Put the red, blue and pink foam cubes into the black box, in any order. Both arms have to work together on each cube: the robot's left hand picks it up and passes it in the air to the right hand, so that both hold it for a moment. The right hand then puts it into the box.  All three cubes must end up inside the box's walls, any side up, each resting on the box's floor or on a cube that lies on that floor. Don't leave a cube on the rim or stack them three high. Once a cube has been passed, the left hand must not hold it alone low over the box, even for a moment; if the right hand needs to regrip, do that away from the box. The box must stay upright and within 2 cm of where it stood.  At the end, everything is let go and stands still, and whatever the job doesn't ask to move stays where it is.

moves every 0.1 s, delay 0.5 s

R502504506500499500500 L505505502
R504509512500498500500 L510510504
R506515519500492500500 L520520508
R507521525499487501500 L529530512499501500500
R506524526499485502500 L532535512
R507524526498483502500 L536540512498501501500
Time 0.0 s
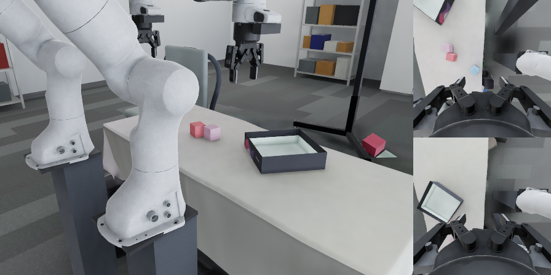C523 R528552478499600498430498429085e446464396 L439550566499600499430498428085e357464483

R508522526498482502500 L539541512497502501500
R509520525498482502500 L542539512497502501500
R510519525498482501500 L543538513497502500500
R511519525499481501500 L544537514497501500500
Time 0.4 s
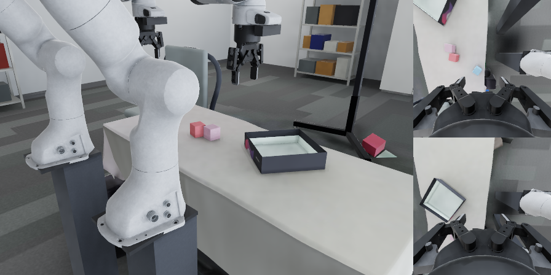C523 R529555483501600500436501423085e449463398 L444554569500600501429501429085e361462487

R511519524499481501500 L543537514
R511519523498481501500 L543538514497501500500
R511520523498481501500 L543538514
R512520523498481501500 L543538514498501500500
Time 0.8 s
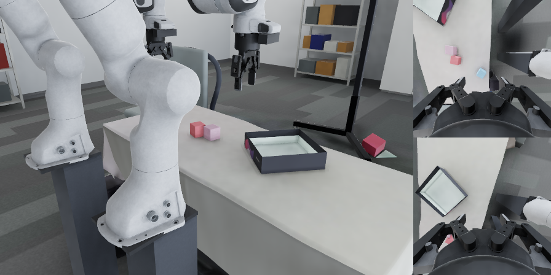C523 R530560489501600500450500413085e456460404 L453564573499600501427500432085e371458496

R512520523498481501500 L543539514498501500500
R512521523498481500500 L543540514498502500500
R512521523498481500500 L542540514
R512521523498481500500 L541540515499502500500
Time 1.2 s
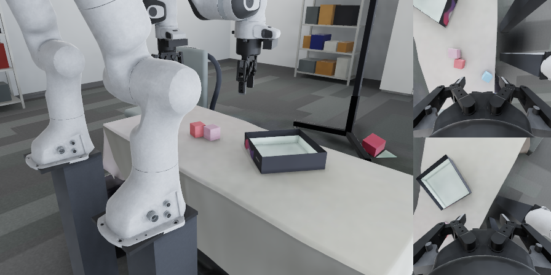C523 R532565496501600501467501406085e462458409 L463574577499600501425500434085e382457507

R512521523498480500500 L541541516
R513521522498481500500 L540541516500502501500
R513521523498481500500 L539541517
R513521523498481500500 L539542518500502501500
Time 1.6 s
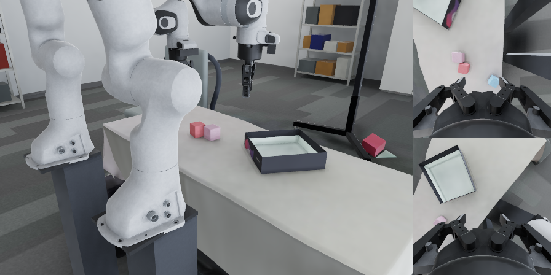C523 R534569502501600501485501401085e468457416 L474583581500600500423500436085e394459518

R513521523498481500500 L538542518501503501500
R512521524498481500500 L537543519501503501500
R512522524498481500500 L537544518501503502500
R512522524499481500500 L536544518502503502500
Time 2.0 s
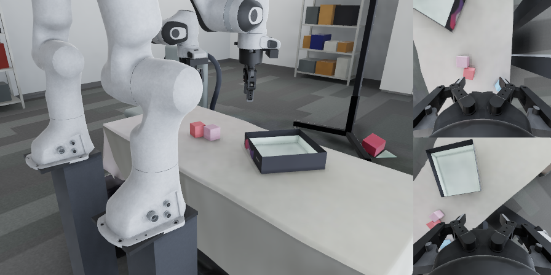C523 R536574508501600501503501400085e473457423 L484593584501600499422500438085e405463527

R512522524499481500500 L535546518502503501500
R512522524499481500500 L534548517502503501500
R511522524499481500500 L532548517502503501500
R511523525499480500500 L527549515502502501500
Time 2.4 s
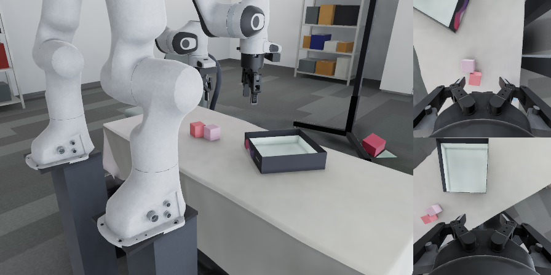C523 R538578514501600501521501402085e477458430 L494603588501600498420500440085e415470535

R510523525499481500500 L522546514
R509522524499483501500 L517542512
R507518520499487501500 L511532510503501501500
R506516519499490501500 L507520508503501501500
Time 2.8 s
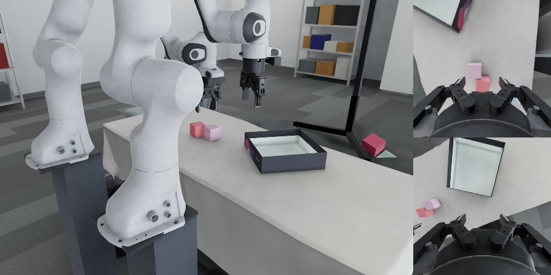C523 R541582520501600502539501408085e482459436 L503614591501600498419499442085e424479542

R505515518499492501500 L504511507503501502500
R505514517499494501500 L503505507503500502500
R504514516500495501500 L502504506503500502500
R504514515500495501500 L500504505503500502500
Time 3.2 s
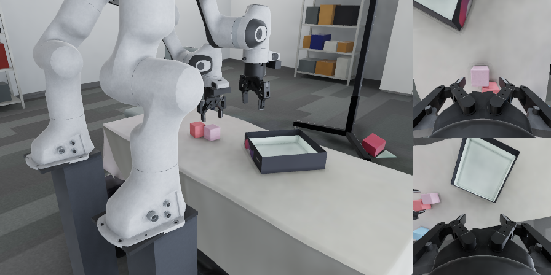C523 R543587525501600502554501416085e485461442 L508626593501600497418499443085e430487546

R504514514500495501500 L499506505502500502500
R503513513499496501500 L499506504
R503513514500496501500 L500505503
R502511512500497501500 L500504502
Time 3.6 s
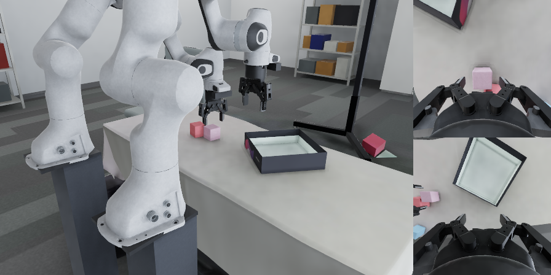C523 R544589529501600501559500419085e487463446 L509627593502600497418500443085e432489547

R502510509
R501508507
R501507505
R500506505 L500498499
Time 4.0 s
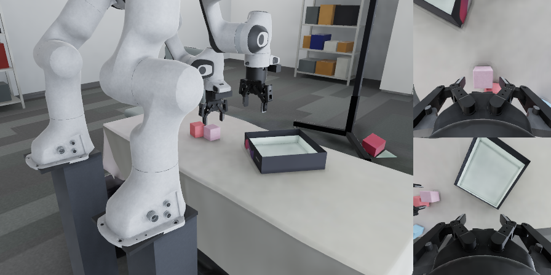C523 R545591531501600502562500421085e489464449 L509628594500600499418500443085e433490547

R500506505 L499498499
R500506504 L499498499
R500505504 L499498499
R500503503 L499498499
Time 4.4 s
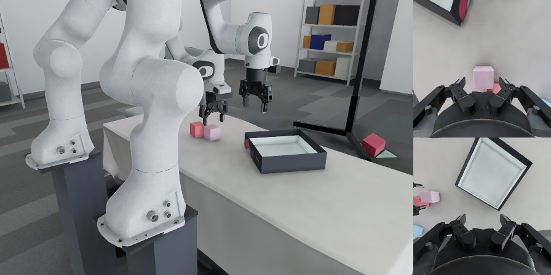C523 R546592532501600502562500422085e490465450 L509629595500600499418500443085e433491547

L499498499
L499498499
L499498499
R499498499 L499498499
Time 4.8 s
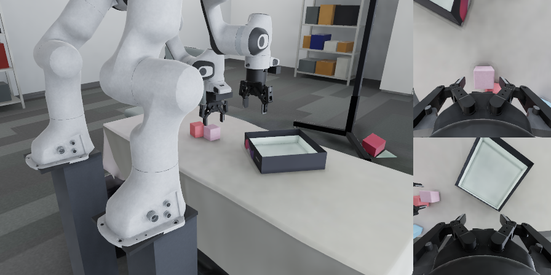C523 R546593533501600501563501423085e490466451 L509629595500600499418500443085e433491547

R499499498 L499498499
R499499498 L499498499
R499499498 L499498499
R499499498 L499498499
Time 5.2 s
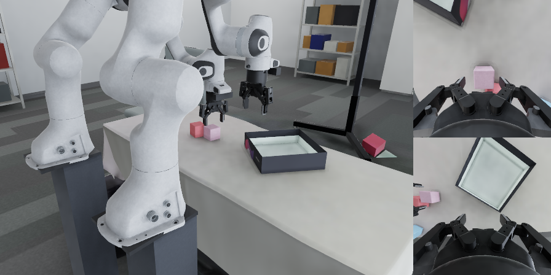C523 R546594534500600502563501423085e491466452 L509629595500600499418500443085e433491547

R499499498 L499498499
R499499498
R499499498
R499499498
R499499498
R499499498
R499499498
R499499498 L496510500
R499499498 L493519501
R499499498 L494528502
R499499498 L497536504
R499498499 L501538506
L504537507
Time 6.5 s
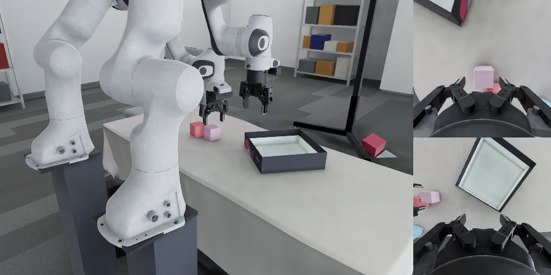C523 R546594534500600502563501423085e491466452 L509628595500600499418499443085e433491547

L506530508
L508523510502500498500
L509516511502500498500
L509512512503500498500
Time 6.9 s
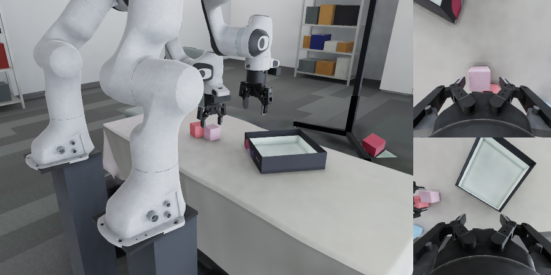C523 R546594533500600501563501423085e491466452 L506634593498600498418497443085e434492548

L509507511503500498460
L509505511502500498460
L508505510502500498460
L508506509502500498460
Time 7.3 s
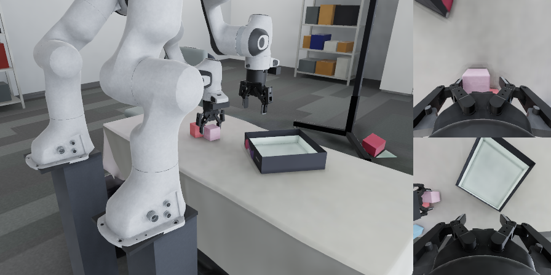C523 R546593533500600502563501423085e490466452 L505639592498600497418497443085e436495549

L507497508502500498460
L506488508501500498460
R498501503501500502500 L507477505495499493460
R496501506503499503500 L507467502489499488460
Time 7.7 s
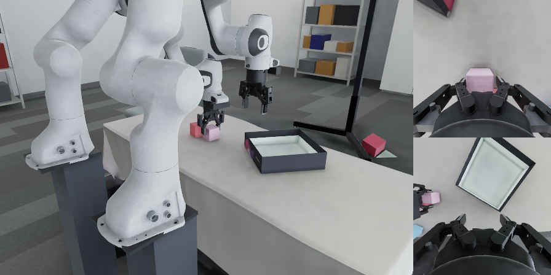C523 R546593533500600502563501423085e490466451 L506639593499600498418498443053e436496549

R494501509509499508500 L506464496483498484490
R493501511514499512500 L503465492479499481490
R495501510517498515500 L501469487478498481490
R497501507519498516500 L503473483478498480490
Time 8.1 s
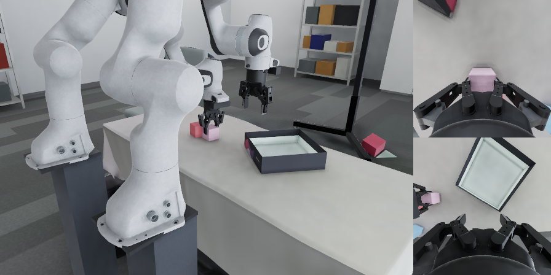C523 R545593533500600502563501422085e490466451 L507637594500600498418499442046e434494551

R498501507519498517500 L506476479478498480490
R497501508519499517500 L509477478479498480490
R495502509519498518500 L510477478479498480490
R493503511519498519500 L511478480479498479490
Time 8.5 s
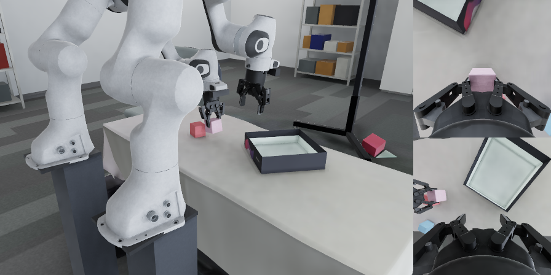C523 R542593537488598514563518424085e491466451 L509627593515597481420501440046e425491556

R494504512519498519500 L513479481479497478490
R495505514519498520500 L514481483478497478490
R496505516520497520500 L516482484478496477490
R498505518521497520500 L517481485477496477490
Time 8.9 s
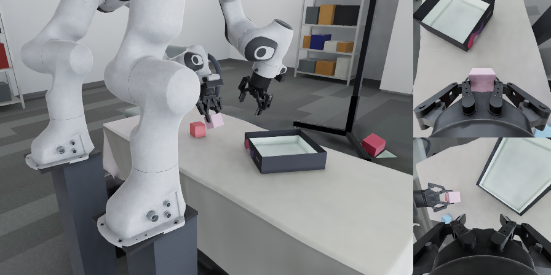C523 R540592539471590534558545432085e495466449 L510619586531587462422501438046e414489563

R499505520521497520500 L518480486477495476490
R500505520521498521500 L518479486477495476490
R500505520521498521500 L518477488478494476490
R500504519521498521500 L518476488478493476490
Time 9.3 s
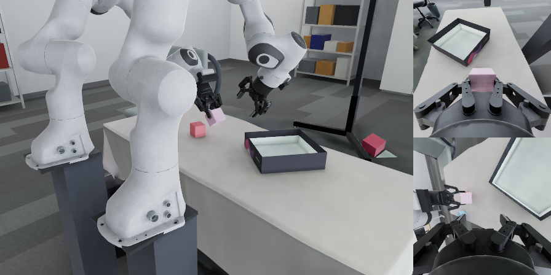C523 R536592541455574550549567444085e500468448 L511612579545572447423500436046e405490568

R500504519522498521500 L518475490478493476490
R500504519522498521500 L518474490477493476490
R501504518521498519500 L517475492479492477490
R503505516518498517500 L517476496481492479490
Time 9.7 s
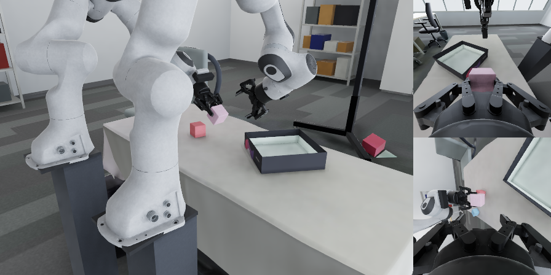C523 R533591544442552562535585461085e508473449 L513606572556550434424499435046e397496575

R504505514515499515500 L516479500484492481490
R505503512512499511500 L514482504488492484490
R505502511509499509500 L513484507491492487490
R504501510507499507500 L512485509494493490490
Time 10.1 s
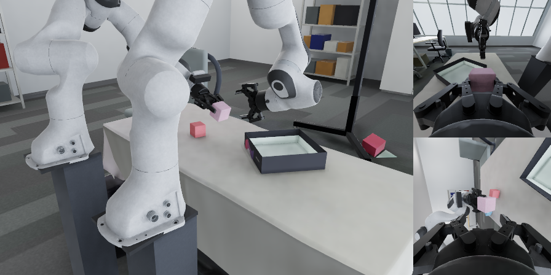C523 R530591547432523570516597483085e520481451 L516599564564523427425498434046e391505581

R504501510506499506500 L511485509495493491490
R503501509506499506500 L510485509496493492490
R503502508506499506500 L510486508496493492490
R504503507505500505500 L508488508496493492490
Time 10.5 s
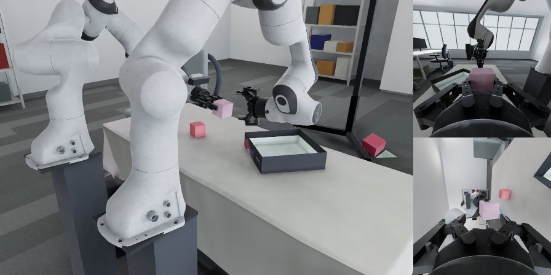C523 R529591549430510571507599493085e526488452 L517596561567510426426497433046e388510583

R505504506504500504500 L507491509496493492490
R506504504503500504500 L506493511497493493490
R506503504503500503500 L505494512497493493490
R507502503503500503500 L506494513497493493490
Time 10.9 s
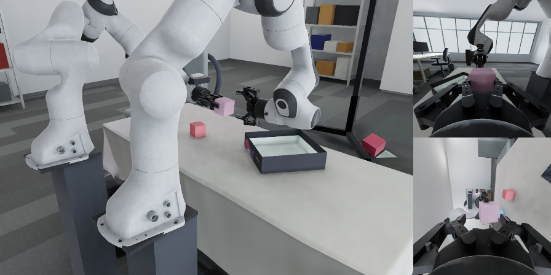C523 R528590551429505570503600497085e528490452 L519593560567506426426497432046e388512584

R507502503503500503500 L506494513497494493490
R506503503502500503500 L505496511498495494490
R504504502 L504498508499496496490
R501503501 L504499505499498497490
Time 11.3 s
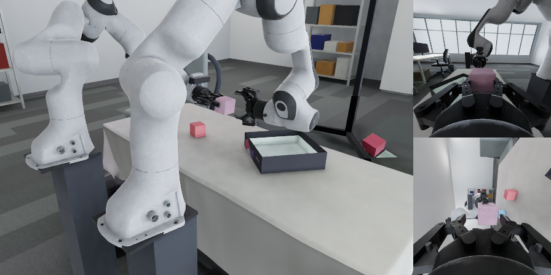C523 R528591552429503571502600498085e529492452 L519592559568505426426497432046e387512584

R499501500 L504500503
R498499499 L504500502
R498498499 L503500501
R498498498
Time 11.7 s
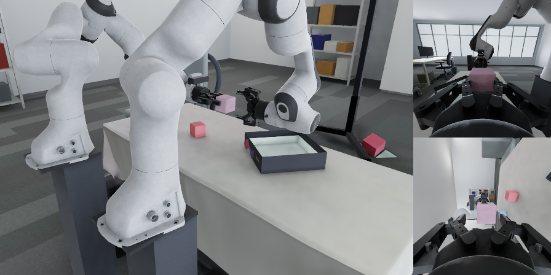C523 R530591552430499571500600500085e530494452 L519591561571500430430499429046e386514585

R498499497 L501502499
R498499497 L500502498
R498499497 L500502498
R499499497 L500502498
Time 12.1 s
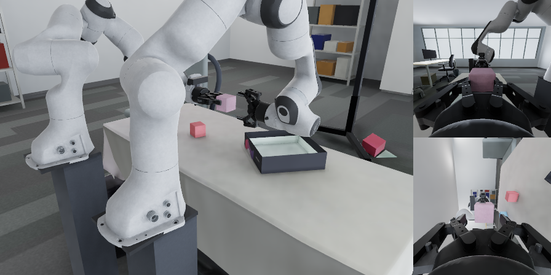C523 R530592553430498571498600501085e532495452 L520591562572498431431499428046e385515585

R499499498 L499502499
R499499498 L498503500
R500499498 L498503500
L498502501
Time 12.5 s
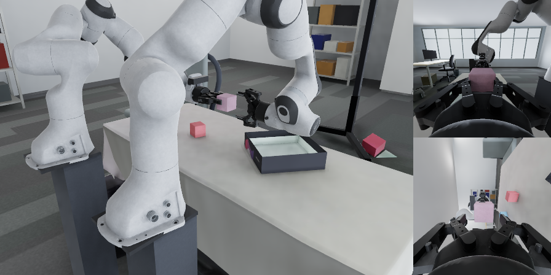C523 R530592553430498571499600501085e532495452 L521590562572498431431500428046e385516585

L498501500
R499501498
R499501498
R492503507
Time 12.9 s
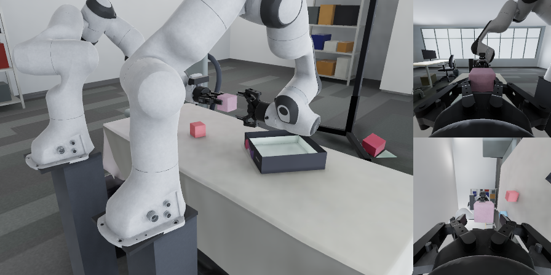C523 R530591553429499571499600501085e531495452 L521591562572498430430500428046e386516585

R485504516
R478504525
R473503532
R475501531
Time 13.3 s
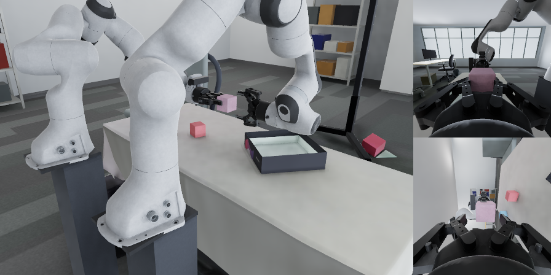C523 R530591553429499571499600501085e531495453 L521591562572498431431500428046e386516585

R480501527
R489501520
R496501514501503501500
R501501510501504501500
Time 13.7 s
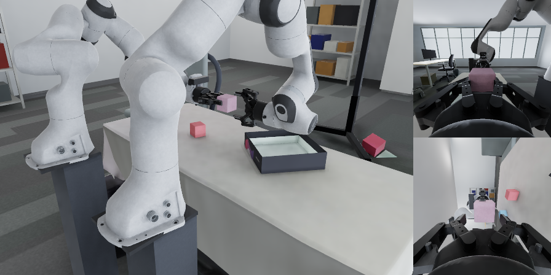C523 R525592556428500569500600500085e530495454 L521591562572499430430500428046e386515585

R503501509501504501500
R504501507501504501460
R506500506501504501460
R505500506501504501460
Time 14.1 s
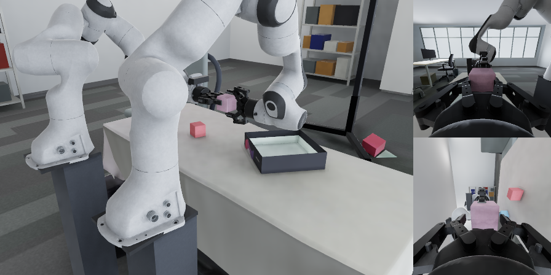C523 R519592561427501568500600499085e529495457 L521591562572499430430500428046e386515585

R505500506501503501460
R504498506502503501460
R503497507502503501460
R503497507502503501460
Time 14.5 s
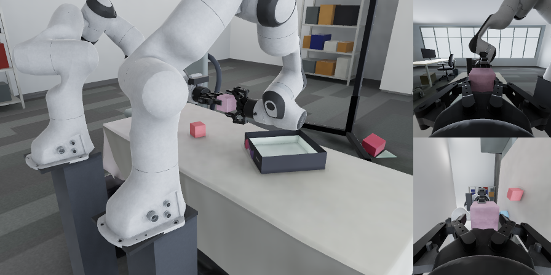C523 R519592561427501568500600499067e528495457 L521591562572499430430499428046e386515585

R503497507502503501460
R504497507502503501490 L499501500501499500539
R504497507502503501490 L498501501501499500539
R512497499502503501490 L491501508501500500539
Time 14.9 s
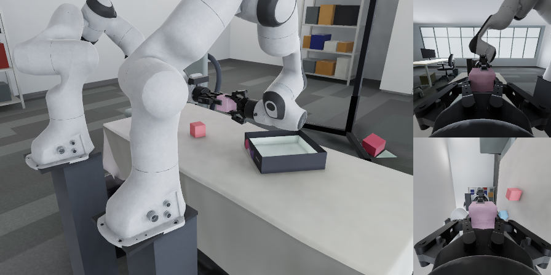C523 R520593560427502569501600498046e528495457 L520591562571499430430499429046e386515585

R519498489 L483501516501500501531
R530502479495502496490 L476502523507501504519
R539503472489503494490 L470502529512502508506
R532503474489502494490 L474500524512503508500
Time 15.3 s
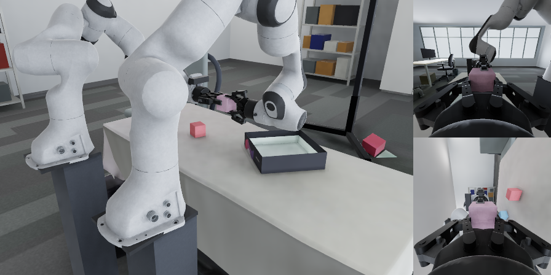C523 R520593561428501570500600498046e529495457 L520591562571499430430499429053e386514585

R528504477484502492490 L476501520514504511500
R523506480480502490490 L479504516516505513500
R522509482475502488490 L480509515519506515500
R524509482474502488490 L481513518521506516500
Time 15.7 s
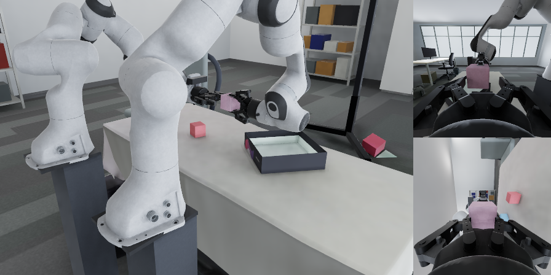C523 R527592559433502574500600497046e529493455 L517593567572503431431500428085e385512584

R525509483473503487490 L483517519523506517500
R527510484473503487490 L485518520523505518500
R527512485473504488490 L486519520523505518500
R528513486473504488490 L486519520523505517500
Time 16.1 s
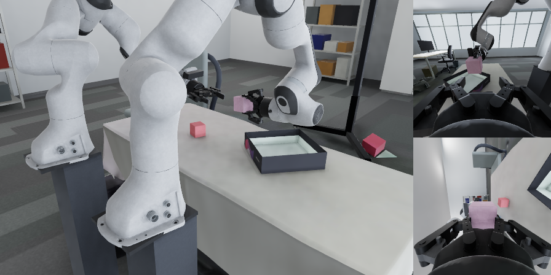C523 R539593556439518577506598483046e526488452 L511592573569519430428503430085e385503580

R530513487474504488490 L486520520523505517500
R532513489474505488490 L485520520523504517500
R535513491474505488490 L485521520522504517500
R536513493474505488490 L485520520522504517500
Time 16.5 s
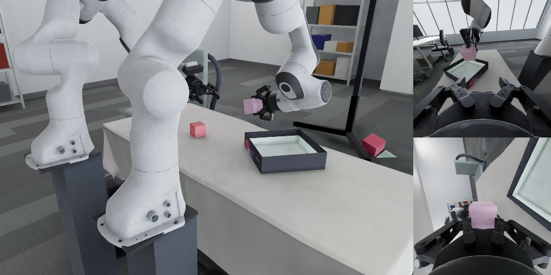C523 R549594553448542574515590459047e520482452 L506596579561543433424505435085e389493574

R537514494474505488490 L486521520522505517500
R538514495475505488490 L487521520522504516500
R540515496475506488490 L487521520522504516500
R541517497475506487490 L487522519522504516500
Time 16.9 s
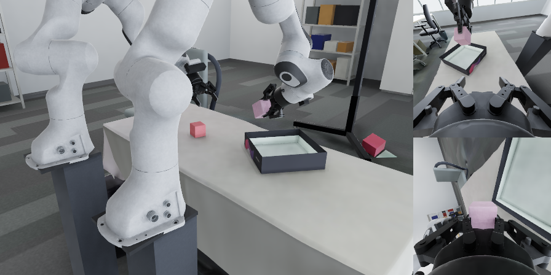C523 R559597551459564565520575437047e515479454 L503601585549565442421506439085e395486568

R543521498475506487490 L487522518522504516500
R544524499474506487490 L488522518522505515500
R544527500474506487490 L489523517522505515500
R546528501474506487490 L489523516522505515500
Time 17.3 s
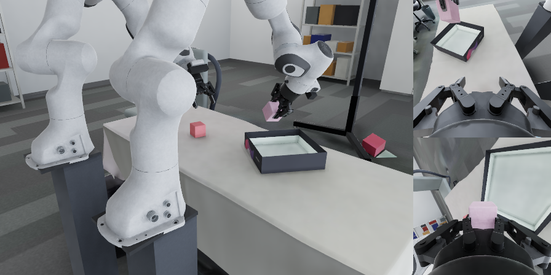C523 R568598549471582550521556420047e512480458 L499606591536582455417506444085e401482563

R546528501474505487490 L489525515521504515500
R543528500476505488490 L491524513519504513500
R538524500480503490490 L493521510515503510500
R532524500484502493490 L495520508511503507500
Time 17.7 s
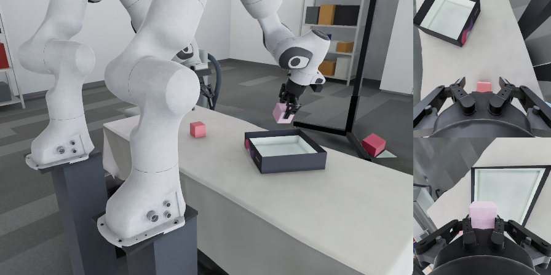C523 R578600548484594532519534408047e510483464 L495612596520594473414504449085e408481558

R527523498488500495490 L495521506507502504500
R524521497490500496490 L496522506505502503500
R522519496491499496490 L497523505504501502500
R519516496492499496490 L499524504504501502500
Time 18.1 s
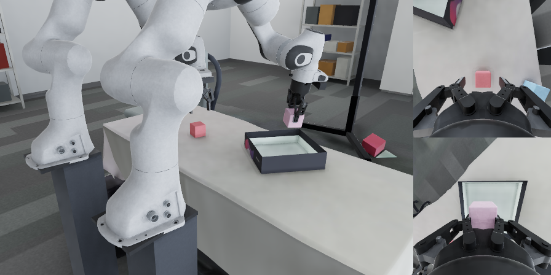C523 R588606548495599513514514402047e510490472 L493617601505599491412500453085e415481554

R517515496492499496490 L501525502503501501500
R516514496493499496490 L502526501503501501500
R516514495492499496490 L502526501503502501500
R515513495493499497490 L502524502503502501500
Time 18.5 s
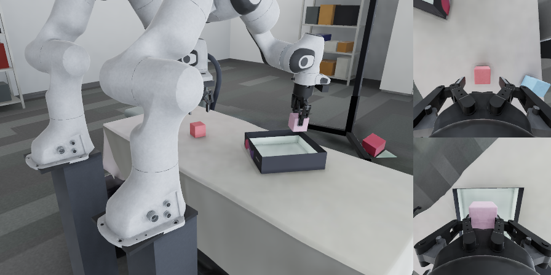C523 R593610549497600508513508401047e512496476 L491619602501600496411499454085e417481552

R514511495493498497490 L503521501
R512509495494498497490 L504518501
R511508495494498497490 L504517500
R511507494494498497490 L504516500
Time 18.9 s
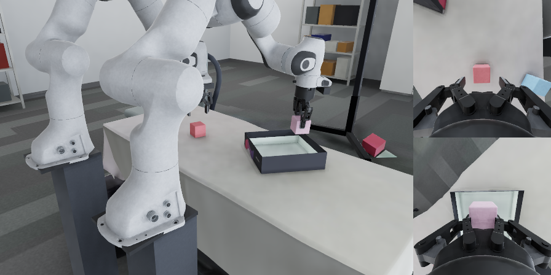C523 R595612549499600506512507401047e513499478 L490621603500600498411499454085e418482552

R511507494494498497490 L504515500
R509506496495499498490 L503512500
R506505498497499499490 L503506502
R503503500 L503501504
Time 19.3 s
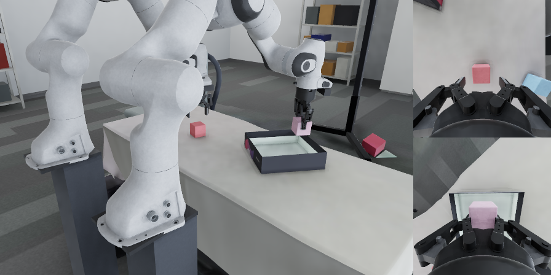C523 R595614549499600506512506401047e513501478 L490623603500600499411500454085e420483553

L502497504
L501496502
R499498499 L499497500
R499498499 L498498498
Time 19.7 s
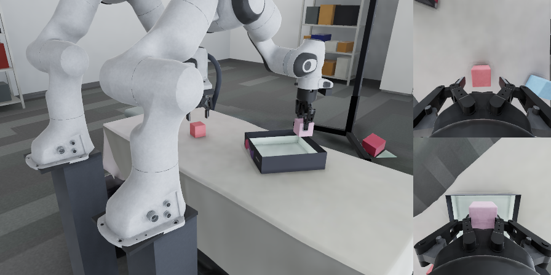C523 R598615548501600501513501401047e514502479 L490627602500600500411500455085e421485554

R499498499 L497499498
R499498499 L497499498
R498498499 L497499498
R498498499 L497499498
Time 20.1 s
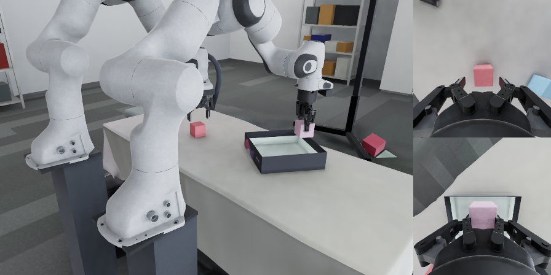C523 R598616548501600500514500401046e514504480 L491627604500600501411501455085e421486554

R498498500 L497499498
R498498500 L498499498
R498498500 L498498498
R498498500 L499498498
R498498500 L499498499
R498499499 L499498499
R498499499 L499498499
R498500499 L499498499
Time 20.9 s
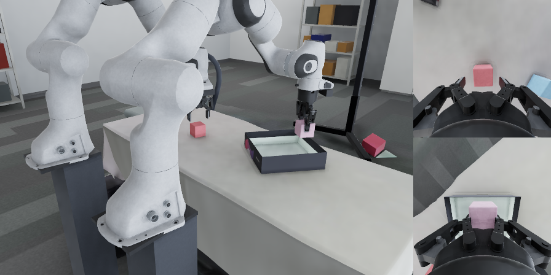C523 R599616548501600500514500401046e514504479 L491627604500600500411500455085e421486554

R493510500 L497508500499497500500
R489520501 L495519501499495500500
R490534501 L496530501499496500500
R494545501 L498540502
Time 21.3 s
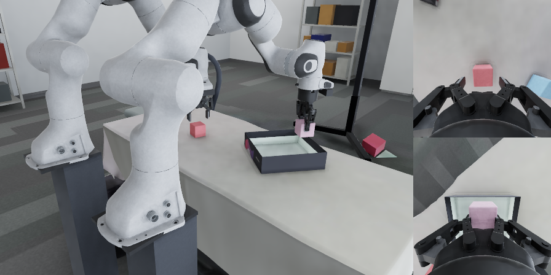C523 R599615548501600501514500401046e514504479 L491627604500600500411500455085e421486554

R500539501 L502536503
R505543502 L506535504
R507544503 L509531506
R508541504 L511525508502499498500
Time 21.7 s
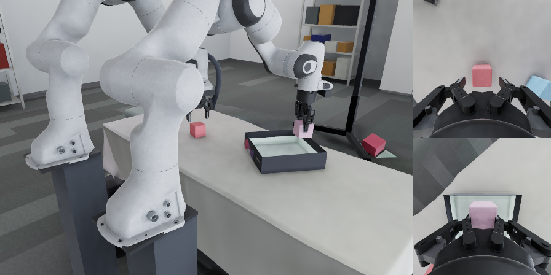C523 R596618548500600500514500401046e514504480 L489629603499600499412498453085e422486555

R508538506 L511521509502499498500
R509530507 L511517509502500498500
R510523509 L510514509502500498500
R510516509 L510509509502500498460
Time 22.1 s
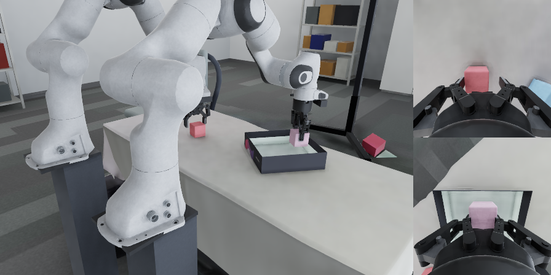C523 R594628547499600499515500401046e515508481 L487636602498600498412497452085e423490557

R510511509 L510506508502500498460
R509508509502501498539 L509506508502500498460
R509506508502501498539 L509507507502500498460
R508498508502501498539 L508498507501500498460
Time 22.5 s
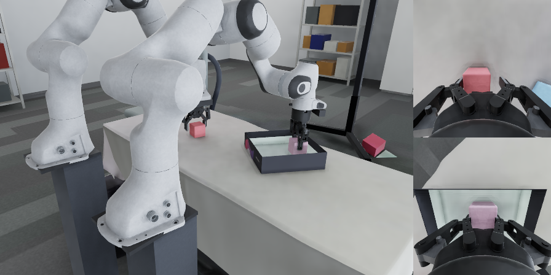C523 R593636546499600499515499401046e516512482 L487639602498600498412497452085e424492558

R507489507501501498530 L507490507501499498460
R500472506506499502518 L510475502496498494460
R494457504511497505505 L512461497490497490460
R483453502517494509500 L514456489484496486490
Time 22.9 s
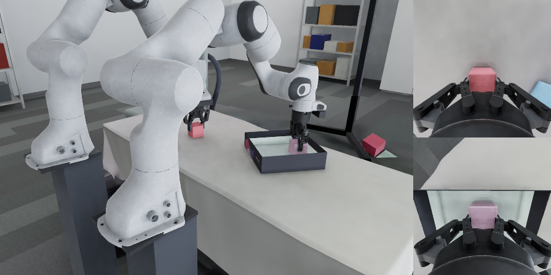C523 R594636547500600499514499401055e517513482 L488639602498600498412497452046e425492557

R472454498521492511500 L513457485480497483490
R464460494523491512500 L512463482479497482490
R459467492524490512500 L513469478478497482490
R456473491524490512500 L516472475478497482490
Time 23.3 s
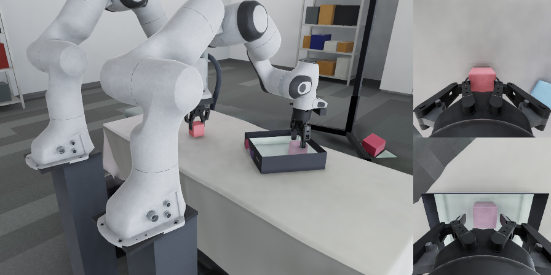C523 R595632550500600503514503401085e517510480 L490635603500600497413499450046e422490558

R456476491523491511500 L519473474478497481490
R457477492523491511500 L522473475479497480490
R458477492523492510500 L523473476479496480490
R458477493523492510500 L524474478478496479490
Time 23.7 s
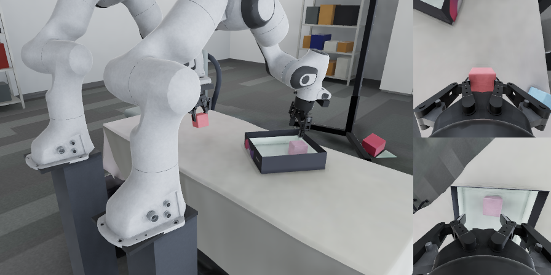C523 R589619552487596524520527406085e520499472 L494622598515597479415501447046e412486561

R457476492523491511500 L525475479478496479490
R457476492523491511500 L527475480477495478490
R458476493523491511500 L528475481477494478490
R459476493523492511500 L529473482477494477490
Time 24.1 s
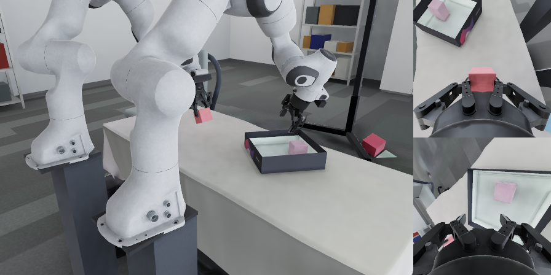C523 R578612552473585545523551417085e522491461 L498614590529587461418502443046e404485564

R459477494523492511500 L529471483477494477490
R460477494523492511500 L529470484477493476490
R460477495523493511500 L530468485477493476490
R461478496523493511500 L530467487477492476490
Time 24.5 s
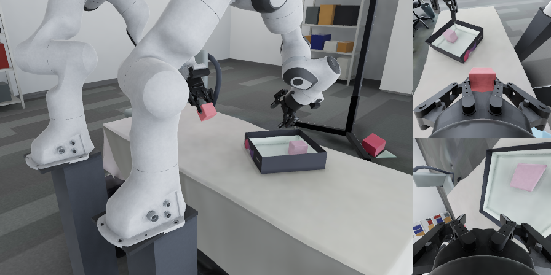C523 R567604552459568560522572434085e525488453 L502607582542573446420501440046e397487568

R461479497524493511500 L529466487477492476490
R462480498524494511500 L529465489477491476490
R464481499524494512500 L528464490477491476490
R463481500524494512500 L528461489477490476490
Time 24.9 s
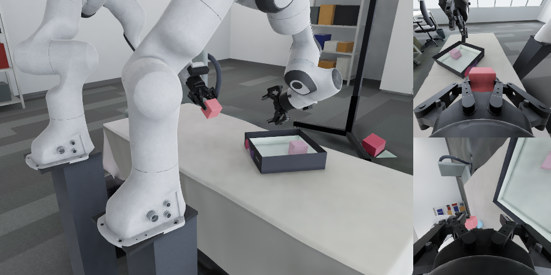C523 R556596552445547569518587455085e527487447 L507600574553553434422500437046e391492573

R462480501525495512500 L528458489477490476490
R465482501519497510500 L526460492482491479490
R469485501514499507500 L523463495487491483490
R480492501508501504500 L517472503492492488490
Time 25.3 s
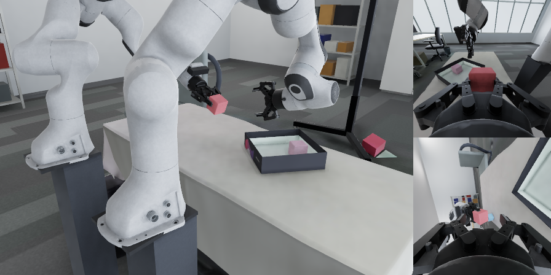C523 R544587551435524572510597477085e530487443 L513593566562530427424498435046e387499578

R489496501504502502500 L512479510495492491490
R496500500502503501500 L508485515497492492490
R499502498502503501500 L507488517498492493490
R499503498502503501500 L506489517498492493490
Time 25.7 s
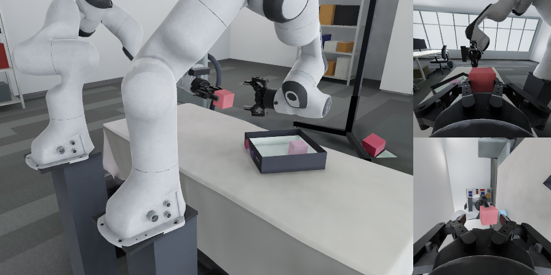C523 R533580551428504569501600496085e532490441 L519585558567509426426496433046e384506582

R499503498502503501500 L506489516498492493490
R498503498 L506491513498494494490
R498503498 L504495509499495496490
R499502499 L504499504499497497490
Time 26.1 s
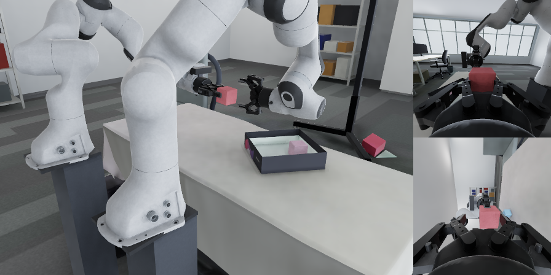C523 R531579552427501569500600499085e532490440 L520582557567505426426496433046e384508583

L503501501
L502502498
L502501499
hold
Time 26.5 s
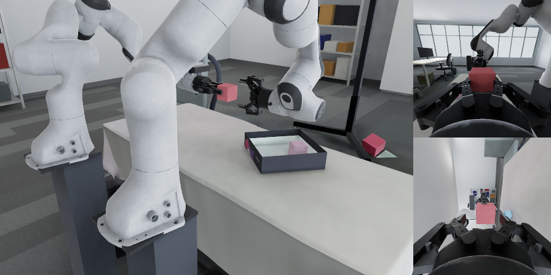C523 R531579551429499571499600501085e533490440 L521579561571501430430499429046e382509583

hold
hold
hold
R493503509
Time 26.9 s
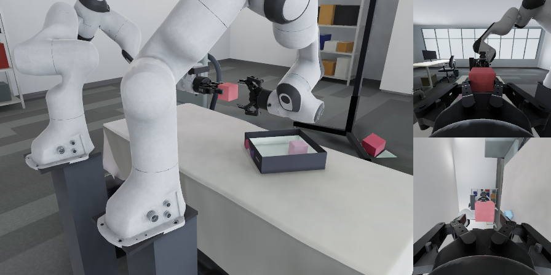C523 R530579551429499571499600501085e533490440 L522579561572498431431499428046e381511584

R486505518
R477505525
R471506530
R472506528
R477505523
R485505515
R492505509
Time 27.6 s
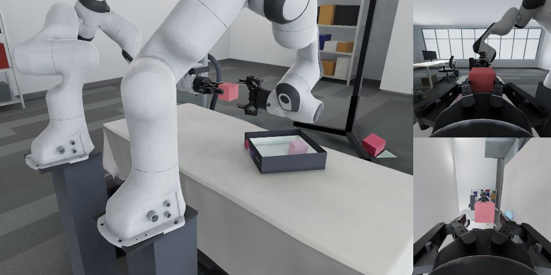C523 R529579553430499571499600501085e532490441 L522579561572498431431499428046e381511584

R497505505
R499505503
R500505501500501501460
R502505500500501501460 L499502500
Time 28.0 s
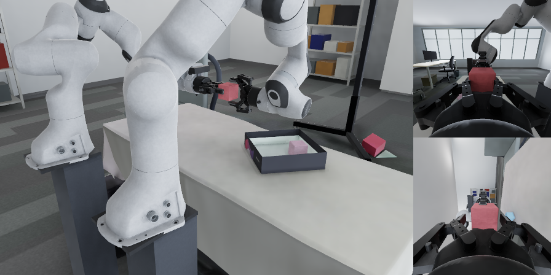C523 R521580560429500570500600500085e531490445 L522579561572498431431500428046e381511584

R501504500500501501460
R501503500500500501460
R500501500501500501460
R499500500501500501460
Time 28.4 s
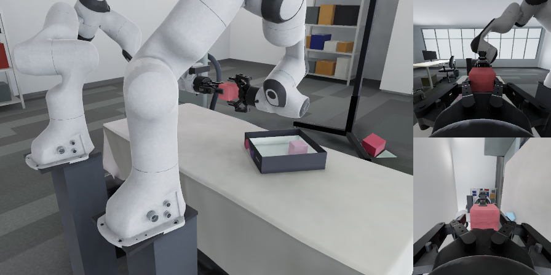C523 R521580561429500570500600500083e530490446 L522579561572499431431500428046e381511584

R499500500501500501460
R499500500501500501460
L498500500500501501539
L498499500500501501539
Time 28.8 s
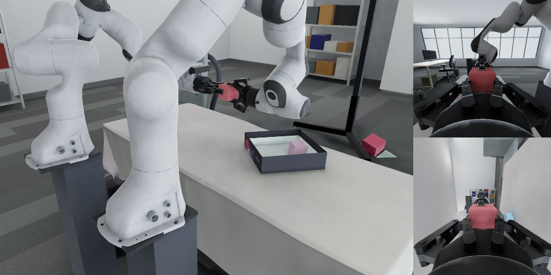C523 R522581561429501571500600500046e531490446 L522579561572500431431500428046e382510584

R508499492 L489499509500500501539
R518499484499500500490 L481499517500500500531
R526501478493502497490 L470501524504500505519
R531504474487503494490 L460502529507499509506
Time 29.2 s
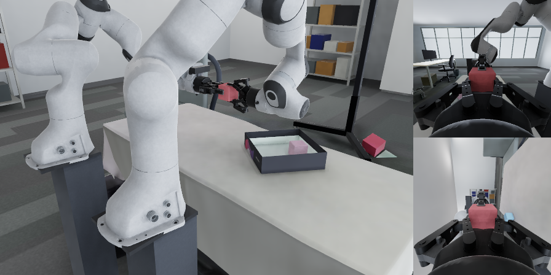C523 R521581561430500571500600500046e531490445 L522579561572500431431499428050e382510584

R526505476485502493490 L461501525508499511500
R524506479479503490490 L456505518512500515500
R522506482475504488490 L453510510514500519500
R522508484471505486490 L451517506516500522500
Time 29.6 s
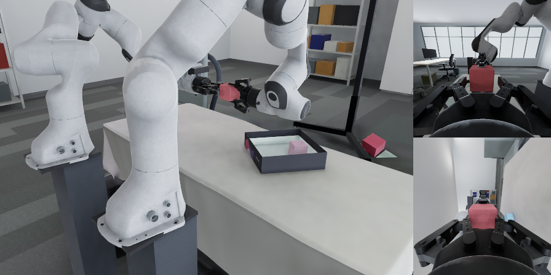C523 R525581559431500572500600500046e531490444 L520581564573501431431498427084e381508583

R523508485470506485490 L450523505518499525500
R524509486470507485490 L449526504519499526500
R525510486470507485490 L448528504519499527500
R526511487470507485490 L448529504519498527500
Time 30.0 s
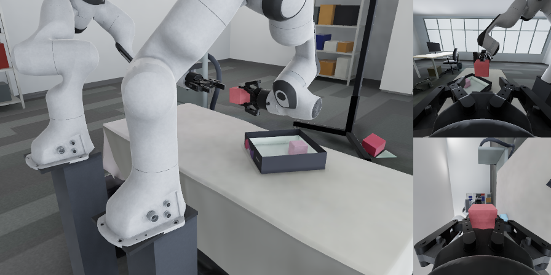C523 R535584555436512576504599488047e529487442 L511581574575514435435496424085e378498578

R527511487471508486490 L448530504519498526500
R528511489472508486490 L448531504518498526500
R530510490472509486490 L448532504518498526500
R531509492473509486490 L449533504518498527500
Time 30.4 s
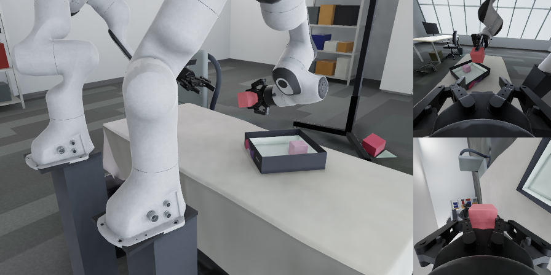C523 R543588552445539574514592462047e522480443 L500586578571540441438494421085e378484568

R533507494473510485490 L451533503518498527500
R534506496474510485490 L453533502517498527500
R535506498475510485490 L453533502517498526500
R535506499475510485490 L454534502517498526500
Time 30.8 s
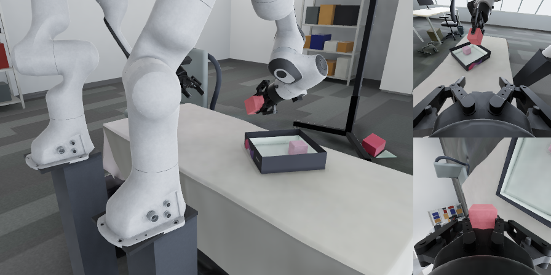C523 R550594549456564563521576438046e517477446 L488593581561564453444493418085e383473556

R535507500476510485490 L454534501517498525500
R536510501476511485490 L455535500517498525500
R537513504477511485490 L456535499516498524500
R537516505478510486490 L459536498515499523500
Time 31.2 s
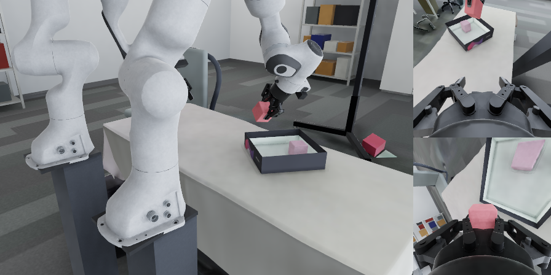C523 R558600547470584546524553419046e513476451 L476600584545583467449494414085e388467546

R534516507480509487490 L463535497513499520500
R530513507483508489490 L470531495511500516500
R527511507487506491490 L476530493507501510500
R524508507491505493490 L482529491504502506500
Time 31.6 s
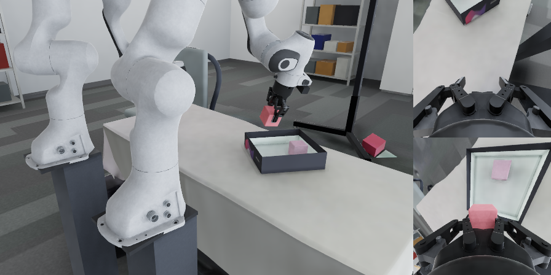C523 R566603544485596525522528407046e510478458 L464609588523596484454496411085e394465541

R521505506494504494490 L485530490501502504500
R520502505495503495490 L487530489500502503500
R518500505496503495490 L490531488499503502500
R516498505496503495490 L492531487498503502500
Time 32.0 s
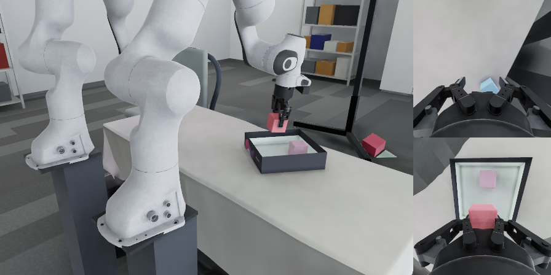C523 R571610544495600508518509402046e509483466 L456615590505600498458500409085e398466540

R515497506496503495490 L492532487498503501500
R514497507496502495490 L492531487498503501500
R514496507496502495490 L493530487498503501500
R513494507497502495490 L494528486498503501500
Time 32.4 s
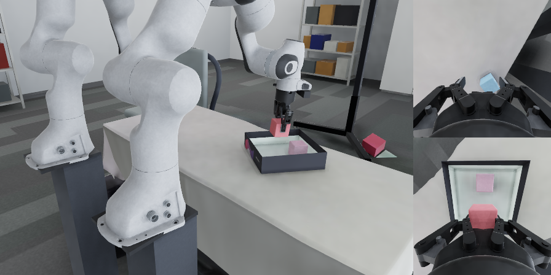C523 R574615544496600504516505401046e511487469 L452617591502600501459502409085e400466540

R512492506498502495490 L496525486498503501500
R512490506498502496490 L497522486498503501500
R511489506498502496490 L498521486498503501500
R511489506498502496490 L497521486498504501500
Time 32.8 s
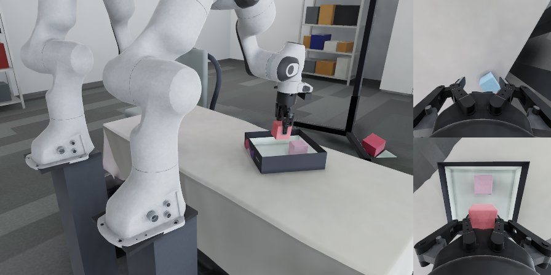C523 R576617544497600502516503401046e511489470 L451620591501600502459502409085e401467542

R511489506498502496490 L497521487498504501500
R509491506498502496490 L497519488497503500500
R506494505499501497490 L498515491
R502498502 L499508495
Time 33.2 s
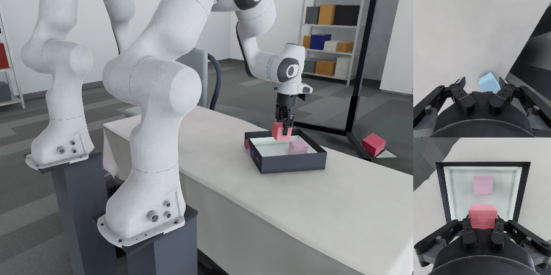C523 R576618544497600502516502401046e511490471 L450621591500600502459502409085e402468543

hold
R500503498 L500497503
R500502498 L500495504
L500495504
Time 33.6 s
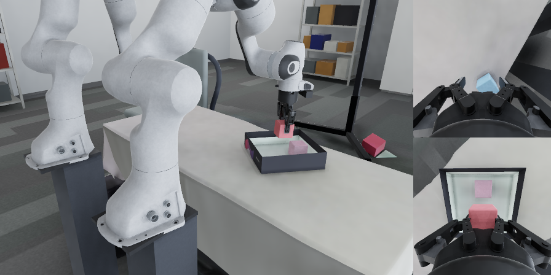C523 R579615545501600501514500401046e511490472 L450626588500600500457500410085e403470545

L500495503
L501495501
L500496500
L499497499
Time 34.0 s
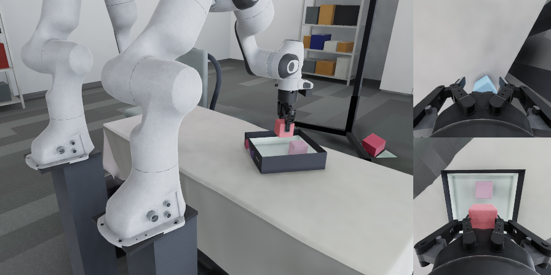C523 R579615545502600500514500401046e510490472 L450627587500600499457499410085e404471547

L498497499
L498498499
L497498499
L497499498
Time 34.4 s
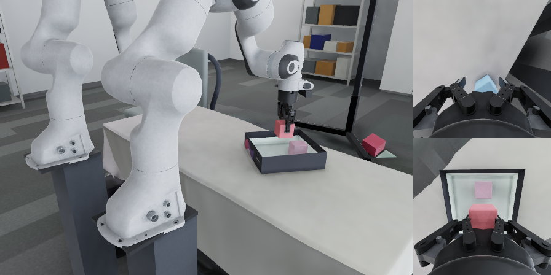C523 R579616545501600500514500401046e510490472 L450627588501600500457500410085e403471547

L497499498
L497500498
L498500498
L499500498
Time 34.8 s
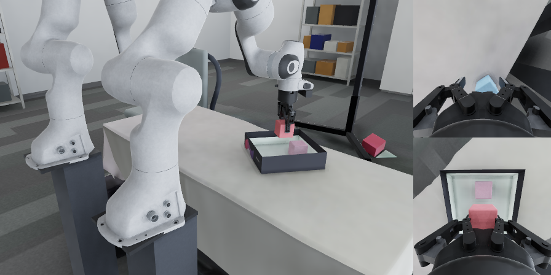C523 R579616545502600500514500401046e510490472 L450626588501600500457500410085e403471547

hold
hold
hold
hold
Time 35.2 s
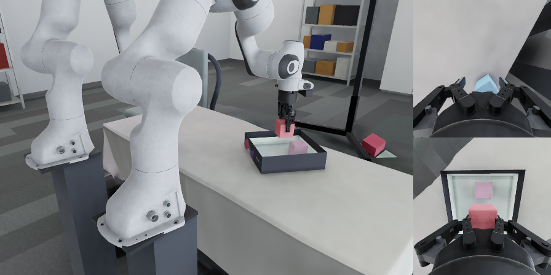C523 R579615546502600500514500401046e510490472 L450626588500600500456500410085e403470547

R499508500 L498500501500497500500
R499518501 L495499501500495500500
R499533501 L491499502500488500500
R500547501 L488498502500482500500
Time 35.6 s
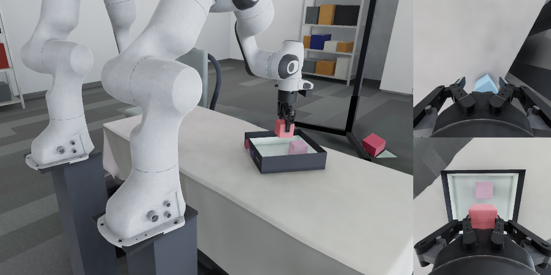C523 R579616546502600500514500401046e511491473 L449626588500600500456500410085e403470546

R501542501 L490498502500483500500
R502545501 L490498502501481500500
R503542503 L491497501501479499500
R504533505 L493498501501481499500
R505530506 L493498501501479499500
R506528506 L493498501501477499500
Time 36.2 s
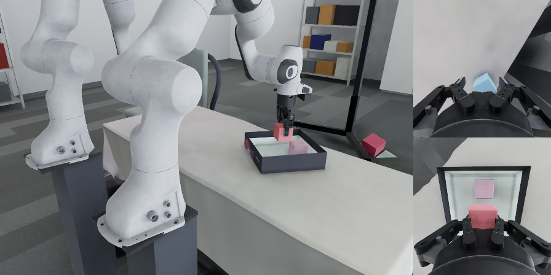C523 R578623545502600501514500401046e512493474 L447626588499600500465499406085e402470546

R507522506 L496498500501481498500
R507519506 L495498500501479498500
R507516506 L495498501501478498500
R506513506 L496499501501481498500
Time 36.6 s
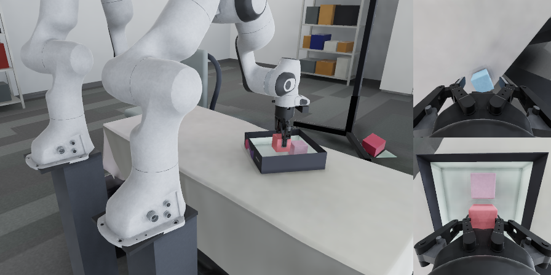C523 R577632544501600500514500401046e514498476 L443625589499600500479499402085e401469545

R506511506 L497501502502485499500
R505510506 L497503502502488499500
R505509506 L497504502502489498500
R505509505 L497505501501490498500
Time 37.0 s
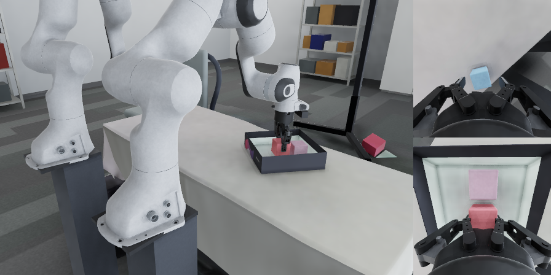C523 R577636544501600500514500401046e515501477 L440625589499600499497499400085e400468544

R505509505 L496506502501491498500
R505508504 L498506502501492498500
R504507503 L500505502501493498500
R502504502 L502504502501494498500
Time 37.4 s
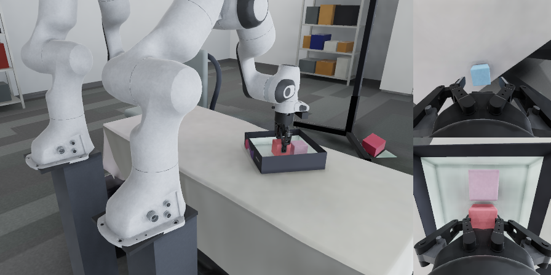C523 R577637545501600500514500401046e515502478 L437625590498600499507499400085e400468543

L504504502501495498500
R500498500 L504504502501495498500
R499497500 L504504502501495498500
R499497499 L503504502501496499500
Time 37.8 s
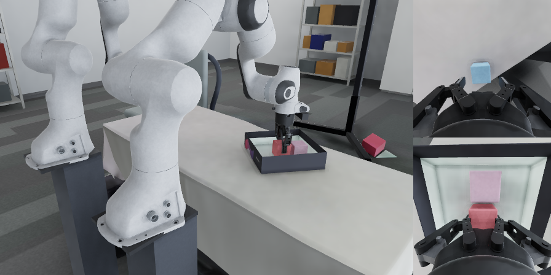C523 R578639546502600500514500401046e516503478 L435625590499600499511499401085e400468543

R498497499 L503505501
R498498498 L502505500
R498498498 L503505500
R498498498 L502504500
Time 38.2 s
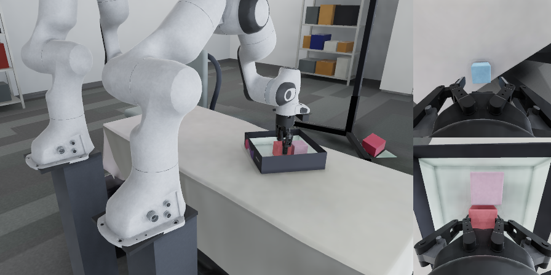C523 R579640546502600501514500401046e516505479 L436625590500600500513500401085e400468543

R498498498 L502503500
R498498498 L501502502
R498498498 L501501503
R498498498 L501500503
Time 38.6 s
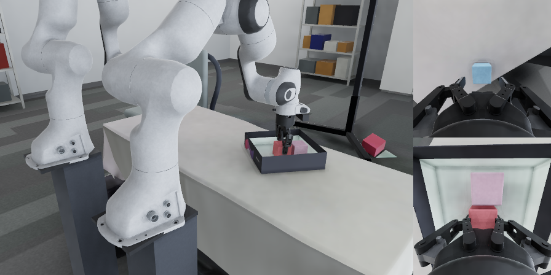C523 R579640546502600501514500401046e516505479 L436625590500600500515500401085e400468543

R498498498 L501499503
R498498498 L501499502
R498498498
R498498498
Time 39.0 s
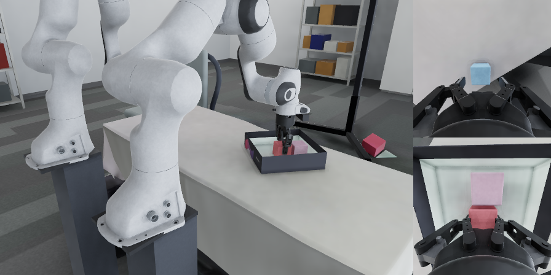C523 R579640546502600501514500401046e516505479 L436626590500600500515500401085e401468544

R498499498
R499499499
hold
hold
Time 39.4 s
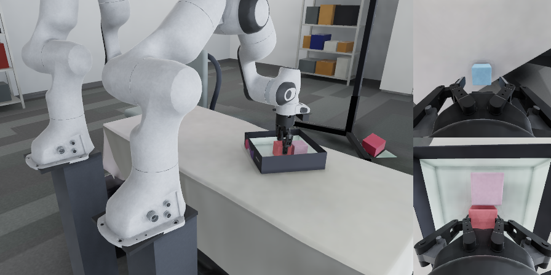C523 R579639546502600501514500401046e516505478 L436626590500600501516500401085e401468544

hold
hold
R500500501500499500539 L500511500500499500500
R500499501500499500539 L500521501500498500500
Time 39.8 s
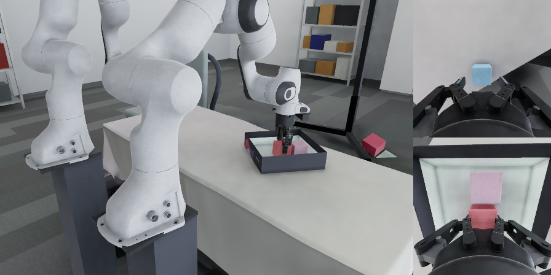C523 R578639546502600500514500401046e516504478 L436626590500600500516500401085e401469544

R500499500500499500539 L500532502
R500499500500499500530 L501540503
R500491500500499500518 L502539503
R500483500500499501505 L503535503
R497469501504498502500 L503524503
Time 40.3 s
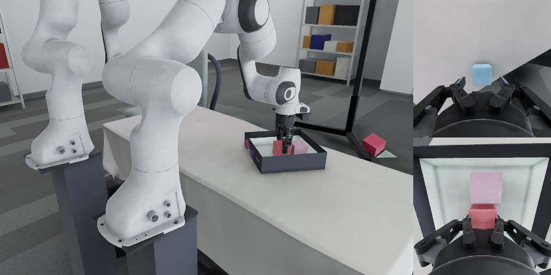C523 R578639546502600500514500401055e516504478 L436627590500600500516500401085e402470546

R494458502507497504500 L504515504
R493462500508496504500 L504506504
R487465500512495507500 L503501504
R482471500515493509500 L503498504
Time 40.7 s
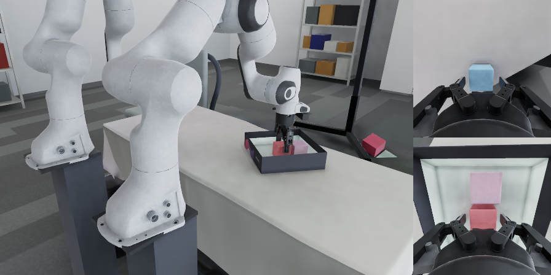C523 R578638546501600500514500401085e516502477 L435638590499600499517499401085e407475552

R477476502518492510500 L502496503502499499460
R476477503520492509500 L502493502502500499460
R476478503521492509500 L502493502502500499460
R475478504521492508500 L502493502502500499460
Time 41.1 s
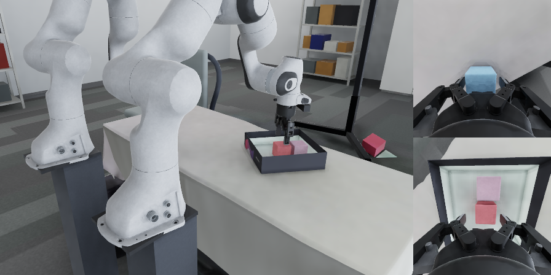C523 R577627548498600507516507401085e515496473 L436642590499600499517499401085e410480555

R475478504521492508500 L502484501501500499460
R476478505521492508500 L502475501501500499460
R477479505520493507500 L508462499500502494460
R479480505519494507500 L513451495498504489460
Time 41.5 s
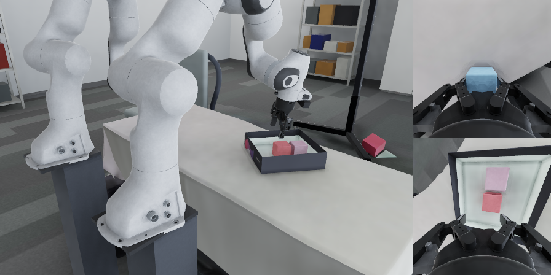C523 R569619550485596524520527406085e518490464 L436642590499600499517499401053e410479555

R485485503515495505500 L511452493497505489490
R484484504516495505500 L509454492495508486490
R482482505518494506500 L509459491495510483490
R478480507520493508500 L516464488494512480490
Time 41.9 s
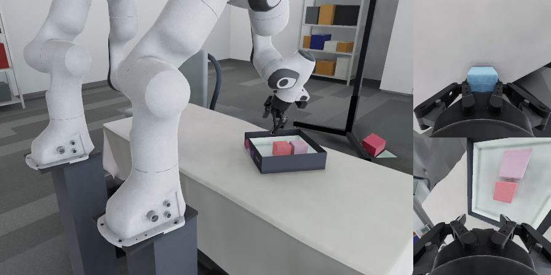C523 R561613552473587542523548415085e522486455 L437640592500600500517500401046e407478555

R478480508521493509500 L521467487494513478490
R479480509522493510500 L525470487493513477490
R480482510522494510500 L529475488493512476490
R480482511523494510500 L534478487492512475490
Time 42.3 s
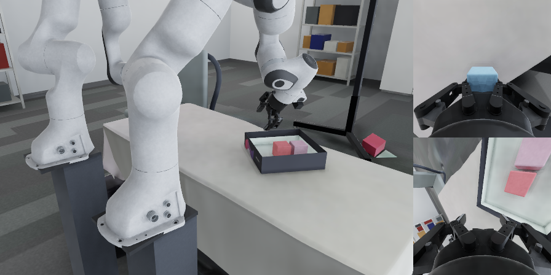C523 R554608553465577553523562425085e525485448 L445628591515599495512493401046e394473553

R480482512523494510500 L538478487491512473490
R480481513524494510500 L542477489491512472490
R481480513524495511500 L543474491491512471490
R482479513524495511500 L544472493491512471490
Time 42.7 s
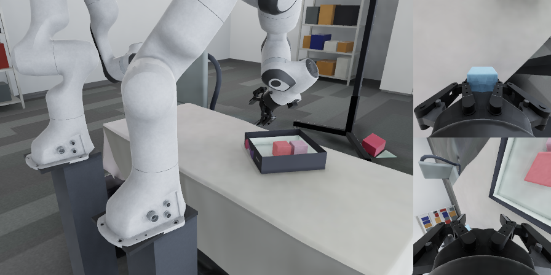C523 R545601554453562563522577440085e528485441 L452618588533594487498487401046e377472554

R483479513524495511500 L543471493491512470490
R483478513524496511500 L542470493492512470490
R484477514524496511500 L542469494492511470490
R483474515524496512500 L541467494492511470490
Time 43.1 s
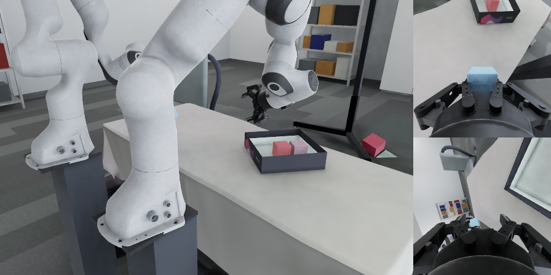C523 R536596556442544569517589458085e533489436 L462613584550583475483481403046e363480561

R482472516525497512500 L540466495492511470490
R487473516520499509500 L539465496493511470490
R491476516515501507500 L539465497493511470490
R501482513510502504500 L539465497494511470490
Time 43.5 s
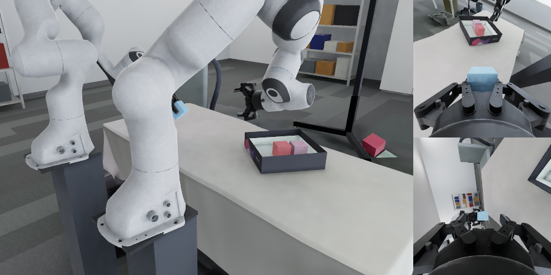C523 R527590558433523570510597477085e539496432 L474607580564567462468478408046e352494569

R507487509507503502500 L539465497494511470490
R512492506505503501500 L540466498494511471490
R514494505505504501500 L541466499494510471490
R514496504504504501500 L530473502496507478490
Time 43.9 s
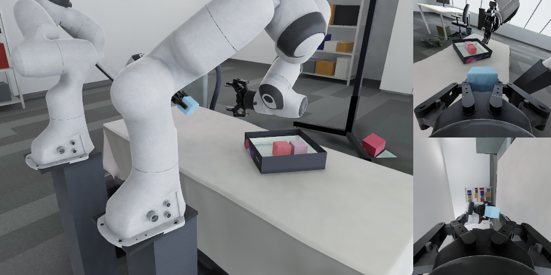C523 R517584560427505569501600494085e542502430 L485600577573546449453480414046e346511576

R513496504504503501500 L528474504497505481490
R511497504504503501500 L523475504498504483490
R508498505503502501500 L520474505499504484490e516513507
R505499504 L518474506499504485490e517505506
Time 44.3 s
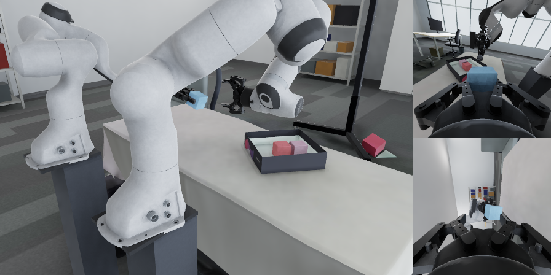C523 R516582562427502568500600497085e543503430 L495593573574523437439486422046e346527580

R502501504 L514478507500503488490
R499501502 L512480507501502491490
R498501501 L510481507502501493490
R498501500 L508481507501500493490e508488502
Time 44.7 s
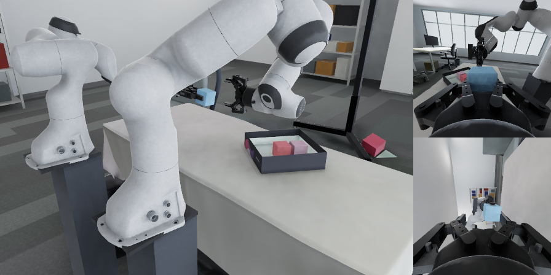C523 R519581562429500570499600500085e544504429 L503589571573509433433491426046e351538583

R498502500 L507481507501500494490e508486502
R499502499 L506482507502500494490
R499503499 L505485506503500496490
R499503499 L502486507504500496490
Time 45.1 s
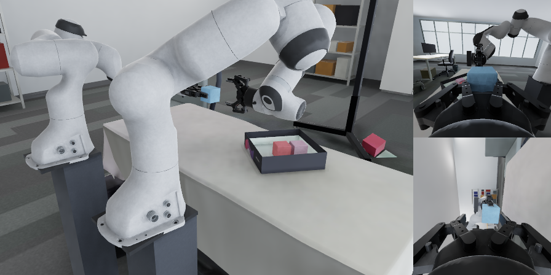C523 R519580563430497571497600501085e545506428 L507586571571504430430494428046e356539585

R499502499 L500487507504500497490e504482501
R498502499 L499488508504500497490e502482500
R499501499 L498489508504500497490
L497490507505501498490
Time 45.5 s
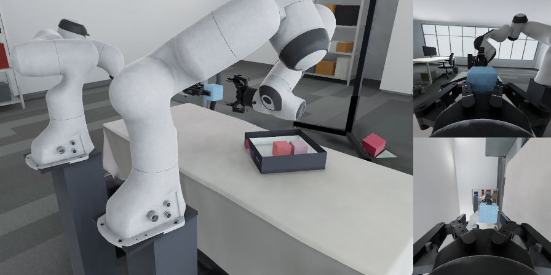C523 R519580563430497571498600501085e545507428 L510584570572500430430495428046e358539586

L496490507505501498490
L496492506504501499490
L497494504503501500490
L498497501
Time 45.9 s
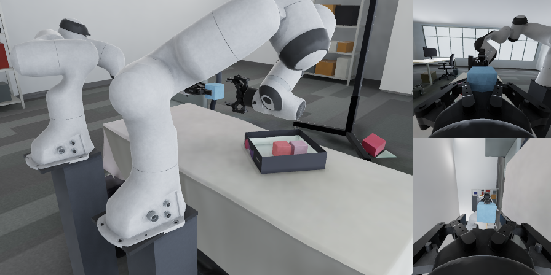C523 R519581563429498571498600501085e545507428 L511583571572498431431495428046e359538586

hold
L500502498
L501502498
L501502498
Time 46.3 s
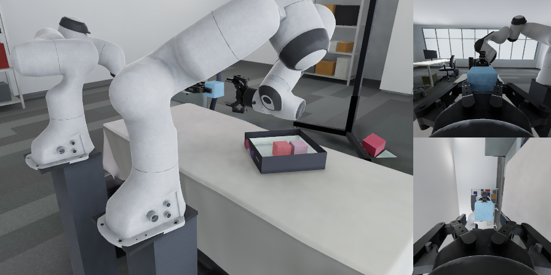C523 R519581563429498571499600501085e545506428 L510581572572499430430499428046e359536586

L500502499
L500502500
hold
hold
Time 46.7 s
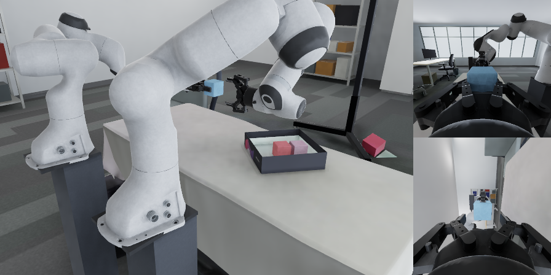C523 R519581563429499571499600501085e544506428 L510580572571501430430500429046e359533586

hold
hold
hold
R490500509
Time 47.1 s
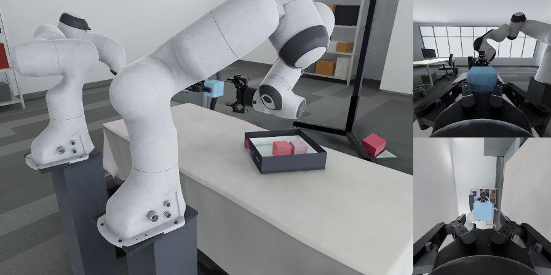C523 R519581563429499571499600500085e544506429 L510581572571501430430499429046e360533586

R481500519
R472500528 L500498501
R467500536 L500499502
R472499535 L500499502e501491500
R479498531502503501500 L499499503e502489500
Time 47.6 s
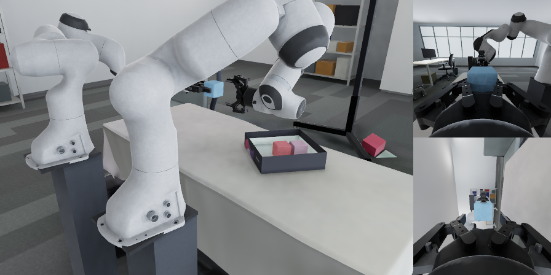C523 R519581563429499570499600500085e544506430 L510581572571500430430499429046e359534586

R491498523503504501500 L499499502
R499498516504505502500 L498501501
R505499511504505502500 L498502500
R506499509504505502500 L498502499
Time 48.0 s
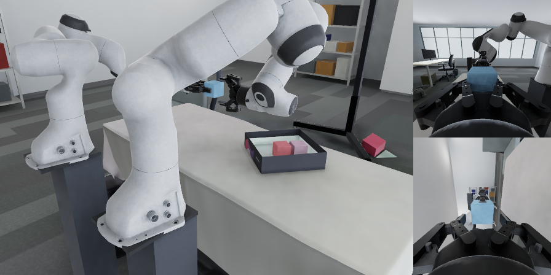C523 R509582569427502568500600498085e543505434 L510581572571499430430499429046e359535586

R507499507504505502460 L498502499
R508499505504505502460 L498503498502501502490
R508499505504505502460 L498503497
R507499505504505503460 L499502496
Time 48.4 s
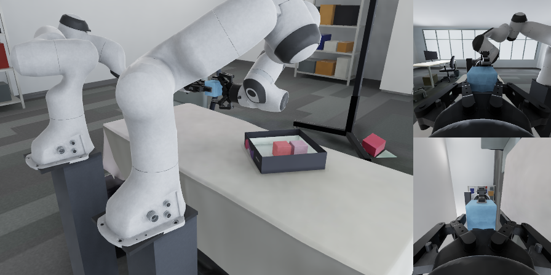C523 R505581573426503567501600497085e542505439 L510580573572497431431499428046e359534586

R507499505504505503460 L500500495
R506499505504505502460 L501500494
R506500505504504502460 L501500494
R506500505504504502460 L501500495
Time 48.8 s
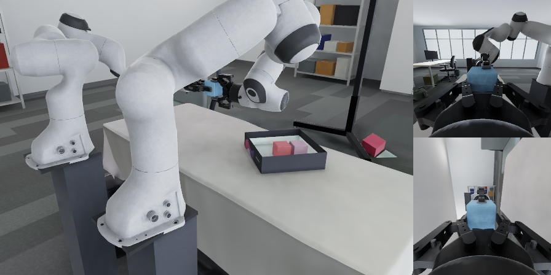C523 R506581573426503568501600497051e542505439 L510581574572499431431499428046e360533586

R506500506504504502490 L500500496500501500539
R506499506503504502490 L499499497500501500539
R514498498502504502490 L495495500499501500539
R522498488500503501490 L492492505499500499531
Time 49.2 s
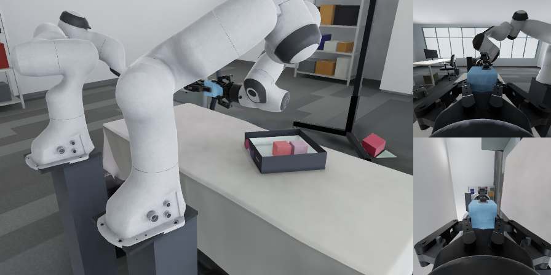C523 R506581573427503568501600497046e543506438 L510581574572500431431499428046e360531586

R530500479493504497490 L483483517499499500519e486487495
R537502472486506493490 L475475527499498500506e479480492
R529502474486504492490 L474477527
R529505474480505489490 L468473531
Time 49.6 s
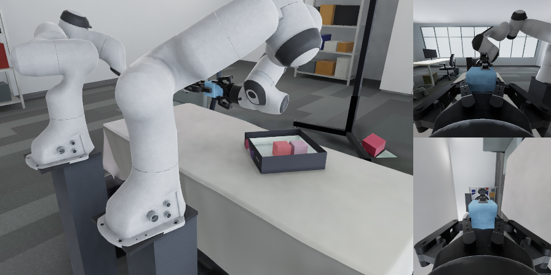C523 R507582573428500570500600500046e544507437 L510581572571501430430500429066e361530586

R525506475476505488490 L465471533
R511505478479502490490 L474476528
R506506477477502489490 L477477526498498502500
R508509475474503488490 L480479524498498502500
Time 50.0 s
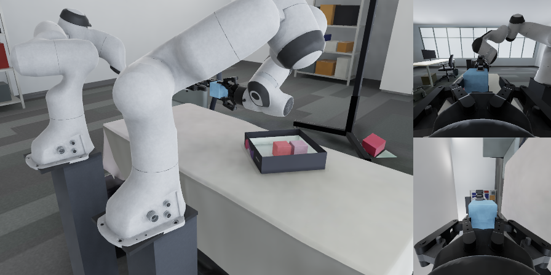C523 R515582570433503574501600496046e543505433 L508577574571500429429500429084e359528585

R513513473471505486490 L484482521497498502500
R516515472469505485490 L487485521497497502500
R518516472469505484490 L491489519497497501500
R519516472468505484490 L494492516497497501500
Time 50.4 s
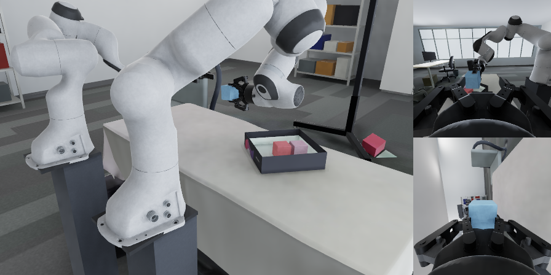C523 R524584567439520577507598481047e539497431 L500571581570501429429502430084e354522583

R520515473468505484490 L496493514497497501500
R521514473469506484490 L497494514497497501500
R522513473470506484490 L497494514497497501500
R523512473470507484490 L497494514497497501500
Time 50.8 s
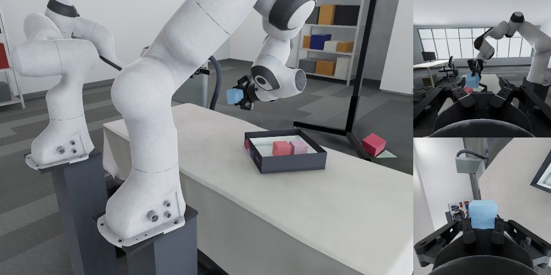C523 R531588562448542574514590458047e531487434 L496567583570501428428502430084e352520581

R524511474471507485490 L497494513497497501500
R525510475472508485490 L497495509498498500500
R525508478473509485490 L499497505
R527507481473509485490
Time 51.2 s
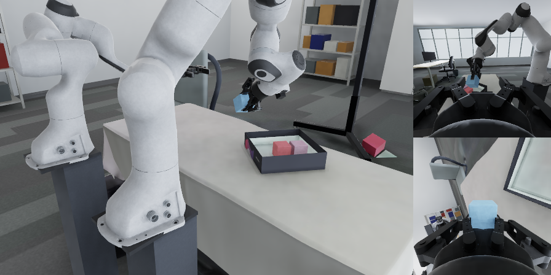C523 R538594558460567562520573435047e522479441 L496567583570501429429501430084e351519581

R527506483474509485490 L502500499
R527505484474509485490 L502500498
R527506484474509485490 L502501498
R526506485476509486490 L502501499
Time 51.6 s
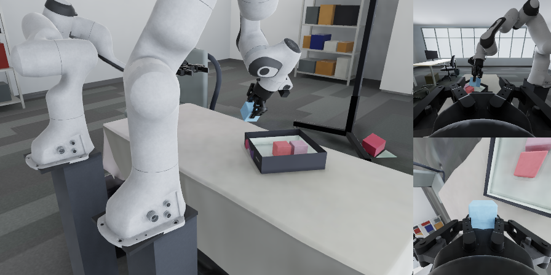C523 R546602551475588541523546414047e514476449 L495565587572501430430499428084e350519581

R522503490482507490490 L502501499
R519505494488505493490 L502501499
R517506495491504495490 L502501499
R517507495493503495490
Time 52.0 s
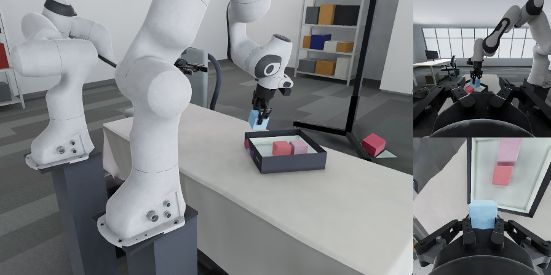C523 R552607547488597521521523405046e510477456 L495565587572501430430499428084e350519581

R516505495494503496490
R514502497494503496490
R513500498495503496490
R512498499495503495490
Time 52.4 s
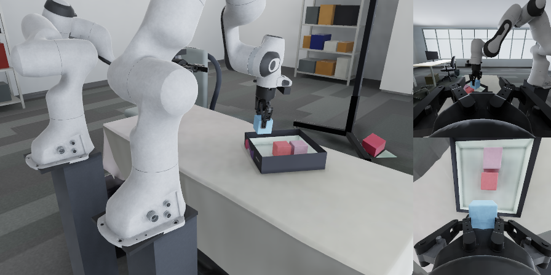C523 R555611544496600508518509402046e508479461 L495565587572499430430499428084e350520581

R511498498495502495490 L500502501
R511496499495502496490 L500502501
R510494499496502496490 L500502501
R510492499497502496490 L500502501
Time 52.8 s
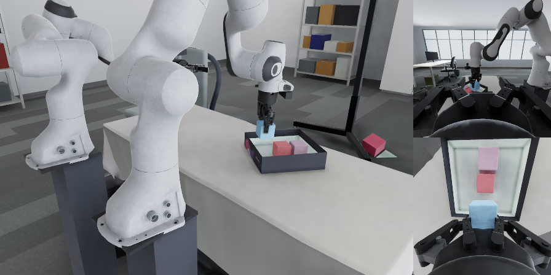C523 R557616543497600505517506402046e509481463 L495565586572499430430499429084e350521581

R509490499497502496490
R509489499497502496490
R508489500497502496490
R508489500497502496490
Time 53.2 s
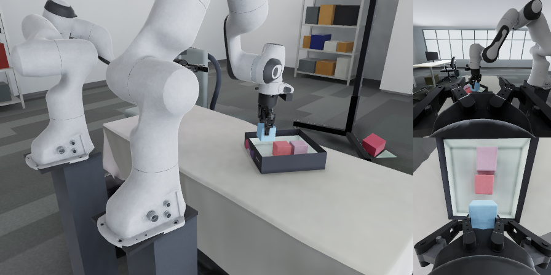C523 R558618543498600504516504401046e510482465 L495565586572499430430499428084e350521581

R506490499497502497490
R504491499
R501493498
R500495497
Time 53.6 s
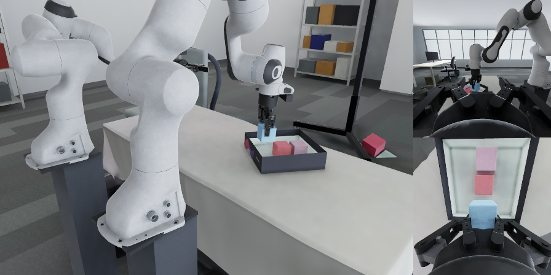C523 R559618543499600503516503401046e510483465 L495565587572499430430499428084e350521581

R499497496
R498497497
R498498497
R498499497
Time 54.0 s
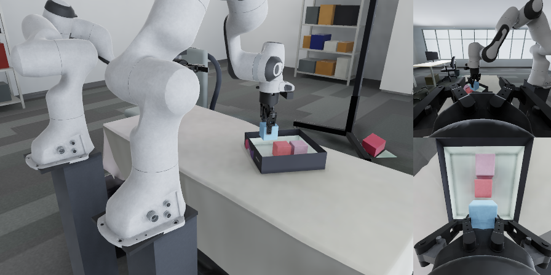C523 R561616543501600501514501401046e509483466 L495565587572500430430500428084e350521581

R498500497
R497500497
R498500498
hold
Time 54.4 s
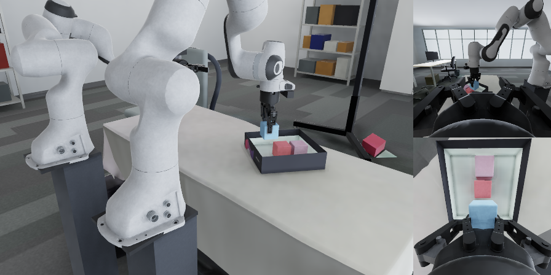C523 R561615543501600500514500401046e509482465 L495565587572500430430500428084e350521581

hold
hold
hold
R497510502
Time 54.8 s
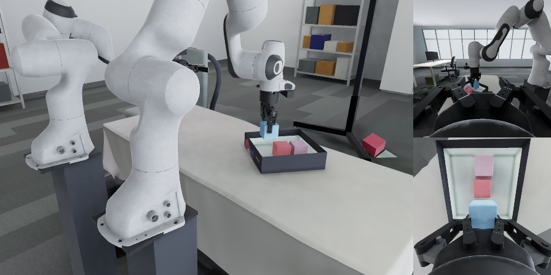C523 R560615543501600500514500401046e508482465 L495565587572500430430500428084e350521581

R494520504
R494534504
R496547505
R499555506
R502559506
R505553507
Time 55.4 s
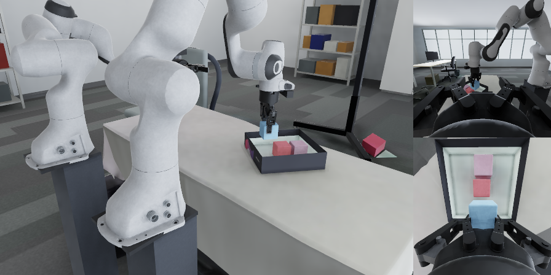C523 R560616542501600500514500401046e509482465 L495565587572500430430500428084e350521581

R507544509
R508532511
R509523512
R508515512
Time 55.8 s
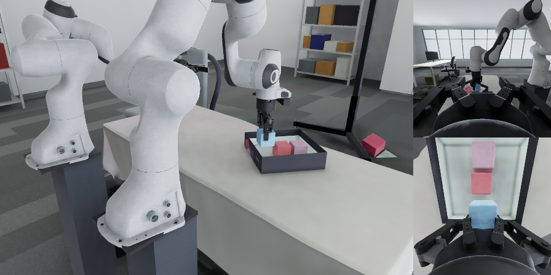C523 R557626541501600500515500401046e511486468 L495565587572500430430500428084e350521581

R508511511
R508509510501501499539
R507508509501501499539
R507500509501500499539
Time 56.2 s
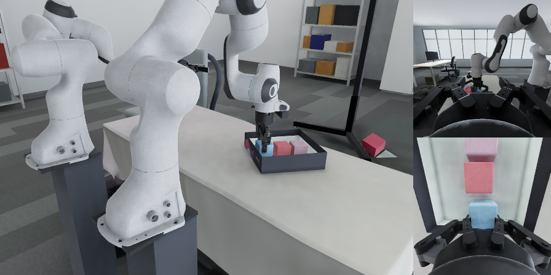C523 R557636540500600500515500401046e513491471 L495565587572500430430500428084e350521581

R506492508501500500530
R505472507500500500518
R503454504500500500505
R501436502
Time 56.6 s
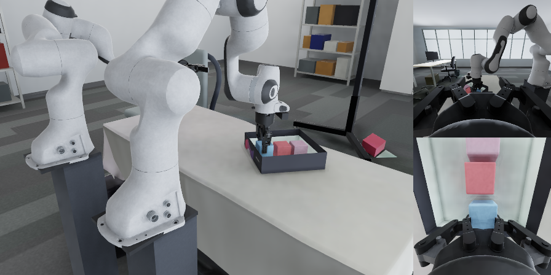C523 R557636541501600501514500401055e513492472 L495565587572500430430500428084e350521581

R498425500
R495427498
R492434495
R491453493500501503500
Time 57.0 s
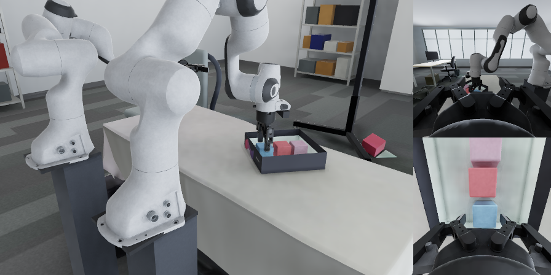C523 R559632543502600501514501401085e512490470 L495565587572500430430500428084e350521581

R490469492500501504500
R490486493500501504500
R491496494501500505500
R491501496501500505500
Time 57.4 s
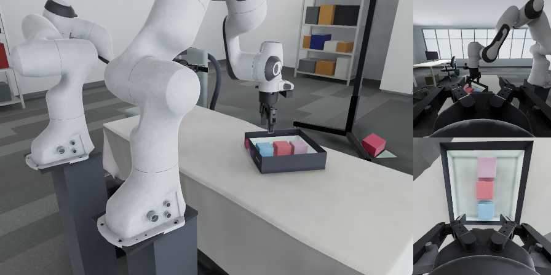C523 R561611545504600501515500401085e507482465 L495565587572500430430500428084e350521581

R492501496501500504500
R493500498501500504500
R493500499501500504500
R494499499501500503500
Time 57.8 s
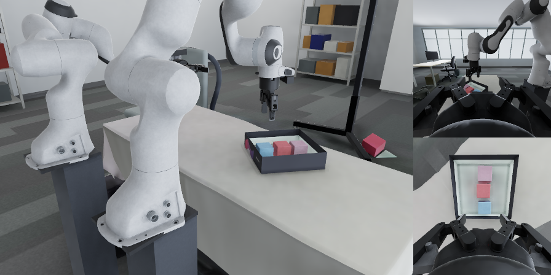C523 R561603544505600500514500401085e504477461 L495566587572500430430500428084e350521581

R496499498
R498499498
R499498498
R499498499
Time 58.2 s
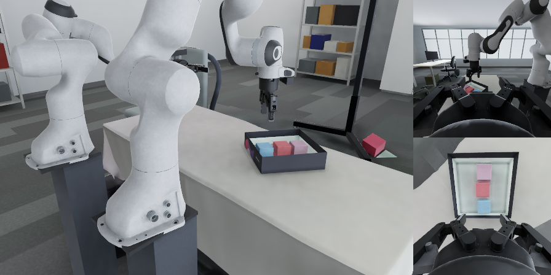C523 R560604544503600500513500401085e504477461 L495566587572500430430500428084e350521581

hold
hold
hold
hold
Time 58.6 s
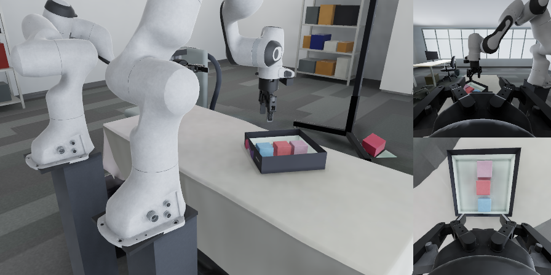C523 R559604543501600501514501401085e505476461 L495566587572500430430500428084e350521581

hold
hold
hold
hold
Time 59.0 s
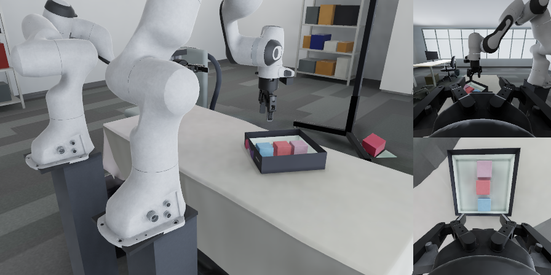C523 R559603543501600501514501401085e504476460 L495566587572500430430500428084e350521581

hold
hold
hold
hold
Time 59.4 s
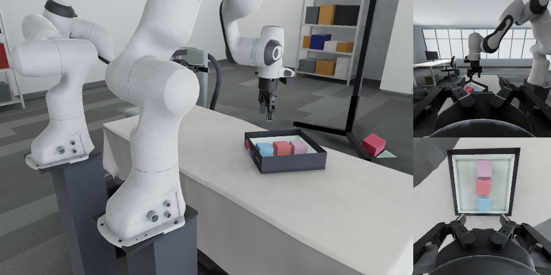C523 R558603543501600501514501401085e504476460 L495566587572500430430500428084e350521581

hold
hold
hold
hold
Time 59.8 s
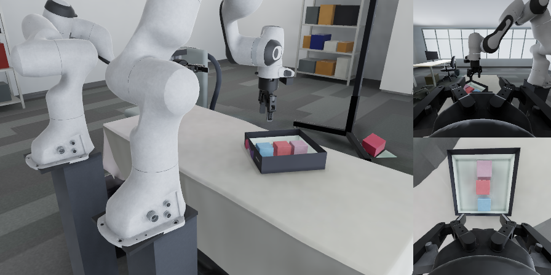C523 R558603543501600501514501401085e504476460 L495566587572500430430500428084e350521581

done
